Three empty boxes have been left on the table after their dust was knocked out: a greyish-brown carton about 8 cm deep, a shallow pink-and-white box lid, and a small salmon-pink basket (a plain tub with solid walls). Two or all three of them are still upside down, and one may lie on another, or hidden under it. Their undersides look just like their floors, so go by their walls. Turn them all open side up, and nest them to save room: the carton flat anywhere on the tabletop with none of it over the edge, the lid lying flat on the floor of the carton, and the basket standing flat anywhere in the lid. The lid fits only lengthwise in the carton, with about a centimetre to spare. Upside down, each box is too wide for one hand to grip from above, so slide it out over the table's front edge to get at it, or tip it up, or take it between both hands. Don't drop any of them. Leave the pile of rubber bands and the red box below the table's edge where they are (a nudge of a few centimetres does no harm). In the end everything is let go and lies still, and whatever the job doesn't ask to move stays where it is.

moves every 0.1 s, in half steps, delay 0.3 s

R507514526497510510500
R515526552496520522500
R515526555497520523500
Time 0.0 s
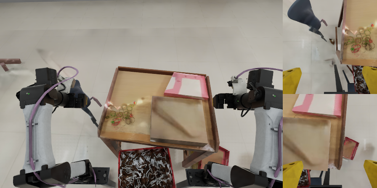C555 R596646341501588548600500499094 L418647345499588548600502498094

R516526564499524527500
R514522567505528529500
R512516560505524527500
R514522567505526529500
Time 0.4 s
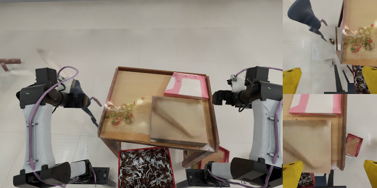C555 R598652347498590543599507491094 L418647345499588548600502498094

R513526571504528531500
R512518563505526527500
R513520568505528529500
R514520572505530532500
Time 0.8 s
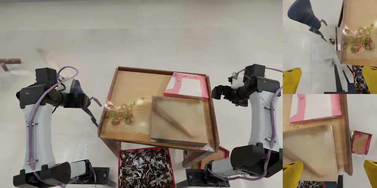C555 R601658355492591541596518479094 L418647345499588548600502498094

R515514565506526528500
R515520568505528529500
R514524572504530531500
R512516565505526527500
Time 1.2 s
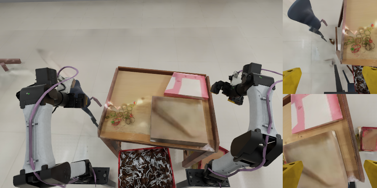C555 R603665364486590541589530465094 L418647345499588548600502498094

R514522570502526530500
R516524571503530532500
R516518564503526528500
R517524566502528530481
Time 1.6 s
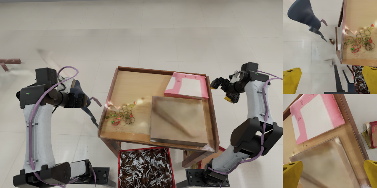C555 R605672373480589541579540453094 L418647345499588548600502498094

R517526569503528532481
R513518564503526528490
R515526565501528531480
R517528569500530533481
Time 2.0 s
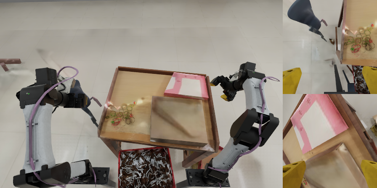C555 R608678382474587542566548442081 L418647345499588548600502498094

R516520564502526530490
R518530565501526531480
R517532566500528533480
R515524562501524528490
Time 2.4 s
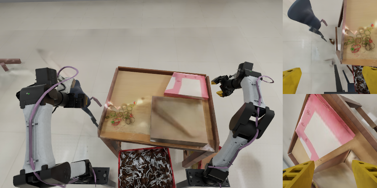C555 R611684391468584545550555433057 L418647345499588548600502498094

R516530564499526530481
R516534564498530534481
R516526558501526528489
R515530555499526530480
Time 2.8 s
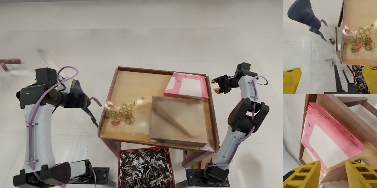C555 R613691400464580547534558426034 L418647345499588548600502498094

R513526551499524527480
R513522551500522526495
R512520543500518523500
R511520529501514518500
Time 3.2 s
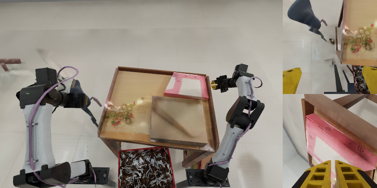C555 R615698408460577550516560421003 L418647345499588548600502498094

R506518518502510514500
R506516512501508511500
R502522507500506510500
R502528504500504510500
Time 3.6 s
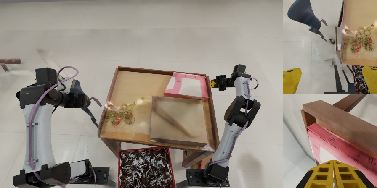C555 R617702414458574553504560420000 L418647345499588548600502498094

R500532503498504509500
R503532502498504509500
R502526504499502507500
R502524501499502507500
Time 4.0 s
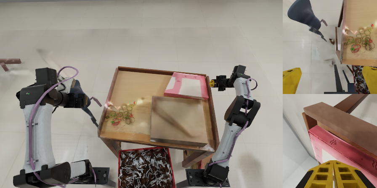C555 R617704415458572555500561420000 L418647345499588548600502498094

R500520500498500506500
R501518498498500506500
R501514498
R501512498
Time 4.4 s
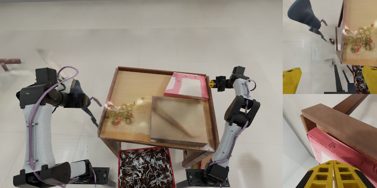C555 R617706415458572556499561421000 L418647345499588548600502498094

R501512498
R501512498
R501512498
R501512498
R500510500
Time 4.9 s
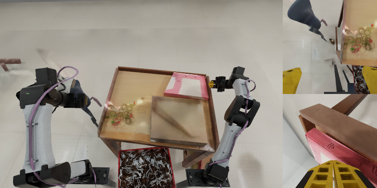C555 R617706415458572555498561420000 L418647345499588548600502498094

R500504500
hold
R499496502
R499496502
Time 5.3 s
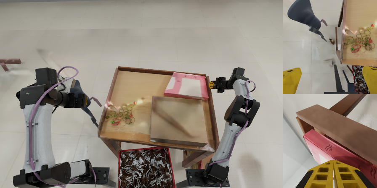C555 R617708415456571555497560420000 L418647345499588548600502498094

R499496502
R500504500500496490500 L517510524499500492500
R498514499499492479500 L533522546498500483500
R498522499498490470500 L546532564497500475500
R498522499499488466500 L553536572498500470500
R494518501500488464500 L556536572497500468500
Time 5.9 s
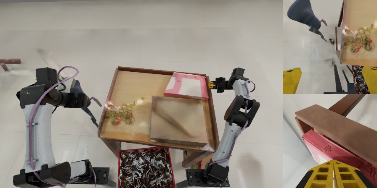C555 R617708415456571555498560420000 L419648346500588547600501499094

R488510503501486463500 L556534572500498467500
R484496508503488467500 L557536573499498466500
R484478510507490472500 L560538573499500466500
R483468509507492475500 L560538573499500466500
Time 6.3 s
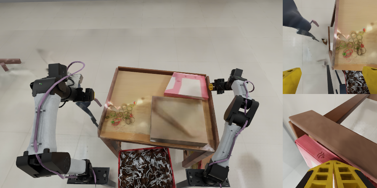C555 R618713414463577552507558419000 L426655356510589544599489498094

R477468507506494479500 L560538573499500466500
R470466509505496481500 L561536571500500464500
R464462510505496484500 L561536571500500464500
R455462513505498487500 L561536571500500464500
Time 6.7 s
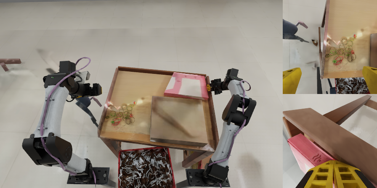C555 R616715415467580551516558420000 L433662367523588542597475499094

R448460515506498489500 L561538571499500466500
R446456516507500491500 L561536571499502466500
R443450521509500492500 L563534572500502464500
R440446522509502492500 L563528575500502464500
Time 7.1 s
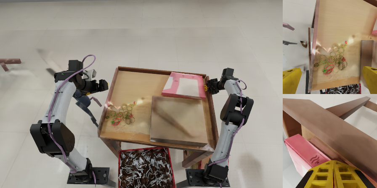C555 R611717416469581550520556420000 L440669377535585540592462501094

R436446523511502493500 L562520577503502464500
R433446521511502493500 L564516578503502464481
R433446521511502493500 L563518575503502464481
R436444523511502493500 L563518575503502464490
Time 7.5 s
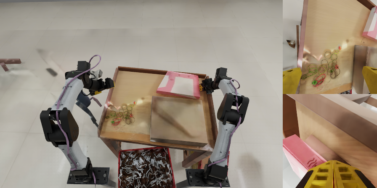C555 R603718417470582549520555419000 L448679387546581537586449504094

R437446522509502495500 L563520575503502464480
R437448519509502495500 L563520575503502464481
R437450519509502495500 L563520575501502463489
R440462519506500502500 L563522572501502463480
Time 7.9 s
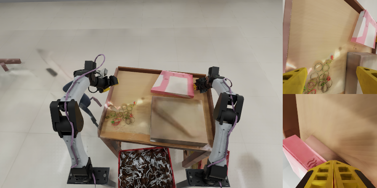C555 R593718419470582548521555419000 L455686397557574536578437505072

R443476514503498512500 L563522572501502463481
R446490514501498518500 L563522569501504463490
R442492516500496526500 L564522571501504463480
R432494515499494530500 L563522569501504463481
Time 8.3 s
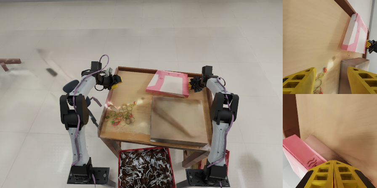C555 R584717420469582548520555419000 L463693408567565535567426507043

R422490515498490534500 L562524567500504464490
R435484512500492526500 L548510545501504473500
R432480513500490526500 L544510535500504474480
R434480509500492526500 L542508528500504474480
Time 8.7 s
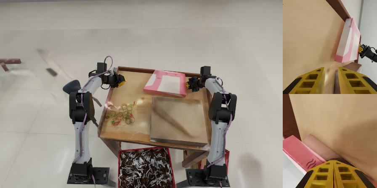C555 R579719422459579547513555418000 L471701419576555535556417509020

R436480511500492526500 L542510533503506474494
R438482507501492524500 L540516526502506478500
R450482509502492517500 L532512517501506483500
R453480511503492515500 L527506508501506488500
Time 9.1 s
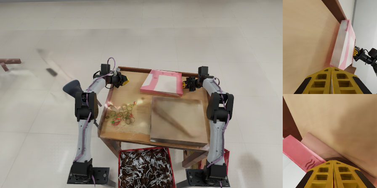C555 R572719423448573544508556417000 L476705425581547535547412510000

R456478511503494515500 L523500506505504491500
R457480509503494515500 L523500503506504492500
R457480507503494512500 L524508501503506492500
R457482507504494511500 L522518497502506494500
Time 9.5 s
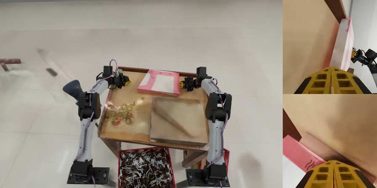C555 R568719423441569543504555417000 L479709427584543534542410512000

R457484509504494511500 L521524496499506494500
R458486508504492511500 L519526495499504494500
R464488507503494510500 L518522494498504496500
R469490504502494507500 L515518494498504496500
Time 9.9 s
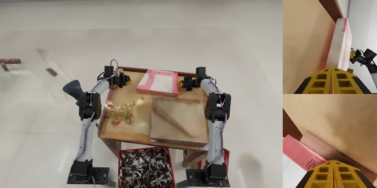C555 R565718424438566542501555416000 L481709428584541535540409509000

R472492501502494504500 L512514494
R473494502502494501500 L509514495
R473494502 L509516495
R473494502 L509516495
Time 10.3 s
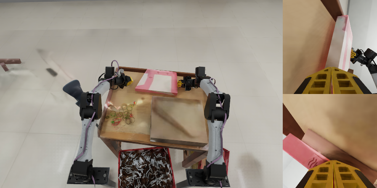C555 R563717424435563542499555417000 L482710428585540535540409509000

R474494500 L508516493
R476494499 L508516493
R476494499 L508516493
R476494499 L509516495
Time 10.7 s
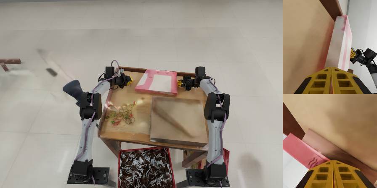C555 R563717425435563543499556417000 L482710428585540535539409509000

R476494499 L508516493
R476494499 L508516493
R476494499 L508512493
R476494499 L508512493
R478494498 L509512495
R484496498 L508512493
R496496499 L508512493
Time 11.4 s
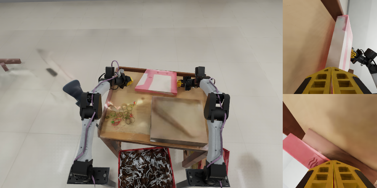C555 R562717425435563542500556417000 L482711428585540535539409509000

R502496501 L508512493
R506496502 L508512493
R506496502 L508512493
R506496502 L508510493
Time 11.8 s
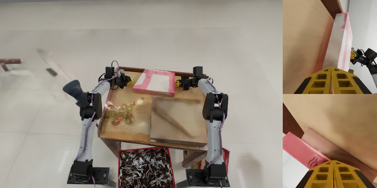C555 R559717424433563541502556417000 L482711428585540535539409509000

R506496502 L507508495
R506496502 L504502498
R506496502
R506496502
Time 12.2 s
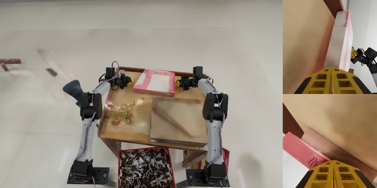C555 R559717424433563541501555417000 L483712428585539534539408509000

R506496502
R510492490499500502500 L504502501501502498500
R516486480496498502500 L510506503502504497500
R513482467493498502500 L515510504505506497500
R506476457492496501500 L517506508507506495500
R502468448487496500500 L518496509509506495500
R502462446487496500500 L517486514512506494500
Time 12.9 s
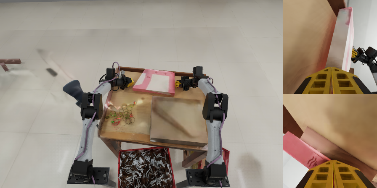C555 R559717424433562540502555417000 L484714427586539532538408510000

R491460460493496502500 L525478507512506494500
R481458475 L530476503509506495500
R482458491503498502500 L530476498507506495500
R481458492505496504500 L528478494505508497500
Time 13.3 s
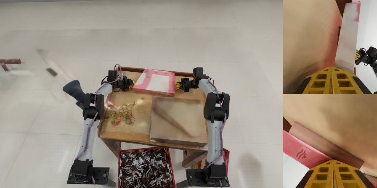C555 R558717417431564534504549413000 L487718427588537530537407508000

R475454493506494505500 L532478492505510497500
R471452492507494508500 L535478487504510495500
R466452491507492508500 L541476484505512494500
R462448490507490511500 L544476479503514492500
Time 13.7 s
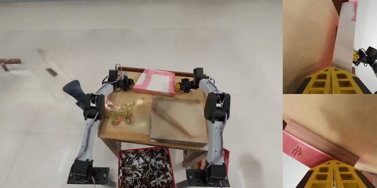C555 R558716416431564533504548412000 L488717427588536530536407506000

R456446488507490511500 L550476475503516492500
R456446488507490511500 L550476475503516492500
R457448489507490511500 L550478475503516492500
R457448489507490511500 L550478475503516492500
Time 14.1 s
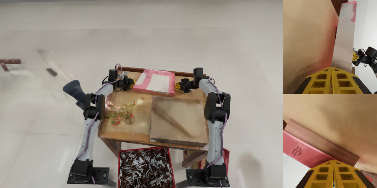C555 R558716416431564532504548412000 L488717427588535530535407506000

R457448489507490511500 L548478474502516494500
R457448489507490511500 L548478474502516494500
R457448489507490511500 L548478474502516494500
R457450489507490511500 L548478474502516494500
R459456488507490511500 L548478474502516494500
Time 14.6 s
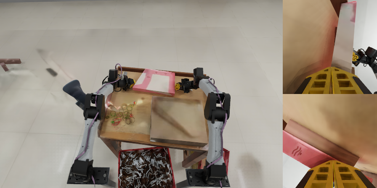C555 R558716416431564533503548412000 L488717427589535531535407506000

R459462488505490509500 L548478474502516494500
R459462488505490509500 L548478474502516494500
R459462491505490509500 L548478474502516494500
R459462491505490509500 L548478474502516494500
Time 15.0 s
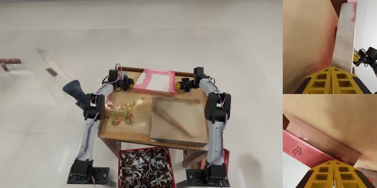C555 R558715416431564533503549413000 L488717427589535531535407506000

R478466496506494505500 L523484490504508498500
R494470501506500502500 L498488506504498501500
R499472502506500499500 L494490511503496502500
R496472502 L493484515508496503500
R499472502506500499500 L492478519510496503500
R499472502506500499500 L496474518512498501500
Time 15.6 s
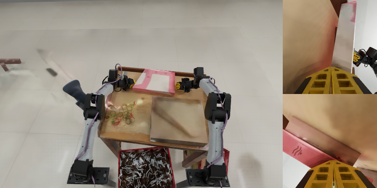C555 R558715416430564533503548413000 L488717428588535531535407506000

R500472503506500499500 L503468515513500500500
R494472501507498501500 L513470505511504499500
R487470500506498502500 L525470497511508496500
R486470499506498502500 L525470497511508496500
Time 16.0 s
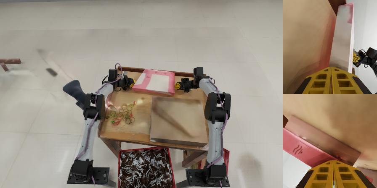C555 R557714416430564533503548413000 L488716428588535531535407505000

R481468498506496505500 L533470490509510495500
R475466496506494505500 L540472485507512495500
R472466493506492505500 L543472481507514495500
R468466493508492506500 L547472479505516494500
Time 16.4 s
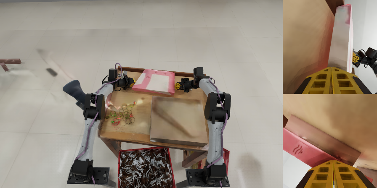C555 R557714416430563533503548413000 L488715429588534532535406504000

R465464493507490508500 L553472475505518494500
R461464492507490508500 L556470470506520492500
R456460491508488509500 L560470468506522492500
R456460491507488508500 L560470468506520492500
R456460491507488508500 L560470468506520492500
R456460491508488509500 L560470468506520492500
R458460492508490509500 L560470468503520492500
R458460492508490509500 L560472468503520492500
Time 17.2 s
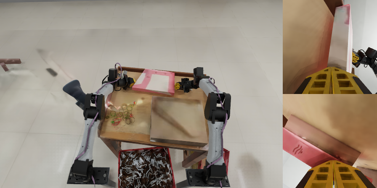C555 R557715416430563532503548412000 L488715429588534532535406503000

R458460492508490509500 L560472468503520492500
R458460492508488509500 L560472468503520492500
R458460492508488509500 L560472468503520492500
R459438494508490509500 L557440466503520492500
R461414495508490506500 L554410464502518494500
R461382495509490507500 L554374464505518494500
R460386496512490507500 L554374466506518492500
R461376492512490507500 L556336470513518493500
R460406486508490509500 L555354475515518491500
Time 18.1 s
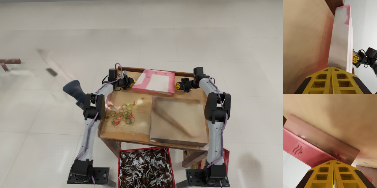C555 R557713415430564532503547412000 L488715428588535531535406505000

R460402486509490507500 L555342475519518492500
R461424485507490508500 L555364472516518492500
R460404486511488509500 L553348471521518493500
R461414488511488509500 L553362471521518493500
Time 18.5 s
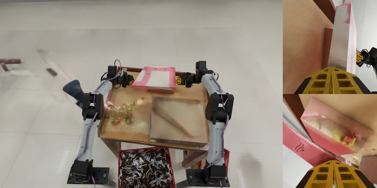C555 R557701417430562534503551414000 L488707428589535531535406505000

R461414488525482510500 L555368469536522493500
R463418489540476511500 L555374469551524494500
R463424492551470512500 L555380469562528495500
R466426498559468513500 L556382470571528494500
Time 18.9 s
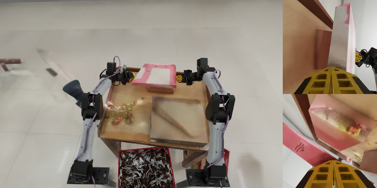C555 R557694417430562535503552415000 L488699429589534531535406503000

R468426505564466512500 L557380473575530495500
R468426505568464510500 L557378473579530496500
R468426508569464509500 L557374476581530497500
R469426507569464509500 L557374473582528499500
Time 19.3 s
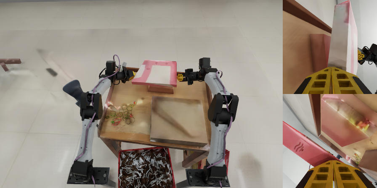C555 R557689417426555539508565424000 L488695429590529534536408486000

R469432507568462507500 L557376473581528500500
R471442505568462505500 L555380472583526501500
R471466508566464503500 L555392475582526503500
R475492513562466503500 L557406476583526504500
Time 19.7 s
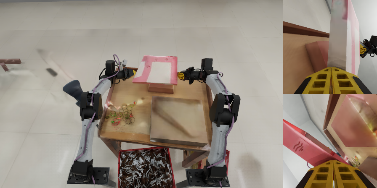C555 R558685420421543544514582445000 L489691430591522536536416459000

R478510516558466500500 L559424477581524507500
R479530517555468498500 L560440478578524508500
R479524517556470496500 L560460481577524509500
R478506516559472496500 L564478484573524511500
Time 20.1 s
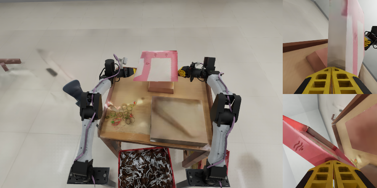C555 R557678422415529543519594473000 L489686432592515537537433436000

R479486517565474495500 L564484484571522513500
R481480518567474492500 L566480481571522513500
R482484516566478491500 L567466479571520513500
R486496517564480489500 L566452481574520512500
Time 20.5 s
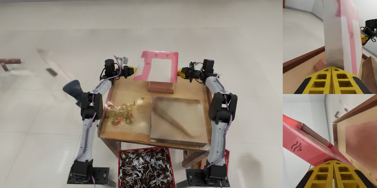C555 R558683425411522540522597496000 L490685434592510538539457418000

R488510516560484488500 L565448482576518514500
R488516519557486489500 L564446484577516515500
R488520519557488489500 L565454482576514516500
R488520519558488487500 L565458485573512517500
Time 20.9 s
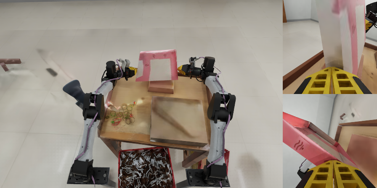C555 R558679428408514537525593527000 L491688435592508538539482410000

R486518517558490487500 L567462486573510517500
R485518519558492484500 L567462486573510517500
R484520518558494484500 L567464486572508518500
R484520518558496484500 L567464486572508521500
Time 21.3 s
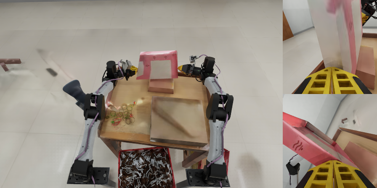C555 R558680431407510536528582550000 L492688436592506539538512408000

R484522518558496484500 L567464486572508521500
R484522518558498484500 L567466486571508523500
R481526518559500483500 L566474483568506523500
R481530518558500482500 L568480482567506525500
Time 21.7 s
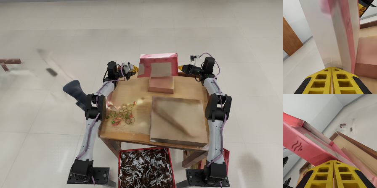C555 R559681433407507536532564570000 L493688438591504541536540416000

R481532518558502482500 L568486482567506525500
R481538521558506482500 L569496480564506525500
R480540520559508483500 L570504479563506527500
R480544520559508483500 L570514476559506528500
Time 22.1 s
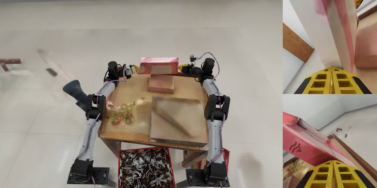C555 R560683435407504537536541584000 L493688439590504544531566431000

R478550518558510482500 L570518476558506530500
R476558517556510480500 L570520476556506529500
R476558514556512480500 L570514476558506530500
R475556513556512480500 L567514476556506529500
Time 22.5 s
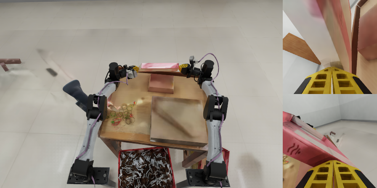C555 R561685438409501541540512591000 L494691440588504547522585453000

R472542501544512479500 L566522468552506531500
R471528492533510480500 L564526461546506529500
R470512487521508483500 L562518460537508524500
R467480490520506485500 L561484464535510520500
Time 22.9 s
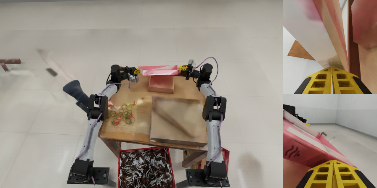C555 R562690439411498546545484588000 L495696440586506551509596474000

R468460493518504486500 L558454472535510514500
R467468494511502489500 L554446474531512512500
R467490494502502491500 L551438477528510509500
R469512494496502492500 L549432477527510508500
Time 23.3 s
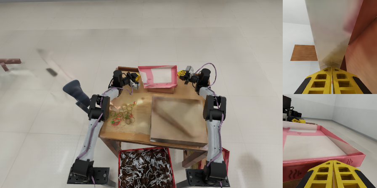C555 R562699438413503550548475584000 L496709437585512552496599484000

R471522492491504493500 L549434477525510507500
R472524491491504493500 L549434477523510506500
R472516491492502494500 L549434480522510504500
R471510492492500497500 L549434480518510504500
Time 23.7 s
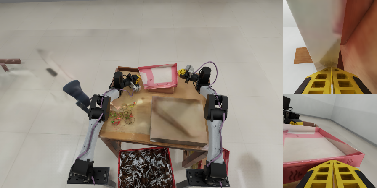C555 R562696437414504551548469582000 L497711436584514552490599490000

R469504494494498498500 L549432480514510501500
R469504494493498499500 L549434480511510499500
R469502494494498498500 L549434480511508499500
R468502493496498499500 L549434480511510499500
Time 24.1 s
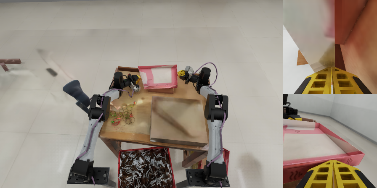C555 R562699437415507553548469582000 L497711435584514552487599495000

R468500493 L549434480510510500500
R468498493 L550434481508510499500
R468498493 L550436481508510499500
R468496493 L550434481508510499500
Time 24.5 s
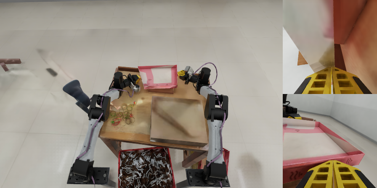C555 R562699437416508553548469582000 L497711435584514553486599496000

R461508485 L542430472508510499500
R454522477 L536426464508510499500
R451526475 L534422463510510497500
R450520479 L533416468512510497500
R479510488498504499500 L506426482511502499500
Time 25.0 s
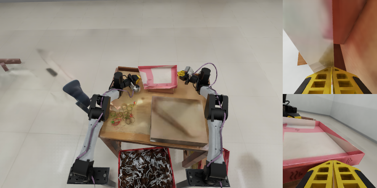C555 R562701436416508553549470582000 L497711435584515553486599495000

R509508495494510498500 L481436495510494500500
R520508498493512499500 L475436503510492500500
R533476503496512499500 L465414508511494499500
R547442509500512497500 L456390511513494500500
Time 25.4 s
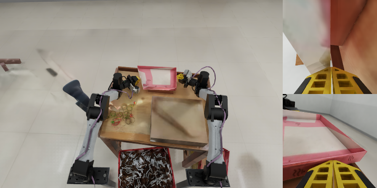C555 R561706434417510554550472582000 L495711431583516553485599493000

R552430498488516503500 L466388498498494493500
R548428484475520509500 L475396486483494486500
R552438472463526512500 L489420471466494481500
R555456469455530515500 L497442465456496478500
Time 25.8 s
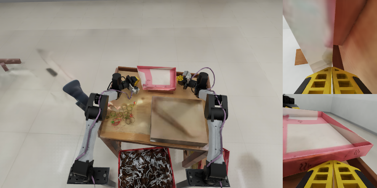C555 R561707432416512553550477584000 L493708430583517553485599493000

R556470470449532516500 L500456462449494478500
R556478470446534516500 L502454461447494476500
R556482470446534516500 L506450459447494476500
R556480468446536516500 L509444459450494476500
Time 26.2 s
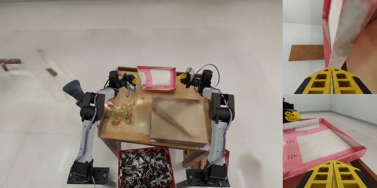C555 R563698426418516555554493584000 L491702426583519553492597478000

R557480466448536515500 L508444458449492478500
R557482463448536515500 L506448457449492478500
R557484463448536515500 L506450457448490479500
R556490460446536516500 L506452457448490479500
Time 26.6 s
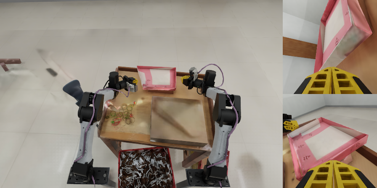C555 R566696420421524557561518577000 L492702420584524549502588453000

R558494459445538515500 L506456457446490481500
R557496456445538515500 L506456457446490481500
R556496455446538514500 L505458455446488481500
R554496454446538514500 L506458454446488481500
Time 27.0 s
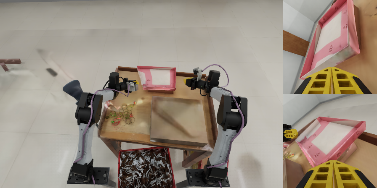C555 R569692414425532558566541563000 L493701414584529546512572432000

R554498451446538514500 L507460452445488482500
R552502450446538514500 L507458452447488484500
R554504448446538514500 L505460451447486484500
R552506447446538514500 L505462451447486484500
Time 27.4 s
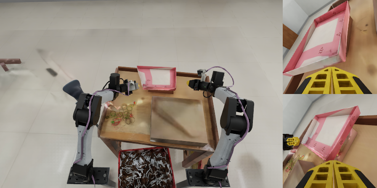C555 R573691407429540558568560542000 L494700407584534541521550416000

R552506444446538514500 L504462452446484485500
R550506443446538514500 L506462454447484486500
R551508441446538511500 L504462452447484486500
R550508440446538511500 L504464452447484489500
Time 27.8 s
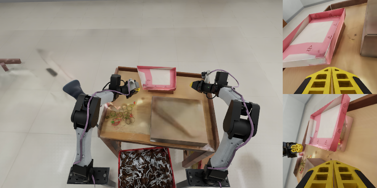C555 R576690400432548555566573518000 L496700401585539537529524407000

R548510439446538511500 L503466451447482489500
R548510439446538511500 L504468450447482489500
R547510437447536509500 L504468450446482491500
R547510437447536509500 L505468451446480491500
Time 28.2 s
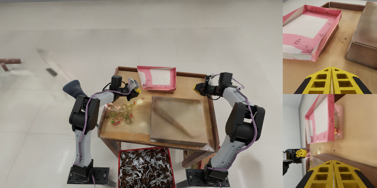C555 R580689393435555552560579491000 L497700395584544532536498407000

R547506437447536509500 L503468451448480492500
R547502437448538508500 L502470448447480494500
R545500439449538506500 L503470451448478495500
R545496439451536505500 L503470451448478495500
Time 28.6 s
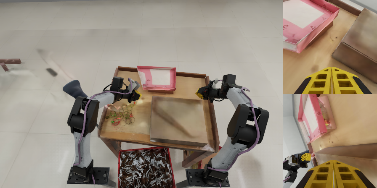C555 R583691385436562545551578464000 L499700388584548526543471414000

R545498439449536503500 L501472450447476496500
R545500439449536503500 L501472453448476498500
R545502436448536505500 L500474452449476501500
R542504434448536505500 L500476452449476501500
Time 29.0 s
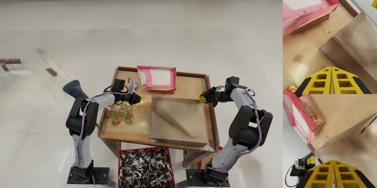C555 R586692377437568538538570439000 L500701381583552519549449429000

R540504432446536504500 L500478452448474502500
R539506431446534504500 L499478453449474503500
R537508430445534502500 L499478453451472505500
R538510428445534502500 L497478452449472506500
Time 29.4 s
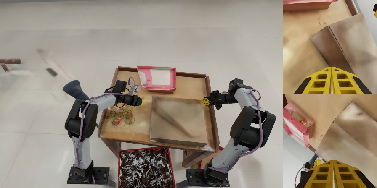C555 R590693370438572531525555420000 L502701374582555513554432450000

R537514427442534503500 L497480452449472506500
R535516426442532503500 L499482453451472507500
R534520425439532503500 L497484452450470509500
R532526423439532503500 L497484452451470510500
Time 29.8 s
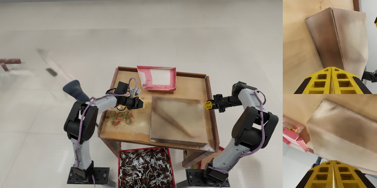C555 R593693363438575523510537408000 L503702367581559506558423475000

R530530422436532503500 L497482452450470512500
R529534421435532505500 L496482453452470513500
R525540420432530505500 L496488456452468513500
R520544419431530507500 L495492461450468515500
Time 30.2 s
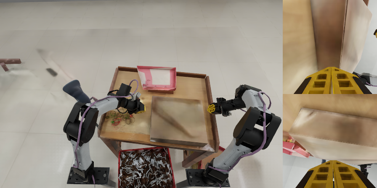C555 R596694355438577516496517401000 L505703360578562500562422502000

R509554431435526505500 L498508473456472514500
R500558442441522504500 L498516483465476513500
R494558452449518503500 L501522493473480512500
R499544459460512502500 L498522496481484511500
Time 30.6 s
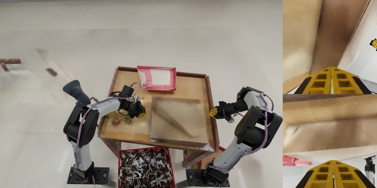C555 R598698350437577507482494402000 L506704354576565494564428529000

R500538464470508499500 L498524499488488509500
R499536469477504497500 L499518502495492506500
R497538468480502497500 L499522502498494506500
R499538469480500497500 L497524500499496507500
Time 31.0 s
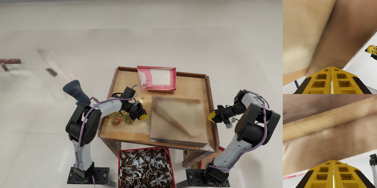C555 R598704347434575500474478406000 L507707352574566491563435543000

R501536470481500498500 L497524500499496507500
R501536470481500498500 L497522500501496506500
R499536469481500498500 L497522500501496506500
R499530469481500498500 L496516499501498506500
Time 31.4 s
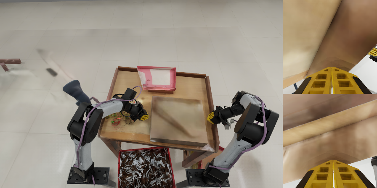C555 R597707347434575500473477407000 L508710353574566491563436545000

R501524470481500498500 L494510501501498506500
R502520468481500498500 L493506502501498506500
R503518467481500498500 L493504502501496506500
R503518467481500498500 L493504499501496506500
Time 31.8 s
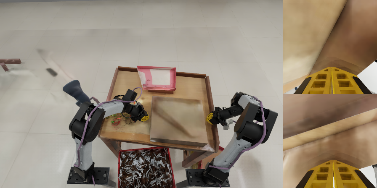C555 R596710347435576500473476407000 L509712352574566491563436545000

R502518466481500498500 L493504499501498506500
R502516466481500498500 L491504498499498507500
R502516466481500498500 L493502499499498507500
R503516467481500498500 L493502499499498507500
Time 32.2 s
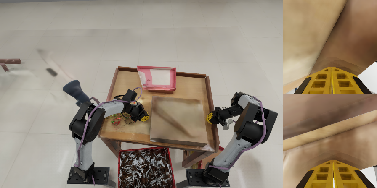C555 R596710347435576500473477406000 L509713353575566491562436545000

R503516467481500498500 L493502499499498507500
R502514466481500498500 L493502499499498507500
R502514466481500498500 L492502501499496507500
R502514466481500498500 L492502501499498507500
R502514466481500498500 L493502499499498504500
R503514467481500498500 L493500499
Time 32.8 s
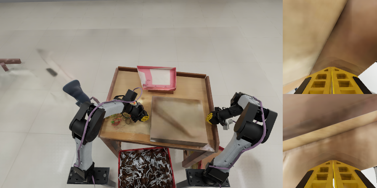C555 R596710347435576500473477407000 L509713353574566491562436545000

R503512470483500499500 L493500499
R503508477487500500500 L493500499
R502506478489500501500 L493500499
R500504480489500501500 L493500499
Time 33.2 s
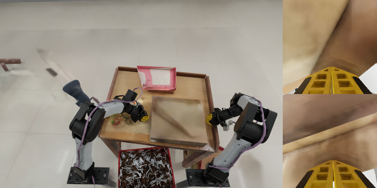C555 R596711346435576498473475407000 L509713353574567492563436545000

R502504481489500501500 L493500499
R502504481489500501500 L496500499
R502504481489500501500 L497498500
R502502481490500503500
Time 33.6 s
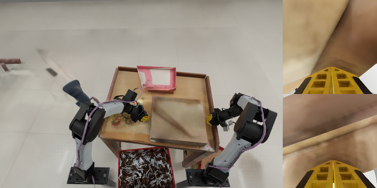C555 R596711345436577497473474407000 L509713352574567491563437545000

R501502483490500503500 L499496502
R501500486492500501500 L499496502
R500500487494500501500 L499496502
R503500487 L500496500
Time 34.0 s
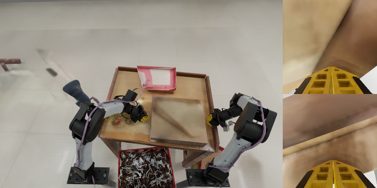C555 R596712345436576496473473408000 L508714352573568491564438546000

R501500488 L500494500
R491506488493500502500 L510492500
R481510488490500503500 L518490499504500498500
R472508491491502505500 L528488497505500497500
R468504495492502507500 L534484496508502493500
R473500499495502506500 L530482501509502492500
R478496503497504508500 L525480504507502491500
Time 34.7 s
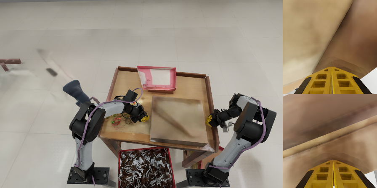C555 R595712343435576494474470408000 L509714352572568491564438546000

R478492503497504510500 L523478506509502489500
R473490502497504513500 L528474504508504486500
R469488501498504516500 L532470502510506485500
R466486501498504516500 L534466502511506483500
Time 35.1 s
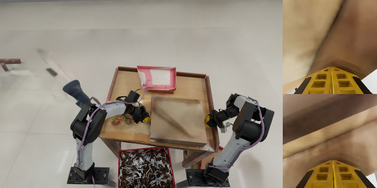C555 R592713343435575491474467409000 L511713351573568491564437545000

R466486501498504516500 L534468502511506483500
R466486501498504516500 L534468502511506483500
R466486501498504516500 L534468502511508483500
R466486501498504516500 L534468502511508483500
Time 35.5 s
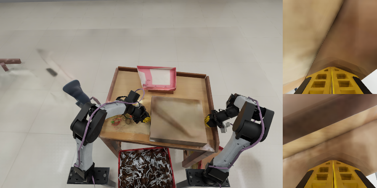C555 R592713343435575491474467409000 L511713351573568491564438545000

R466486501498504516500 L534466502511508483500
R466486501498504516500 L534468502511508483500
R466486501498504516500 L534468502511508483500
R466486501499504517500 L534468502511508483500
R466454498503504515500 L534432499510508485500
R465420493507504513500 L534398499508508483500
R465392496512504514500 L534366499512508481500
R465370496513504515500 L536338500519508476500
R467394494508504516500 L534360499520508475500
R464410494517504524500 L534382499531510471500
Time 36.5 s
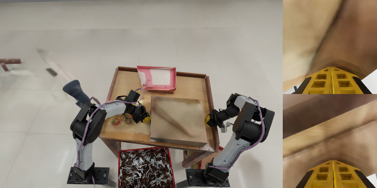C555 R592710343435576493473469409000 L511711351572568490564439546000

R463422492529504528500 L531406496540512465500
R462418496541502532500 L530410498549514460500
R464414500549502531500 L529406502557516456500
R469416507556498529500 L533396510565520452500
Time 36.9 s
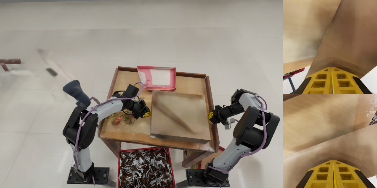C555 R593700343437577499472476407000 L512697351575566495561433542000

R473422509559496528500 L532390515569522450500
R473426515561494525500 L533388516572526450500
R477430520563492524500 L532388515574528451500
R477430523565490521500 L531390512574530454500
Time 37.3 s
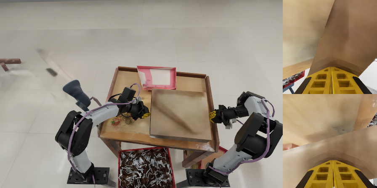C555 R592692343431571514473493404000 L511694351581559504555422529000

R479432524568488520500 L529394508576532455500
R480434522569486516500 L528402507576534458500
R480434522570486514500 L528410504575534460500
R480440525571484513500 L529426505574536464500
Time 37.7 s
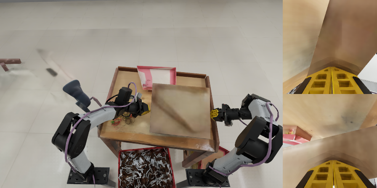C555 R591686345427562527477515404000 L511689355588546512546411506000

R482446526571484510500 L529448505572536470500
R483454528569484509500 L529458502572536473500
R485462529567484509500 L527454498573536476500
R485468529566482506500 L525446494575538475500
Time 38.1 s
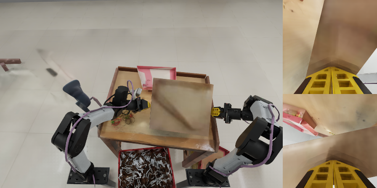C555 R591682348423552537483540410000 L512683359593533516536409479000

R488474529565482505500 L526442493577538476500
R488476529566482501500 L527446495578536478500
R488476529566482496500 L527446498579534480500
R489478530569482493500 L527444501582532480500
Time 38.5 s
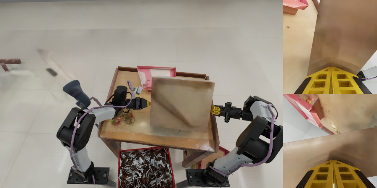C555 R591680351420542543492563422000 L512684363596525514529416455000

R489480530569482490500 L527444501582530483500
R489482530568482487500 L526450500582528483500
R487482530567482486500 L524454499581528485500
R485482529568482485500 L523458500580526486500
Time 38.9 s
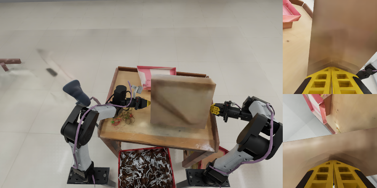C555 R591680354418534545501580440000 L512684365597519512522429433000

R484482530566482483500 L523458500578524488500
R485482529568484482500 L522460497579524490500
R485484529566484481500 L524462496577522492500
R485488526564484479500 L524468496576522494500
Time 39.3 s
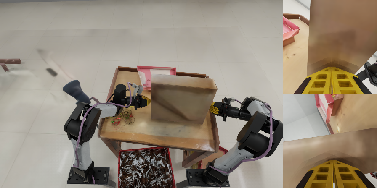C555 R591681357417530547513592463000 L513684368598515511517450415000

R483494525564484479500 L522474494576520494500
R481500521562482480500 L521480496575520495500
R481500521562482480500 L521482496574518497500
R481500521562482480500 L522480497574518497500
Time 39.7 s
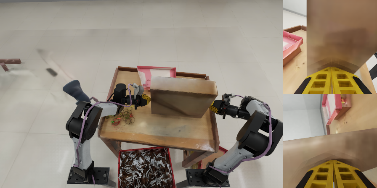C555 R592682360418529549527596489000 L513684370598514511514476404000

R480502520560482478500 L522480497574518497500
R478508518561482477500 L522488497572516498500
R478512516561480477500 L522494497572516498500
R478522516560480476500 L522504497571514500500
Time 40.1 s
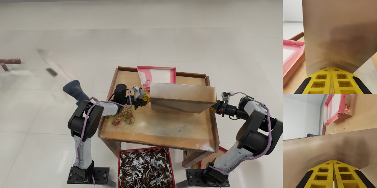C555 R592685362419529550541590513000 L513687371598515511511502401000

R476530514560480476500 L522514497571514500500
R475534503537484478500 L521516489556510500500
R473532492514488483500 L520518478540508501500
R474532485490490487500 L522520466523506503500
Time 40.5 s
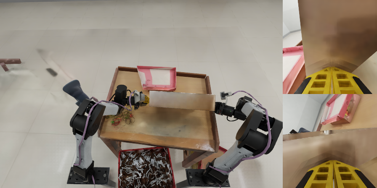C555 R592689364420530552552578536000 L513692372598516511507527404000

R473536479472494491500 L522528459509504505500
R474542472459496491500 L523530457501504506500
R472546471451496495500 L523530457495504506500
R471546469444496497500 L522532459492506507500
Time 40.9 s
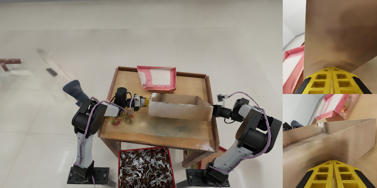C555 R591696363422536550559570541000 L512697371597518514506540409000

R472544471443496498500 L523534457489506507500
R473526479459498501500 L524522463495508503500
R475518480463498502500 L526522464495510503500
R474512485466496504500 L526520467493510502500
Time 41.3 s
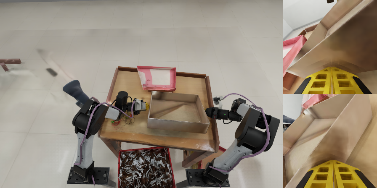C555 R590704360425553540564572525000 L511704368596524516507535407000

R474512487468496505500 L526522464493510502500
R473508489472496506500 L526520464494512501500
R471504488474496507500 L526516467494512501500
R472502491474496507500 L525512469496512499500
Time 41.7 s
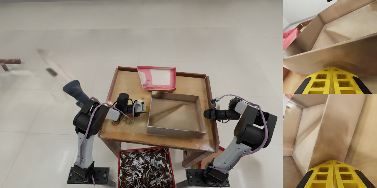C555 R590710357428563530568573511000 L511709366594529516507531405000

R472502491474496507500 L526508470497512500500
R472502491474496507500 L526508470497512500500
R472500491475496509500 L526506470497512500500
R472498491481496508500 L528500471500514497500
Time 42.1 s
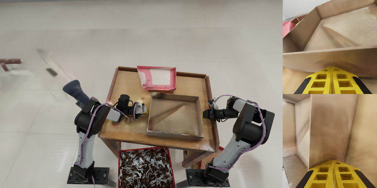C555 R590713356430568521570571503000 L511713365593533515507526404000

R472498491487496510500 L528498471501514496500
R473496492493498509500 L528498471501514496500
R473496492493498509500 L528498471501514496500
R473496492493496509500 L528498471501514496500
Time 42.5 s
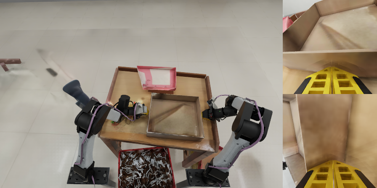C555 R590714356430570515571571497000 L511714365592535515507524403000

R473496492493496509500 L528498471501514496500
R473496492494496511500 L527498473501514496500
R471494492494496511500 L525498474501514496500
R472494493494496511500 L525498474501514496500
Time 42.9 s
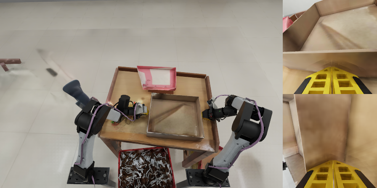C555 R590714356431571514571570496000 L511714364592535515507524403000

R494498495496496502500 L511498483501508498500
R515502497499496494500 L495500493500502500500
R527480498499496494500 L482478494
R537458498 L470456497
R540438514506500499500 L469436511494488498500
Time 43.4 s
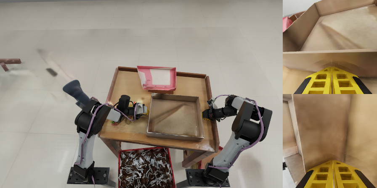C555 R590715356431571514571570496000 L511714364592535515507524403000

R538432522508506503500 L474416530491474493500
R532430527508508506500 L474418546485460490500
R527430534507508511500 L474430556478452493500
R522430540507510513500 L472440562473446492500
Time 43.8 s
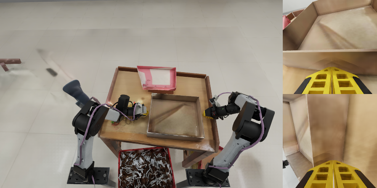C555 R594709357432573513573568496000 L510711363592537514507521402000

R520432546508512516500 L471438569473444492500
R516436548508514516500 L472436575475442490514
R516436551509514517500 L473432580477442490508
R514440557509516517500 L472430585480442490508
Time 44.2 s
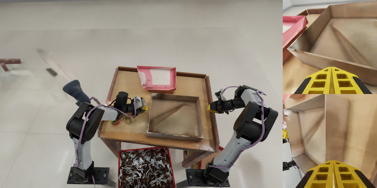C555 R599700363433572518572569497000 L508704368589537527525509404000

R512442563509516517500 L471430586480442490500
R510448569508516519500 L468434587480440490508
R506452571509516517500 L466438585480440490506
R500460574509516517500 L467442584480442490508
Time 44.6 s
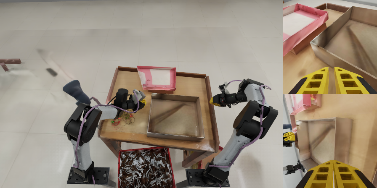C555 R602692371431568524569572496000 L505700377580542542549495413009

R494464576509514517500 L469448582477442490506
R486470583510512516500 L469458582477442490509
R483476586510512516500 L465474580475442490506
R481484586513514515500 L464494578472442493509
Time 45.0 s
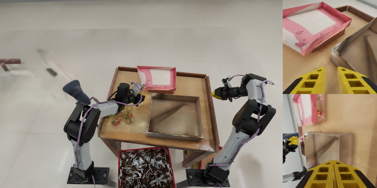C555 R604687381430564531565575492000 L502695389569546556569484429019

R481488589515514514500 L461508576469442494506
R479494588517514514500 L462508574469442494507
R478498592519514512500 L460506573472442493500
R477502591520514513500 L460508573472442493500
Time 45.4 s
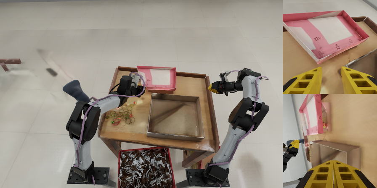C555 R601686392429560536561579489000 L500690400555550566583474450030

R472510590520512513500 L460512570472442493500
R473518580519512512500 L459518565474444495500
R473520570517510511500 L458520554475450496500
R479516560518508509500 L458520544478456498500
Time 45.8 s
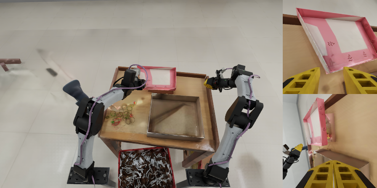C555 R597687403429556542557581487000 L498691411541559570591466476035

R490500548518506506500 L462514529486466499500
R492498542519504505500 L465510526488470499500
R493498538518504504500 L466508524490472500500
R490502533516502505500 L470502532493474499500
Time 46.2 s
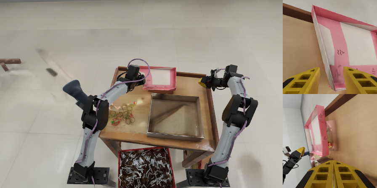C555 R592693410429553547553584485000 L496694418528566569593463498035

R488500531515502504500 L469504529496476499500
R488496531516500502500 L469506527494478501500
R491498531516500502500 L470506525494478501500
R492500529516500502500 L471502528497478500500
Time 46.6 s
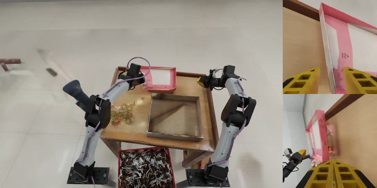C555 R591695413430551550551585485000 L495696420523570568592462508035

R493502525513500503500 L470500522499482502500
R497500520512500501500 L471500518499484502500
R498498516512500501500 L475496516502488501500
R499496514513498500500 L476494517503490502500
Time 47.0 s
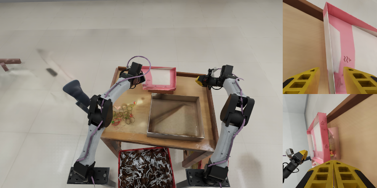C555 R589695416430549552550586486000 L495697422519572566591462515035

R500494513513498500500 L476494517504490501500
R500488516513498500500 L476492517504490501500
R499490514513498500500 L476492517504490501500
R500490513513498500500 L478492518504490501500
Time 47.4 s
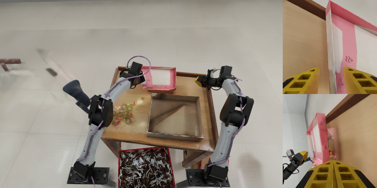C555 R589696416430548552549586485000 L494698422518574565591462518035

R500490513513496500500 L478492518506490502500
R500490513513496500500 L478492518506492502500
R500490513513496500500 L477492520506492502500
R500490513513496500500 L477492520506492502500
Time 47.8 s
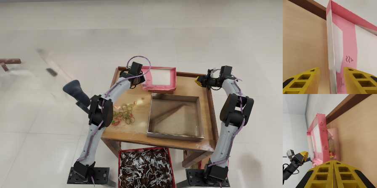C555 R589696417430548553548586485000 L494698422518574565591462518035

R500488513513496500500 L478492518506492502500
R500490513513496500500 L478492518506492502500
R500488513511498499500 L478492518504492501500
R500486513512498497500 L478492518504492501500
R500486513512498497500 L479492517506492502500
R500486510511498499500 L481492518506492502500
R500488510511498499500 L480492520506492502500
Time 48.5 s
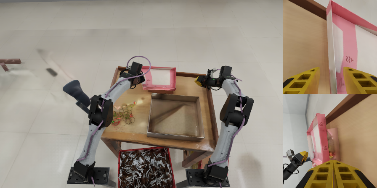C555 R589697417430548553548586486000 L494698422517574565591463518035

R500488510511498499500 L477492520506492502500
R500488510511498499500 L477492520506492502500
R498488509511498499500 L478492518507492501500
R499490507508498499500 L480492520506492502500
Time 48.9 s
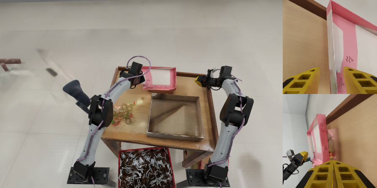C555 R589697417430548553548586486000 L494698422517574565591463518035

R499490507508498499500 L480492520506492502500
R499490507508498499500 L478492518507492501500
R499490507508498499500 L478492518507492501500
R499488507508498499500 L483508522506492502500
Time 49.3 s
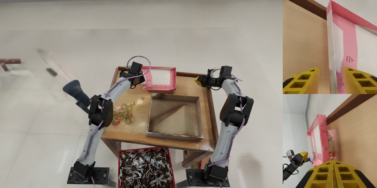C555 R589696417430547553549586487000 L494698422517574565591463518035

R499488507508498499500 L486520525506492502500
R499490507508498499500 L487530526507492501500
R499490507508498499500 L485528526507490501500
R499488507508498499500 L485520526507490501500
R499490507508498499500 L487516526507492501500
R499490507508498499500 L490516523507492501500
R499490507508498499500 L490514523507492501500
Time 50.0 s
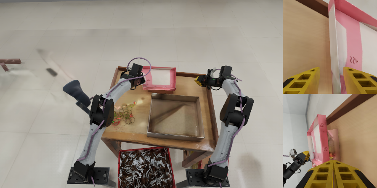C555 R589696417430547553549586487000 L494703423517574565591463519035

R499488507508498499500 L493510522508492499500
R499490507508498499500 L494510521508492499500
R499490507508498499500 L492508519508492499500
R498490506508498499500 L490508520507492501500
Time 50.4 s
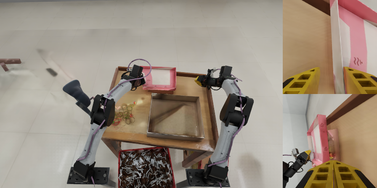C555 R589696417430547553549586487000 L494706423517575564591463519035

R498490506508498499500 L486506517506492502500
R498490506507498501500 L484506518506492502500
R498490506507498501500 L484502518506492502500
R499490504507498501500 L485500516507492501500
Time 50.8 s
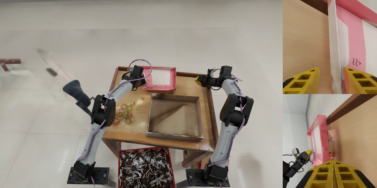C555 R589696417430547554549586488000 L496707424517574565591462519035

R499490504507498501500 L485500516507492501500
R499490504507498501500 L485500516507492501500
R499490504506498499500 L485498516506492502500
R498492503506498499500 L485498516506492502500
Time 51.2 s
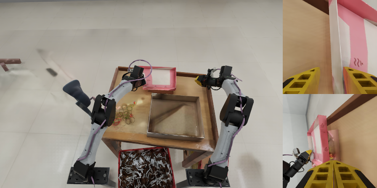C555 R589696418430547554549586488000 L496707424517574565591463519035

R499492504506498499500 L486498515504494501500
R499492504506498499500 L487498513504494501500
R498492503506498499500 L489500514504494501500
R498492503506498499500 L489500514504494501500
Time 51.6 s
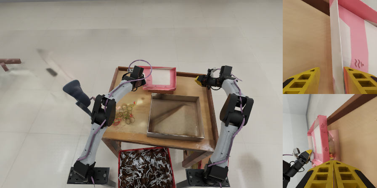C555 R589696418430547554549586488000 L495707424516574566591463519035

R499492504506498499500 L489498514504494501500
R498492503506498499500 L489498514506494499500
R498492503506498499500 L490496513506496499500
R498492503506498499500 L490496513506496499500
R498492503 L489498511
R498492503 L489498511
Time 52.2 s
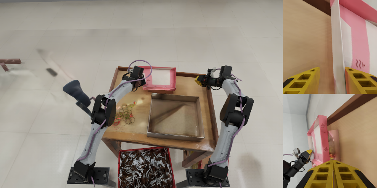C555 R589696418430547554549586488000 L495708424516574566591463520035

R498494503 L489496511
R499494502 L489498511
R499496502 L489498511
R499496502 L489498511
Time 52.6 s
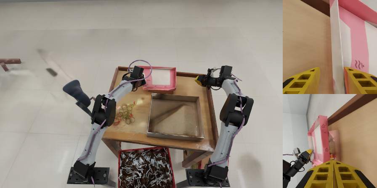C555 R589696418430546554549587489000 L495708425516573566591463520035

R499496502 L489498511
R500496500 L489498511
L490498510
L492500507
L495500503
L496502502
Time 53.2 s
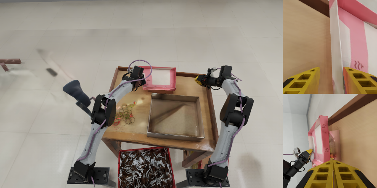C555 R589696418430546554549587490000 L495707425516573567591462519036

L497502500
L497504500
L497506500497498500483
L497506500497498500483
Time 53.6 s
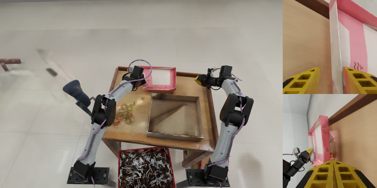C555 R589695418430546554549587490000 L495707426515572568591462519036

L497508500497498500481
L497504500500500500490
L497498500500500500493
hold
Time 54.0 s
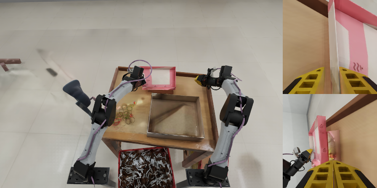C555 R589696418430546554549587491000 L495708425515572568591462520017

L497496498499500502492
L497496498499500502493
L498448499506500499500
L498404499512500501500
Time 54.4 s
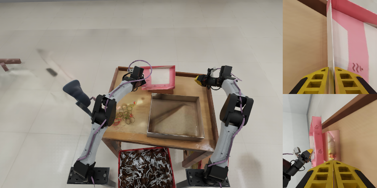C555 R589696418430546554549587491000 L495708426515572568590462520005

L503360487518502504500
L505360491519502502500
L510320485524502501499
L513342490522502497499
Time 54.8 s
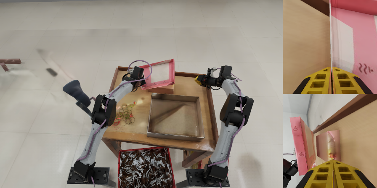C555 R589696418430546554549587491000 L494708425513573567591464522002

L519336466522504502499
L525332446520504503499
L518358451518502504499
L526364429516502505499
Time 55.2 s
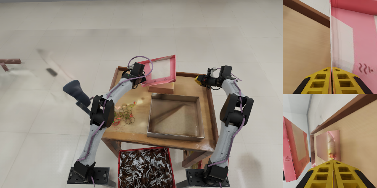C555 R589696418430546554549587491000 L495695424511569571592465520002

L523378412512500507499
L522402400507498511499
L525406400507498508499
L521412405506498505499
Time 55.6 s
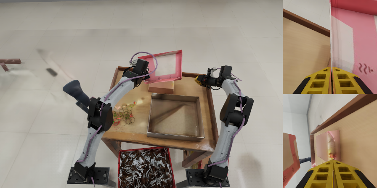C555 R589696418430546554549587491000 L500679416511565576593466516002

L502430436506496502499
L498440435503494502499
L504446427502494504499
L509448411499494507499
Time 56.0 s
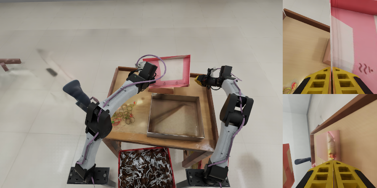C555 R589696418430546554549587491000 L507672402509564576595471513002

L507446427
L508450425500496503499
L502458423498494506499
L502464413497492510499
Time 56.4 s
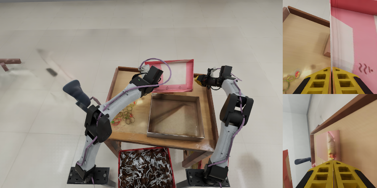C555 R589696418430546554549587491000 L511670393506566575596476514002

L496462431499494507499
L501464427499496507499
L500468429499494507499
L500476419497494510499
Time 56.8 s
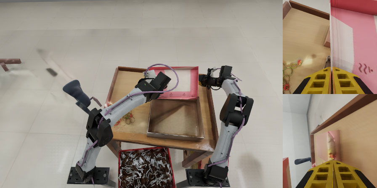C555 R589696418430546554549587491000 L515671382502569573597482514002

L495472438498494506499
L500486439497494510499
L498502445496494512499
L500516444495494516499
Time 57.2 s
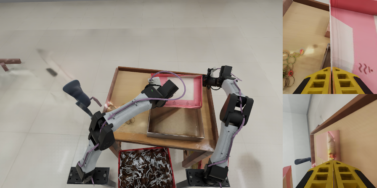C555 R589696418430546554549587491000 L519674371498571570598489514002

L496522456495494516499
L496532466494496518499
L489526479496494515499
L487520487497494513499
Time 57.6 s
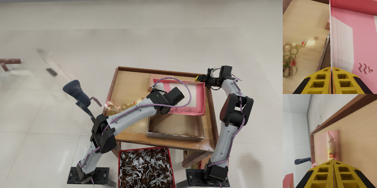C555 R589696418430546554549587491000 L521676363494573568599494515002

L487516490499496512499
L490512487499498512499
L490508487500498510499
L490508487499498512499
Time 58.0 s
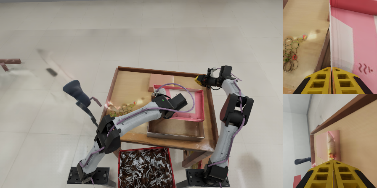C555 R589696418430546554549587491000 L522683360489575565599501516002

L489512489499498512499
L486514489497498513499
L487508490499498512499
L487500490500498510499
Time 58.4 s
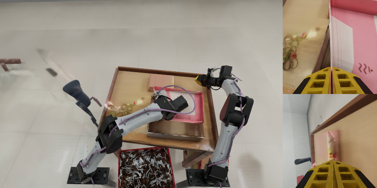C555 R589695418430546554549587491000 L523685358487576564599503516002

L486496492499498507499
L488490493501498506499
L487488495501498506499
L487488495501498506499
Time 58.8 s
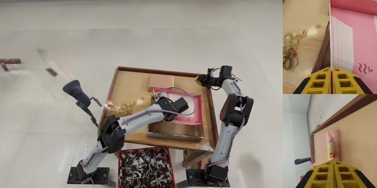C555 R589695418430546554549587491000 L522688358485576563599506516002

L487488495501498506499
L487488495501498506499
L487488495501498506499
L491488495
L495488496
L498490499
L500492500
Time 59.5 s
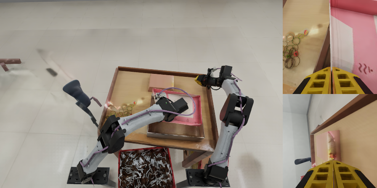C555 R589695418430546554549587491000 L521689357483576563598509516002

L500492500
L500492500
L502492501
L502492501
L502492501
L502492501
L502492501
L502492501
L502494501
L500496500
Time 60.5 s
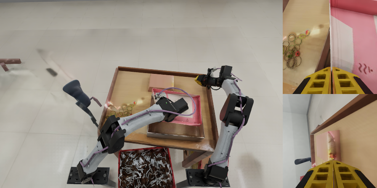C555 R589695418430546554549587491000 L521688357482576563598509516002

hold
hold
L503520500503500502499
L506540499506500502499
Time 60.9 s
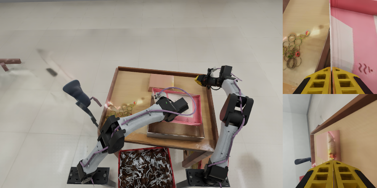C555 R589695418430546554549587491000 L521687357483576563598509517002

L510556500506502502499
L513562500
L518550504
L519546505
L513554503
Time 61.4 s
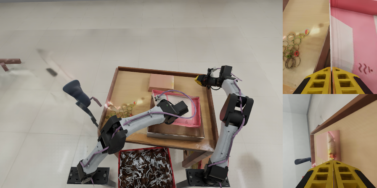C555 R589695418430546554549587491000 L521692356481574564598511516002

L504562501501500496499
L499570502
L499570502501498493499
L505558507501498488499
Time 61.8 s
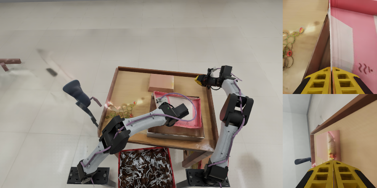C555 R589695418430546554549587491000 L523697357483574565598509516002

L507556508500500487499
L505552507500500487499
L505540504497500490499
L506534502497500490499
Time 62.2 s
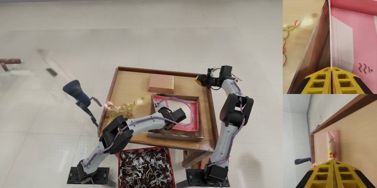C555 R589695418430546554549587491000 L522707356483574566598509516002

L506532502496500492499
L501538498495502493499
L498542499494502495499
L498542499494500495499
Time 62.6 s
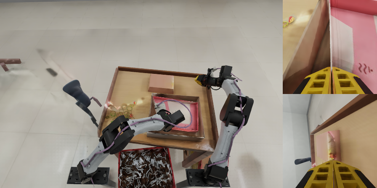C555 R589695418430546554549587491000 L523711356485573567599505516002

L500540500494500495499
L500538500494500495499
L496536499492500497499
L494534498494500498499
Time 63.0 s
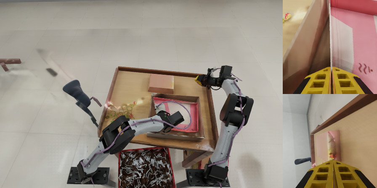C555 R589695418430546554549587491000 L523713356487573567599503516002

L494530498494500498499
L494528498494500498499
L496524499494500498499
L496524499494500498499
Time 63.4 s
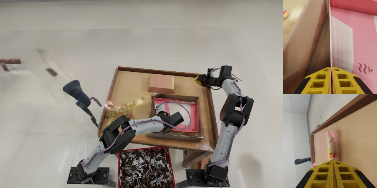C555 R589695418430546554549587491000 L524715356487573567599502516002

L496524499493500499499
L494524498493500499499
L494524498493500499499
L494524498493500499499
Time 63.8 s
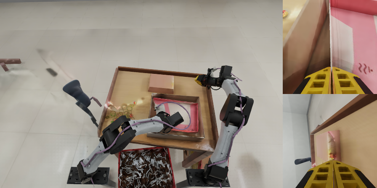C555 R589695418430546554549587491000 L524715356488573567599502516002

L494524498493500499499
L494524498493500499499
L494522498
L496518499
L497510500
L497506500
L497506500
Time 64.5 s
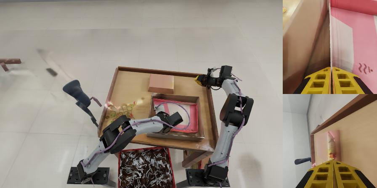C555 R589695418430546554549587491000 L523717356488575565599502516002

L497506500
L497506500
L497504500
L496504499
L496504499
L496504499
L496504499
L496504499
L496504499500502503516
L496502499500502503516
L496502499500502503512
hold
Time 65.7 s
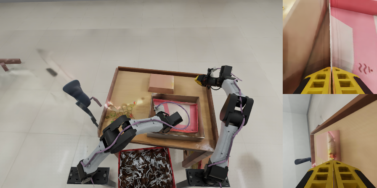C555 R589695418430546554549587491000 L523718356489575565599501516003

L502496501
L500496500
R490514503499498502514 L500466500
R482528506499498502506 L500436500
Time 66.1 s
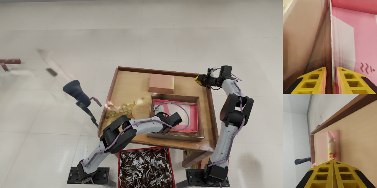C555 R589695418430546554549587491000 L523718356488575565599501516016

R474542507 L502406501
R474542507496498502500 L505406504
R470548509494496501505 L507390513507512495500
R472550513496496499505 L506380522508522493500
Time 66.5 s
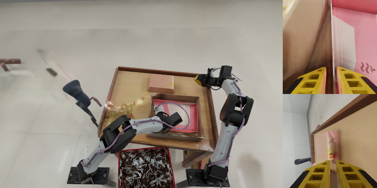C555 R588696418430545555549587491005 L523717356487576564599503516016

R470560515 L508368529508528493500
R469570517494498501505 L508370545509532492500
R468578515492498501505 L512380553511536493500
R469582514490500500500 L516386561512538491500
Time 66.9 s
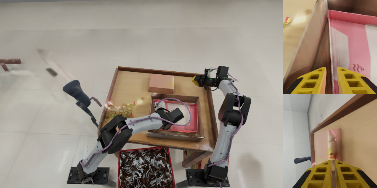C555 R584697419428545553549587493004 L523707358490575565599503512016

R477576510490500500500 L520402546510532490500
R477572510490500500500 L518400552513532487500
R476574511490500500500 L514396560514536485500
R473578512488500499500 L510390571515538484500
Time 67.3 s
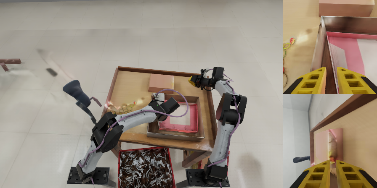C555 R579701421427544552548587494008 L521697366498574567600503499016

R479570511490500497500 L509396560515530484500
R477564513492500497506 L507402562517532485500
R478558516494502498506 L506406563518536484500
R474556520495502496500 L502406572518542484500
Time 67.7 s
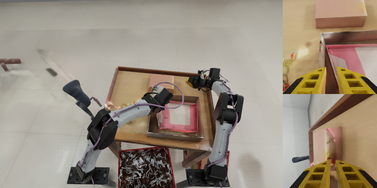C555 R576705421426544550548588493008 L520692375507574567599502487016

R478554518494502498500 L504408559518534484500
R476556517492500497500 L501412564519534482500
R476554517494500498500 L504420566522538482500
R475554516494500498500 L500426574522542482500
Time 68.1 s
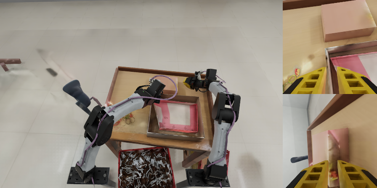C555 R572708422425545549548587493014 L516690385517574566597500475016

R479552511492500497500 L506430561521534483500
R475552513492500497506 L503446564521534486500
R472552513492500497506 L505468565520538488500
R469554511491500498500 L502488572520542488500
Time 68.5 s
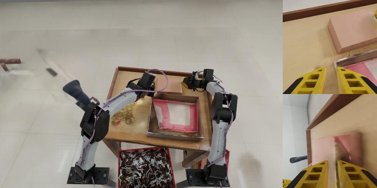C555 R569710423425545548548587493014 L511687395528571565593497463016

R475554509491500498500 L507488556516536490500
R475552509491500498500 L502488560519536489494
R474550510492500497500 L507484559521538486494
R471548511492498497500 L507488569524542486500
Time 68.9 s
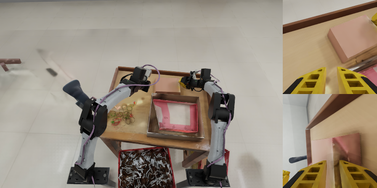C555 R565711424424546547548587493019 L506689405538568563588495452016

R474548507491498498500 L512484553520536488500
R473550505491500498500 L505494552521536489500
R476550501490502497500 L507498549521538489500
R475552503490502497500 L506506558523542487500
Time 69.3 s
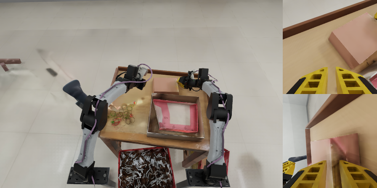C555 R562711426424546546549587494019 L502695414547566559581494442011

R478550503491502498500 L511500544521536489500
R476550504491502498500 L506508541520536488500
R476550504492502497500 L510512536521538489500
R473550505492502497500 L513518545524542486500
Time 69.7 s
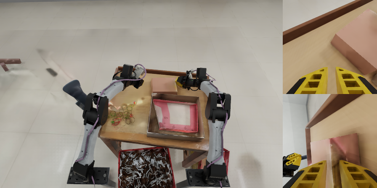C555 R559711426423546545549587494019 L498702421556563554573493432011

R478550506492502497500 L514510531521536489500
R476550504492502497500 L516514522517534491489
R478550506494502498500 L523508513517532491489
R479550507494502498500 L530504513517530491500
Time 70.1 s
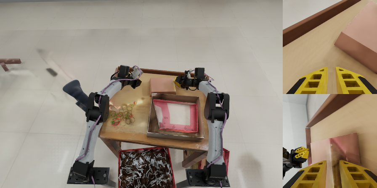C555 R556711426423546544548587493019 L496711427564559548564494423011

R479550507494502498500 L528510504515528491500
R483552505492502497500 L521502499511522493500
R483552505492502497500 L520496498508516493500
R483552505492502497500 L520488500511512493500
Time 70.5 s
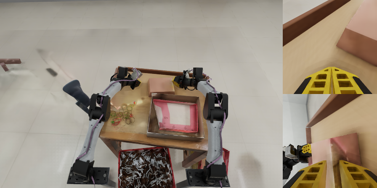C555 R554711426423546544548587493019 L497718430570556544555496417000

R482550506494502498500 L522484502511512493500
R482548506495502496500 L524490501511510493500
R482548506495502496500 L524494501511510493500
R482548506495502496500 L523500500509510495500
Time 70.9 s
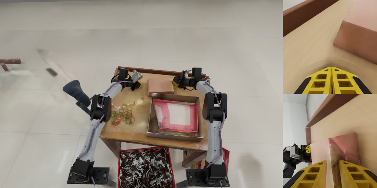C555 R552712426423546544548587493019 L498722430572556541552496415000

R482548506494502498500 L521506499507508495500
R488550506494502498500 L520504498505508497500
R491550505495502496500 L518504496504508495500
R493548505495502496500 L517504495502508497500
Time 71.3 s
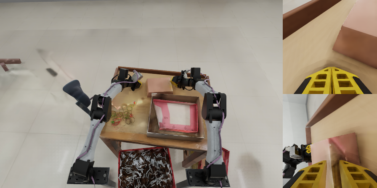C555 R551712427423546544548587493019 L498722431573554542551497414000

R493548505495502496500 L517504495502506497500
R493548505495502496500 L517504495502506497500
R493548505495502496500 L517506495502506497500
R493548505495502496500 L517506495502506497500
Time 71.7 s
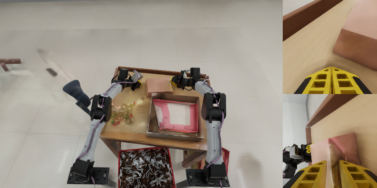C555 R550712427423546544548587493019 L498722431573553542551498414000

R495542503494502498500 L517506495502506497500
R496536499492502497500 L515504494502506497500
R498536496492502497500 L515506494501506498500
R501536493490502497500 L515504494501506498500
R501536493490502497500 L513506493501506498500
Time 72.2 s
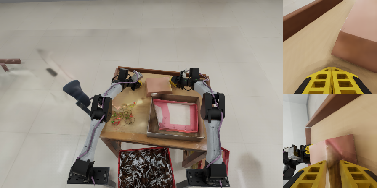C555 R549713428423545545548587495019 L499722431574553542551498414000

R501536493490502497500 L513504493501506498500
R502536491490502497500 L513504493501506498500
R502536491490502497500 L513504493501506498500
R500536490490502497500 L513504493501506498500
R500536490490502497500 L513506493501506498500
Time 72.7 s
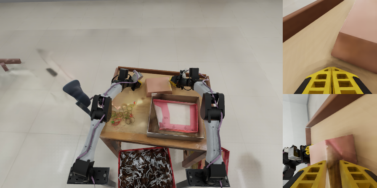C555 R549713429423545545548587495019 L499722431574552543551498414000

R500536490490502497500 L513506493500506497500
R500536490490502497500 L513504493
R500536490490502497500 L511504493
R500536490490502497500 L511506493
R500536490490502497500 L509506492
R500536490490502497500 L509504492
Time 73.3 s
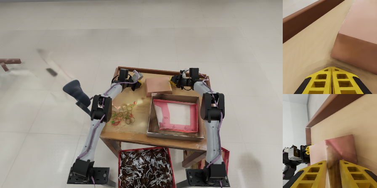C555 R549713429423545545548587495019 L499722431575551542550499413000

R500534490490502497500 L508506493
R500534490490502497500 L508504493
R499518494494502498500 L508494486497512500500
R500502497497500500500 L507482478497520500500
R507498495500498500500 L509478466497528500500
R512494494500496500500 L508476458497532500500
R519496489501492498500 L509476453500534500500
R524500486502492497500 L510478452501534498500
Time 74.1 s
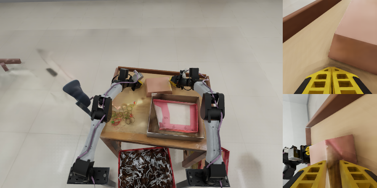C555 R549713429423545545548587495019 L500722430576552539546499411000

R525502484501492498500 L508480458501528498500
R518508481500490500500 L509482466502524497500
R516512477499490502500 L508484471502518497500
R514514475496490502500 L507486475500516497500
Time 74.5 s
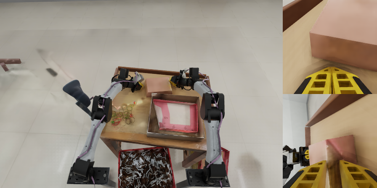C555 R549713428423546544550587498019 L501722424580553526533497406000

R516516477496492502500 L504486478500512497500
R514520473493492502500 L505492481498510499500
R514524473493492502500 L507496485498506499500
R512528469493492502500 L508502483497504498500
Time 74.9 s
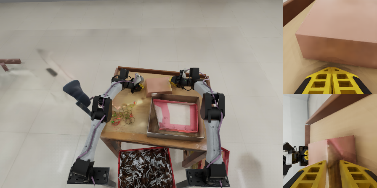C555 R549713428422545543551586502019 L502722421582553521525499403000

R512530471492492504500 L508502483
R512530471490494503500 L505502484
R513528474489496501500 L504502485493500502500
R514530473486496502500 L502504484492500504500
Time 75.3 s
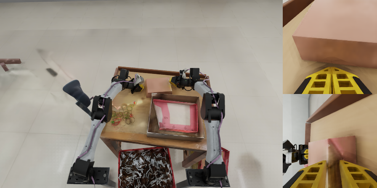C555 R549713427421544542551586506020 L503722420584551520523500403000

R514530473486498502500 L501502486491500505500
R513530474486498502500 L501504486491500505500
R513530474486498502500 L501504486491500505500
R513530474484498500500 L501502486491500505500
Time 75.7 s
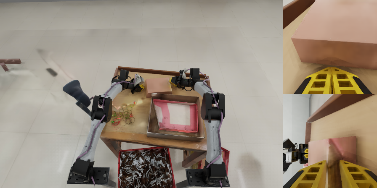C555 R549713427420543542550586508020 L503722420585549519521501402000

R514530473484498500500 L501504486491500505500
R514530473484498500500 L501502486491498505500
R514528475486498502500 L500502487491500505500
R514528475486498502500 L500502487491500505500
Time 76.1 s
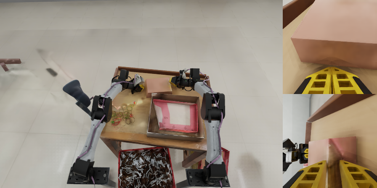C555 R549713427420543542550586508020 L503722420585549519521501402000

R514528475486498502500 L500502487491500505500
R514528475486498502500 L500502490493500505500
R513528474486498502500 L502502491495500503500
R513528474486498502500 L501502493
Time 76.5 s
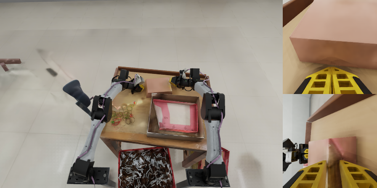C555 R549713427420543542550586508020 L503722419585550518521499402000

R513528474486498502500 L501502493
R513528474483498502500 L502502494
R514530473483498502500 L501502493
R513528474484498500500 L501502493
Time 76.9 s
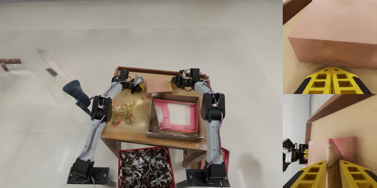C555 R549713427420543542550586508020 L503722419584551518521499402000

R513528474486498502500 L501502493
R513528474486498502500 L501502493
R514528475486498502500 L502502494
R513528474484498500500 L501502493
R513528474483498502500 L502502494
R514528475486498502500 L501502493
R507508488492500501500 L501502493
R498488499500500500500 L501502493
R518488496492502501500 L501502493
R539490492483504502500 L501504493
R548498487486502502500 L501502493
R549506483490500503500 L501502493
R545518485495502503500 L501502493
R540532485496504502500 L501502493
R520534485 L501502493
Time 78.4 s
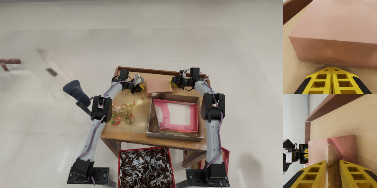C555 R550713426420545540550586504020 L503722419584551518521499402000

R505534484491504498500 L501502493
R497532485488504496500 L501502496
R495532483484504495500
R486532482484504495500 L502500497
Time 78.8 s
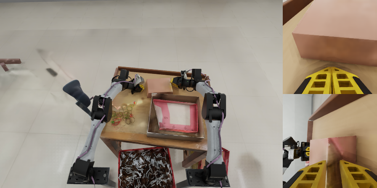C555 R551713426418540540547588509020 L503722419584551518521499402000

R478532480482502494500 L504500495
R473532476482500496500 L511496493500502500500
R470532474482498496500 L515494491
R469532471481496498500 L517494491500504497500
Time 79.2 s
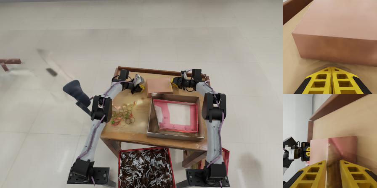C555 R551713426418540540547588509020 L503722419584551518521499402000

R468532467481496498500 L517492491
R469532465480494500500 L516490492501506496500
R466532463482492501500 L520488490501506496500
R464532462480492502500 L521486489502506494500
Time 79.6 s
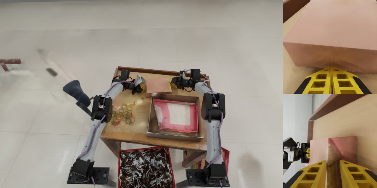C555 R549713426418540540547588509020 L505722418584551517521499402000

R464532462482492501500 L522486492502506494500
R466532463480492500500 L520488490502506494500
R466534463480492500500 L520488490499506494500
R466532463480492500500 L520488490499506494500
R466532463480492500500 L520488490499506494500
R466532463480492500500 L520486490499506494500
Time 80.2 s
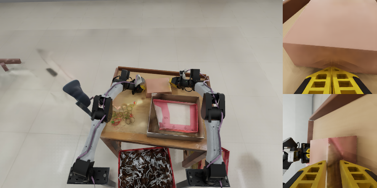C555 R549713426417540540547588509020 L505722417584551517520499402000

R466532463480492500500 L520488490499506494500
R466532463480492500500 L520486490501506496500
R466532463480492500500 L522486492502506494500
R466532463480492500500 L522486492502506494500
R466532463480492500500 L520488490501506496500
R466532463480492500500 L520488490501506496500
R466532463480492500500 L520488490501506496500
R466532463480492500500 L520486490499506494500
R466532463480492500500 L520488490499506494500
R466532463480492500500 L520488490501506496500
R466532463480492500500 L520488490501506496500
R466532463480492500500 L520488490501506496500
R466532463480492500500 L519488492501506496500
R466532463480492500500 L520488490501506496500
R466532463480492500500 L519488492501506496500
R479512481490496500500 L511492496500504497500
R492492501501498498500 L503496500498500499500
R504472518510502497500 L493500505500498500500
R515470520509504495500 L494500508
R527466521509506492500 L495500506
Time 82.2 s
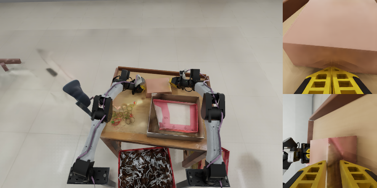C555 R549713426418540540547588509020 L505722417584551516520498402000

R535468504501502498500 L495500506
R540468491495498506500 L494500508
R539470477490494513500 L491500508
R542470469486492517500 L490500510
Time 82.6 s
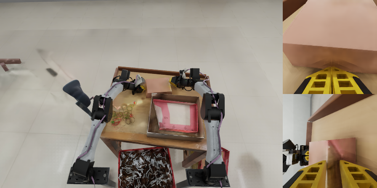C555 R549713427419542541549587507020 L505722417584551516520497402000

R539484477492494507500 L490500510
R530494485499496494500 L490500510
R517486495506496492500 L490500510
R509482502511496489500 L490500510
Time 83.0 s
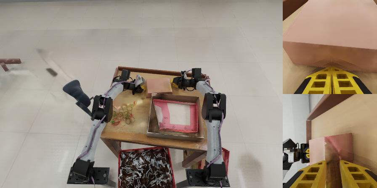C555 R552714424418544537547588501020 L505722416584551516520497402000

R505480507514496485500 L490500510
R501478508514496485500 L490500510
R491474508512496491500 L490500510
R487472507511496496500 L491500508
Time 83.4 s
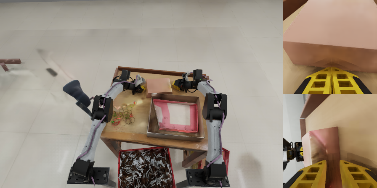C555 R555718422420549535552586497020 L505722416584551516520497402000

R486470505510496497500 L493500509
R485472503508496499500 L493500509
R485472503508496499500 L493500509
R488472503507496501500 L493500509
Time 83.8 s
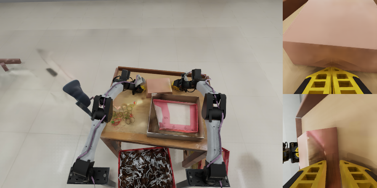C555 R554719423423553536556583499020 L505722416584551516520497402000

R490472503507496501500 L493500509
R495470503506496502500 L493500509
R495470503506496502500 L493500509
R496470502506496502500 L493500509
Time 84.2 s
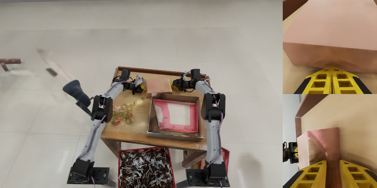C555 R552719423423553536557582500020 L505722416584551516520497402000

R496470502508496503500 L493500509
R496470502508496503500 L493500509
R496470502508496503500 L493500509
R496470502508496503500 L493500509
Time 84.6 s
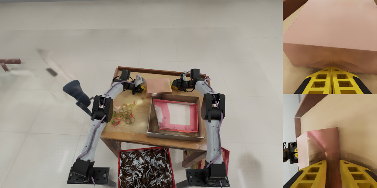C555 R552719423423554535557582500020 L505722416584551516520497402000

R496470502508496503500 L494500508
R496470502508496503500 L498500506
R496470502508496503500 L499500504
R496472502508496503500 L499500504
R496472502508496503500 L498500506
R496472502506498502500 L498500506
R496472502506498502500 L498500506
R496474502506498502500 L499500504
R496474502506498502500 L499500504
R496472502506498502500 L499500504
R496472502506498502500 L499500504
R496472502506498502500 L499500504
R496474502506498502500 L499500504
R496474502506498502500 L499500504
R496474502506498502500 L499500504
R496474502506498502500 L499500504
R496474502506498502500
R496474502506498502500
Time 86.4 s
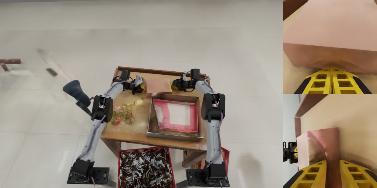C555 R552719423423554535557582500020 L505722417584551516520498402000

R496474502506498502500
R498478503505498504500
R499484502
R500496500
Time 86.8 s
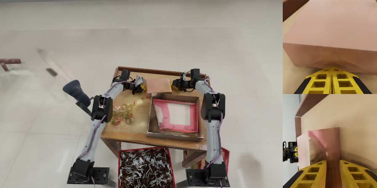C555 R552718423423553535557582501020 L505722417584552517520498402000

hold
hold
R497508498498500496500
R494514495496500492500
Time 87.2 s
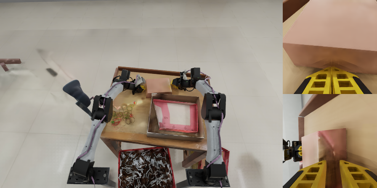C555 R552715423422552536556583503020 L505722417584551517520499402000

R488514493495500493500
R482514494495500493500 L501500498
R475514490492498497500 L507496495
R470514487491496498500 L513494493500504497500
R470514484491496498500 L513494493
R474514485490496500500 L517494491
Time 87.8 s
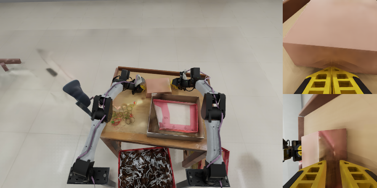C555 R551715423422552536557582504020 L504722418584551517521498402000

R470514484492494501500 L523492487501506496500
R462514480490494503500 L527490485501508496500
R459514478490492503500 L531488483502510494500
R456514475489490504500 L534486483502510494500
R454512477489490504500 L534486483502510494500
R456514475489490504500 L534486483502510494500
R456514475489490504500 L534486483502510494500
R456514475489490504500 L534486483502510494500
R456514475489490504500 L532486482502510494500
R456514475489490504500 L534486483502510494500
R456514475489490504500 L532486482502510494500
R457512477489492504500 L534486483502510494500
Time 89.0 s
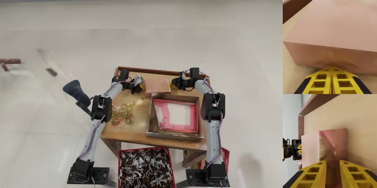C555 R550715423422552536557582505020 L503722418584551518522498402000

R459512478489492504500 L535486482502510494500
R459512478489492504500 L535486482502510494500
R460512479489492504500 L536486480502510494500
R460512479490492503500 L536486480502510494500
R462512478489492504508 L536488480502510494500
R462510478488492506508 L536488480501510496500
R463508479488492509515 L537488478501510496500
R464504482487494510511 L540488478501512496500
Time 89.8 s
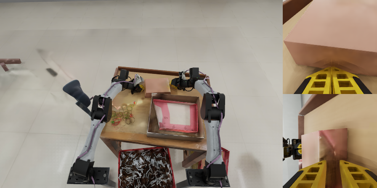C555 R550715423422552535557582504021 L503722419584551518522498402000

R464502482487494513517 L540488478501512496500
R462498480486494515512 L543488478502512494500
R462496480486492517517 L545488475502512494500
R462494480488492519511 L547488473502512494500
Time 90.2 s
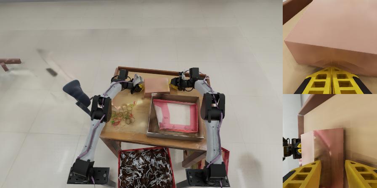C555 R549715422422552535557582503039 L502722419584551518522498403000

R461492482488492519513 L547488473502512494500
R460494484488492519508 L548488471502512494500
R458492482490492520506 L548488471501512496500
R456490485488492521500 L548488471501512496500
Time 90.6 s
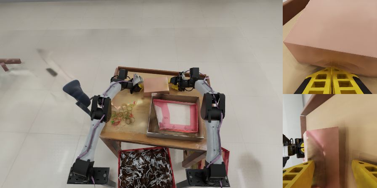C555 R549714422420550534553585500059 L501722420584551519523498403000

R453488486488492521500 L548488471501512498500
R451486487487492523500 L548488471501512498500
R447484489489492524495 L547490473501512498500
R445482490489490524495 L545490472501512498500
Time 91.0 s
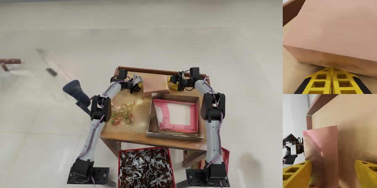C555 R547711422416544532546589499066 L501722420584550519523498403000

R442482490487490523491 L544490473501512498500
R440482489486490522494 L544490473501510498500
R449494491488492516500 L544490473501510498500
R448496492487494513493 L544492473501510498500
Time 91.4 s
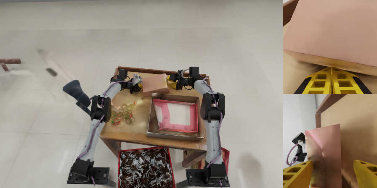C555 R543706422411534529535594498061 L501722420584550519523498403000

R452502493489494511493 L544490473501510498500
R454508494488496509500 L543492475501510498500
R461516495488496506500 L541492474501510498500
R465524496485498503494 L541492474501510498500
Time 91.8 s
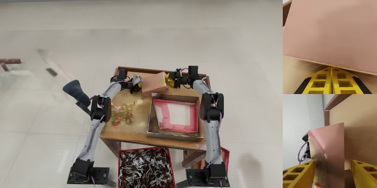C555 R539700421407526526526597498052 L501722420584550519523498403000

R467528497485500503494 L541492474500510500500
R467528500485500503500 L541492474500510500500
R466528498486502502500 L541492474500510500500
R473534499486502499500 L541492474500510500500
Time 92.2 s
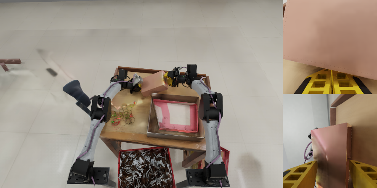C555 R536696421405520523521598499047 L501722420584550519523498403000

R477542500484504498500 L541492474500510500500
R484546500485504496500 L541492474500510500500
R486548502485504496500 L541492474500510500500
R486548502487504495500 L540492475500510500500
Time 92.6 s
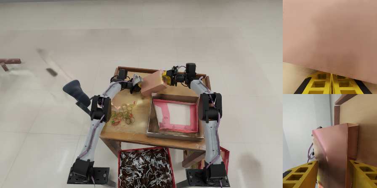C555 R533693421404517521518598499046 L501722420584550519523498403000

R486548502487504495500 L541492474498510499500
R486548502485504496500 L541492474500510500500
R486548502487504495500 L541492474500510500500
R487548500487504495500 L541492474498510499500
R487532500488504499492 L530494481500508500500
R486516502489504501492 L521496486500504500500
R484502500492506504491 L509496492
R483490502495506506494 L498496499500500500500
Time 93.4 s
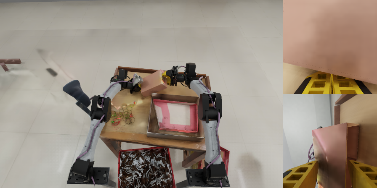C555 R533693421404517521517599498044 L501722420584550519523499403000

R478480503498506509490 L482486491
R474476507500508510492 L465476483
R473478512500512510490 L454466474
R475482516498516509494 L444454471
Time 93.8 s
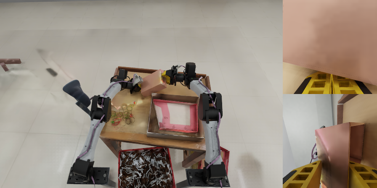C555 R531690420403514521514599498033 L501722420585550519523499403000

R479482524498520509491 L439440467500494503514
R485484529498522509494 L436426465503490502510
R487484533498524509491 L437408461507482501525
R488486534497526508494 L441392469514476501516
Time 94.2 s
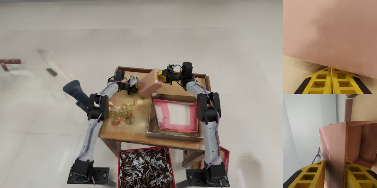C555 R523685418402509519509600499022 L495722417585550518523496403001

R500492533496526505500 L461394488518480499509
R498494534496526505494 L462386496522478497517
R497494536496526505495 L458390492521474499517
R503498535496524505500 L463412486514478498510
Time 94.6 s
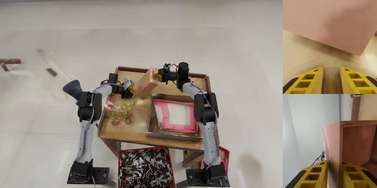C555 R516681417402505521505600499014 L485718407582554522532490406027

R502498537498526503495 L456402488516476500518
R500496538498526503500 L453396486518474499517
R509498537498524503500 L461412482516478500509
R508498539498524503494 L458406485516478500517
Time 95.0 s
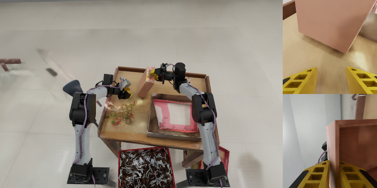C555 R511679417403503523503600498009 L479710404579553532542492409047

R511496541498526503500 L461410488516478500517
R506492541498526503500 L459420478513478500510
R508492539498524503500 L468428485513484500500
R510490536499522502497 L473430492514486501517
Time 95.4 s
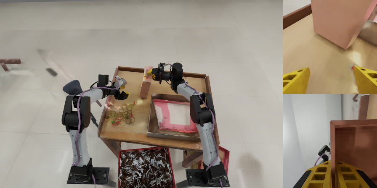C555 R507677417403502526502600498004 L473703400575553541551494414072

R514490537499520502497 L476436491514488501517
R516488538497520500497 L477440484512488501509
R516488538497520500497 L477438487513488500500
R516488535500520500497 L480438490513490500500
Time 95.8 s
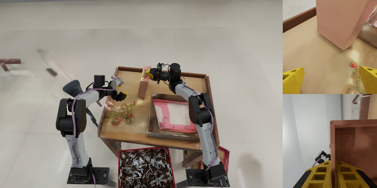C555 R504677417404502528502600498004 L469699398571553547558494419089

R516488535500518500497 L482442491513490500500
R517486534500518500497 L483444489513490500500
R517486534500518500497 L483444489513492500500
R520486533503518500497 L486446492514494501500
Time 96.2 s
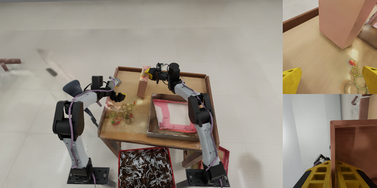C555 R502677418405503530502600497004 L466696396568553550562494421093

R521486534503518500497 L488448496514494501500
R523486533502516501497 L491454495514496501500
R524486534502516501497 L494456495513496500500
R524486534502516501497 L494454498513498500500
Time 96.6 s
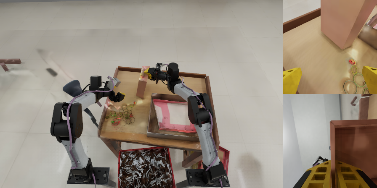C555 R501677418405504531503600496004 L465695395567553552564494423094

R524486534502516501497 L494454498513498500500
R525486533503516502497 L494452498514498501500
R525486533503516502497 L494452498514498501500
R525486533503516502497 L494452498514498501500
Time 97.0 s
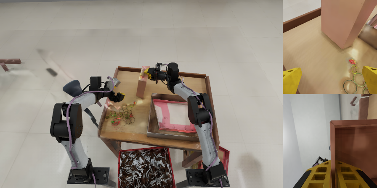C555 R501677418405504531503600496004 L464695395566553552565494424094

R525486533503516502497 L495452496514498501500
R525486533503516502497 L495452496514498501500
R525486533503516502497 L496456499513500500500
R524486531503516502497 L497466500510500500500
R520488526504512501497 L497472498507500501500
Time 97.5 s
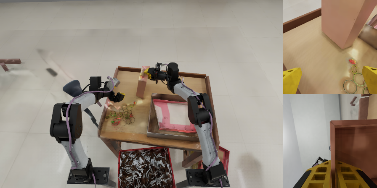C555 R501677418405504531503600496004 L464694395566553553565495424094

R515490517504508501497 L498472499507500501500
R513494513 L498472499507500501500
R511496511 L498472499508500499500
R511496509 L497472498507500501500
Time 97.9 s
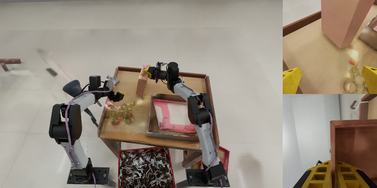C555 R502676420406504535503600496004 L464693395566552554565496424094

R511496509 L498472499507500501500
R511496509 L498472499507500501500
R511496509 L498472499507500501500
R511496509 L498472499507500501500
R511496509 L498472499507500501500
R511494509 L498472499507500501500
R509496507 L498478499507500501500
R508498506 L498488499
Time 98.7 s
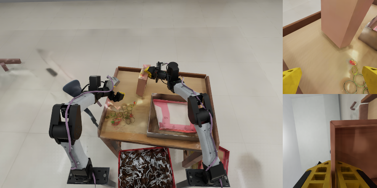C555 R502676421407504536503600496004 L464692395566552554565496424094

R505500504
L498506499
L498508499
R492458491502502491497 L498506499
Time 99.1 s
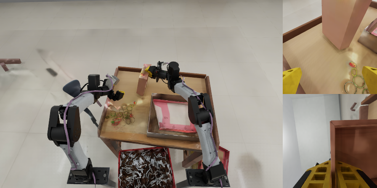C555 R503675421407504537503600496004 L464688395566550556565499424094

R480414477501506483497 L498508499
R472376458501508473497 L498506499
R466340440505510468497 L498508499
R466372443507504475497 L498508499
R467408428499506469497 L498508499
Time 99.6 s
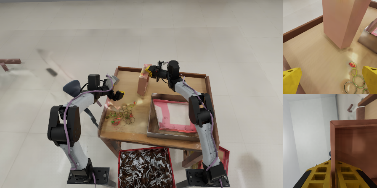C555 R503673422409509539507599493004 L464688395566550556565499424094

R475452422488510457497 L498508499
R485494415479514448497 L498506499
R492496403480512444497 L498506499
R503502416485508455497 L498506499
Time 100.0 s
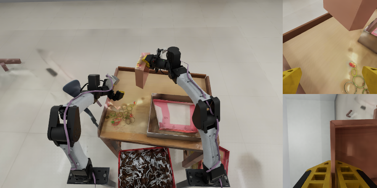C555 R498646414411516544518598501004 L464688395566550556565499424094

R516514418486508456497 L500504500
R528536415484510452497 L500504500
R523542432485508460497
R526556429484504459497
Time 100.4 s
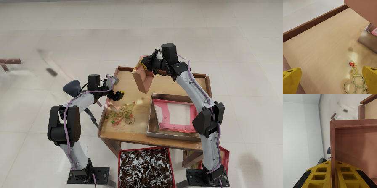C555 R496643402420537547538592493004 L464689395566550556565498424094

R530570429483502456497
R531574438482502458497
R535578436482500458497
R541578435482500458497
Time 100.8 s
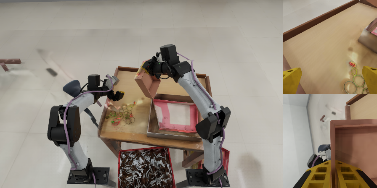C555 R500644393430552548553584487004 L464689395566551556565499424094

R539576437482500461497
R543576439482498461497
R546580442484496459497
R544578443482496461497
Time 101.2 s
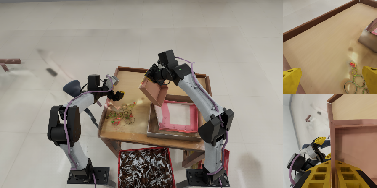C555 R505654386442568545567571480004 L464689395566550556565499424094

R548582446481494460497
R550584445481492457497
R546578447481492460497
R552582447479492458497
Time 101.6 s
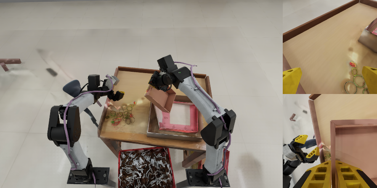C555 R511664380454579541578558476004 L464689395566550556565499424094

R554584448479490456497
R548578451479490458497
R551584451477490454497
R555594452474490452497
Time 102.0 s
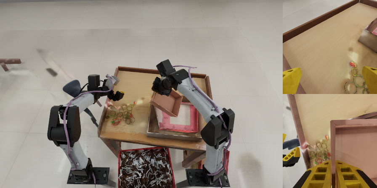C555 R518673376467588535587543474004 L464689395566550556565499424094

R549590454473490456497
R551602454470490451497
R555610456466488446497
R559614454464486439497
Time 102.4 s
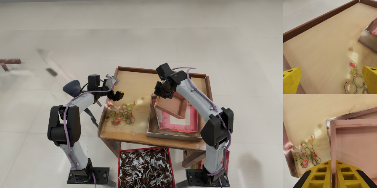C555 R524679373480593531593528475004 L464689395566550556565499424094

R560610453462484435497
R555606456469486443497
R551594461476488453497
R543574465482490465497
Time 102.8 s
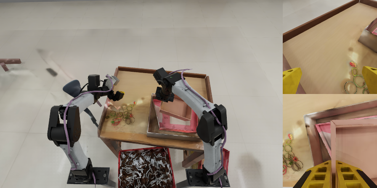C555 R530691371498598521597507477004 L464689395566550556565499424094

R534576466483492474497
R525578471484494478497
R521580470485496480497
R518574471484496482497
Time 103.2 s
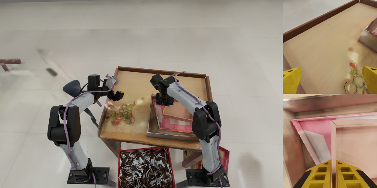C555 R534701370512598516598491481004 L464689395566550556565499424094

R519566469485496483497
R519560469485496483497
R519558466485496483497
R519556466484496485497
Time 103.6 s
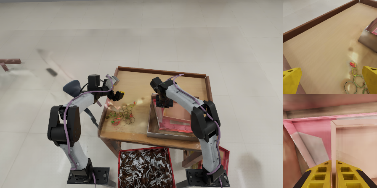C555 R535707370514598516598489482004 L464689395566550556565499424094

R520558465482496484497
R521560463482496484497
R521556463481498482497
R522550462481498482497
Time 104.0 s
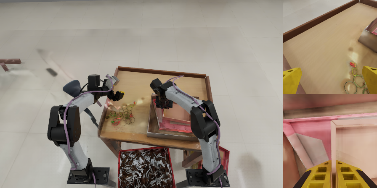C555 R534710370514598517598490482004 L464689395566550556565499424094

R522544462482498484497
R521538463482498484497
R522536462482498484497
R522536462482498484497
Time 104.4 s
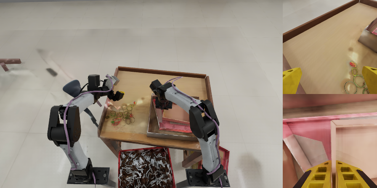C555 R534712371514598517598489482004 L464689395566550556565499424094

R522536462482498484497
R522536462482498484497
R522536462482498484497
R522534462482498484497
R522536462482498484497
R521532463484498485497
R520528465484498485497
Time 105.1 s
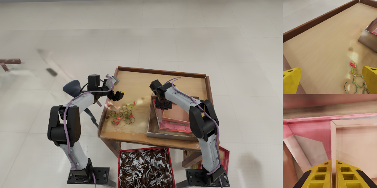C555 R534713371514598517598489482004 L464689395566550556565499424094

R519526466485498486497
R517526468485498486497
R516526467485498486497
R516526467485498486497
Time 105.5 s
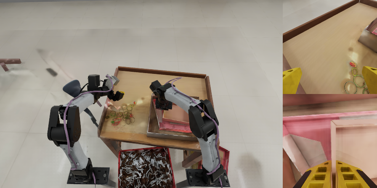C555 R535714370515598516598488482004 L464689395566550556565499424094

R516526467485498486497
R517526468485498486497
R517524468485498486497
R516522470487498487497
R515518474490498490497
R513516477491498493497
R512514479491498493497
R511510483492498494497
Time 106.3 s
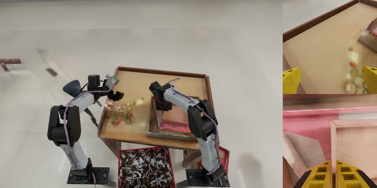C555 R535715369517598514597485483004 L464689395566550556565499424094

R511510483492498494497
R509512482492498494514
R509514482492498494507
R509514482492498494515
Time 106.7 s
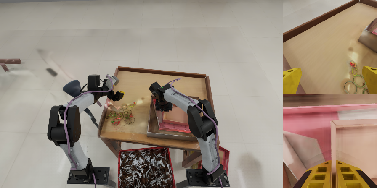C555 R536716368518598513597485483004 L464689395566550556565499424094

R509512482492498494507
R509508482492498494508
R508502481492498494500
R504474482492498494500
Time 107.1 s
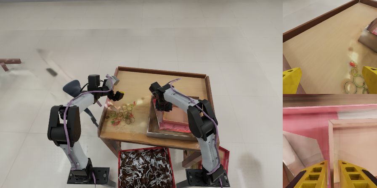C555 R536716368518598513597484483017 L464689395566550556565499424094

R497446485492498494500
R490420487494498495500
R488412486494500495500
R507418462492502497513
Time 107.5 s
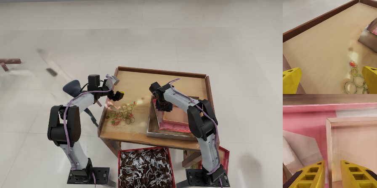C555 R536714368519597512597483483022 L464689395566550556565499424094

R524424443494506498513
R548424416500512503527
R558408403510514510520
R562398398516516515530
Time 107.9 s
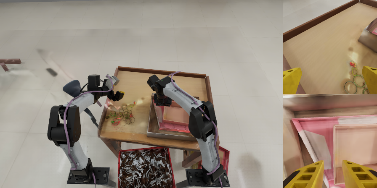C555 R533701369517597515598485484031 L464689395566550556565499424094

R555400411524518519521
R554414415521518519531
R555424414519518518521
R537452443511514511511
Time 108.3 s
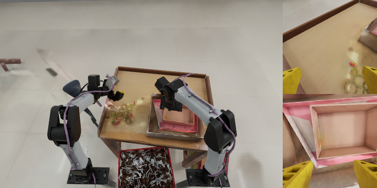C555 R542687355515597519597489478068 L464689395566550556565499424094

R522478466505510507500
R508504486497506500500
R506516489494504498500
R505512491494504498500
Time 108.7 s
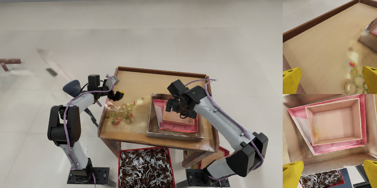C555 R549674344508595530596501471093 L464689395566550556565499424094

R505512491494504498500
R505512491494502498500
R505512491494502498500
R505512491494502498500
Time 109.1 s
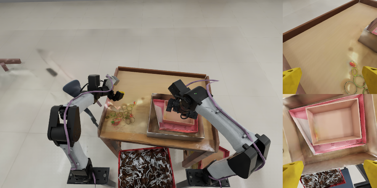C555 R549674344507595530595502470093 L464689395566550556565499424094

R505512491494502498500
R505512491494502498500
R505512491494502498500
R505512491494502498500
R503510492
R504506495
R501502498
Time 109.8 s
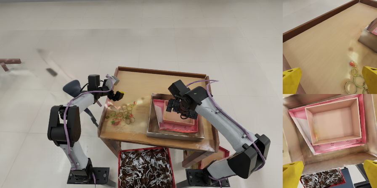C555 R550674343508595529595501470093 L464689395566550556565499424094

R501500498
hold
hold
hold
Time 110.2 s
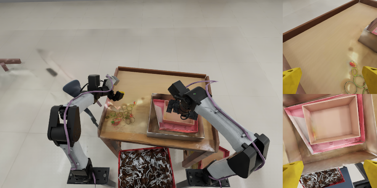C555 R550675343509596528595500469093 L464689395566550556565499424094

hold
hold
hold
hold
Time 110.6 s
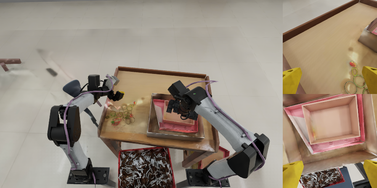C555 R550675343509596528595500469093 L464689395566550556565499424094

hold
hold
hold
hold
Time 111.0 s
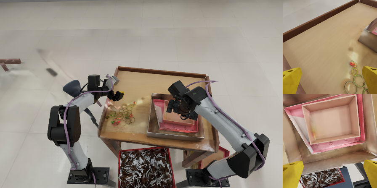C555 R550675343509596528595500469093 L464689395566550556565499424094

hold
hold
hold
hold
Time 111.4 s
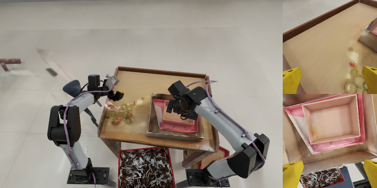C555 R550675342509596528595500469093 L464689395566550556565499424094

done
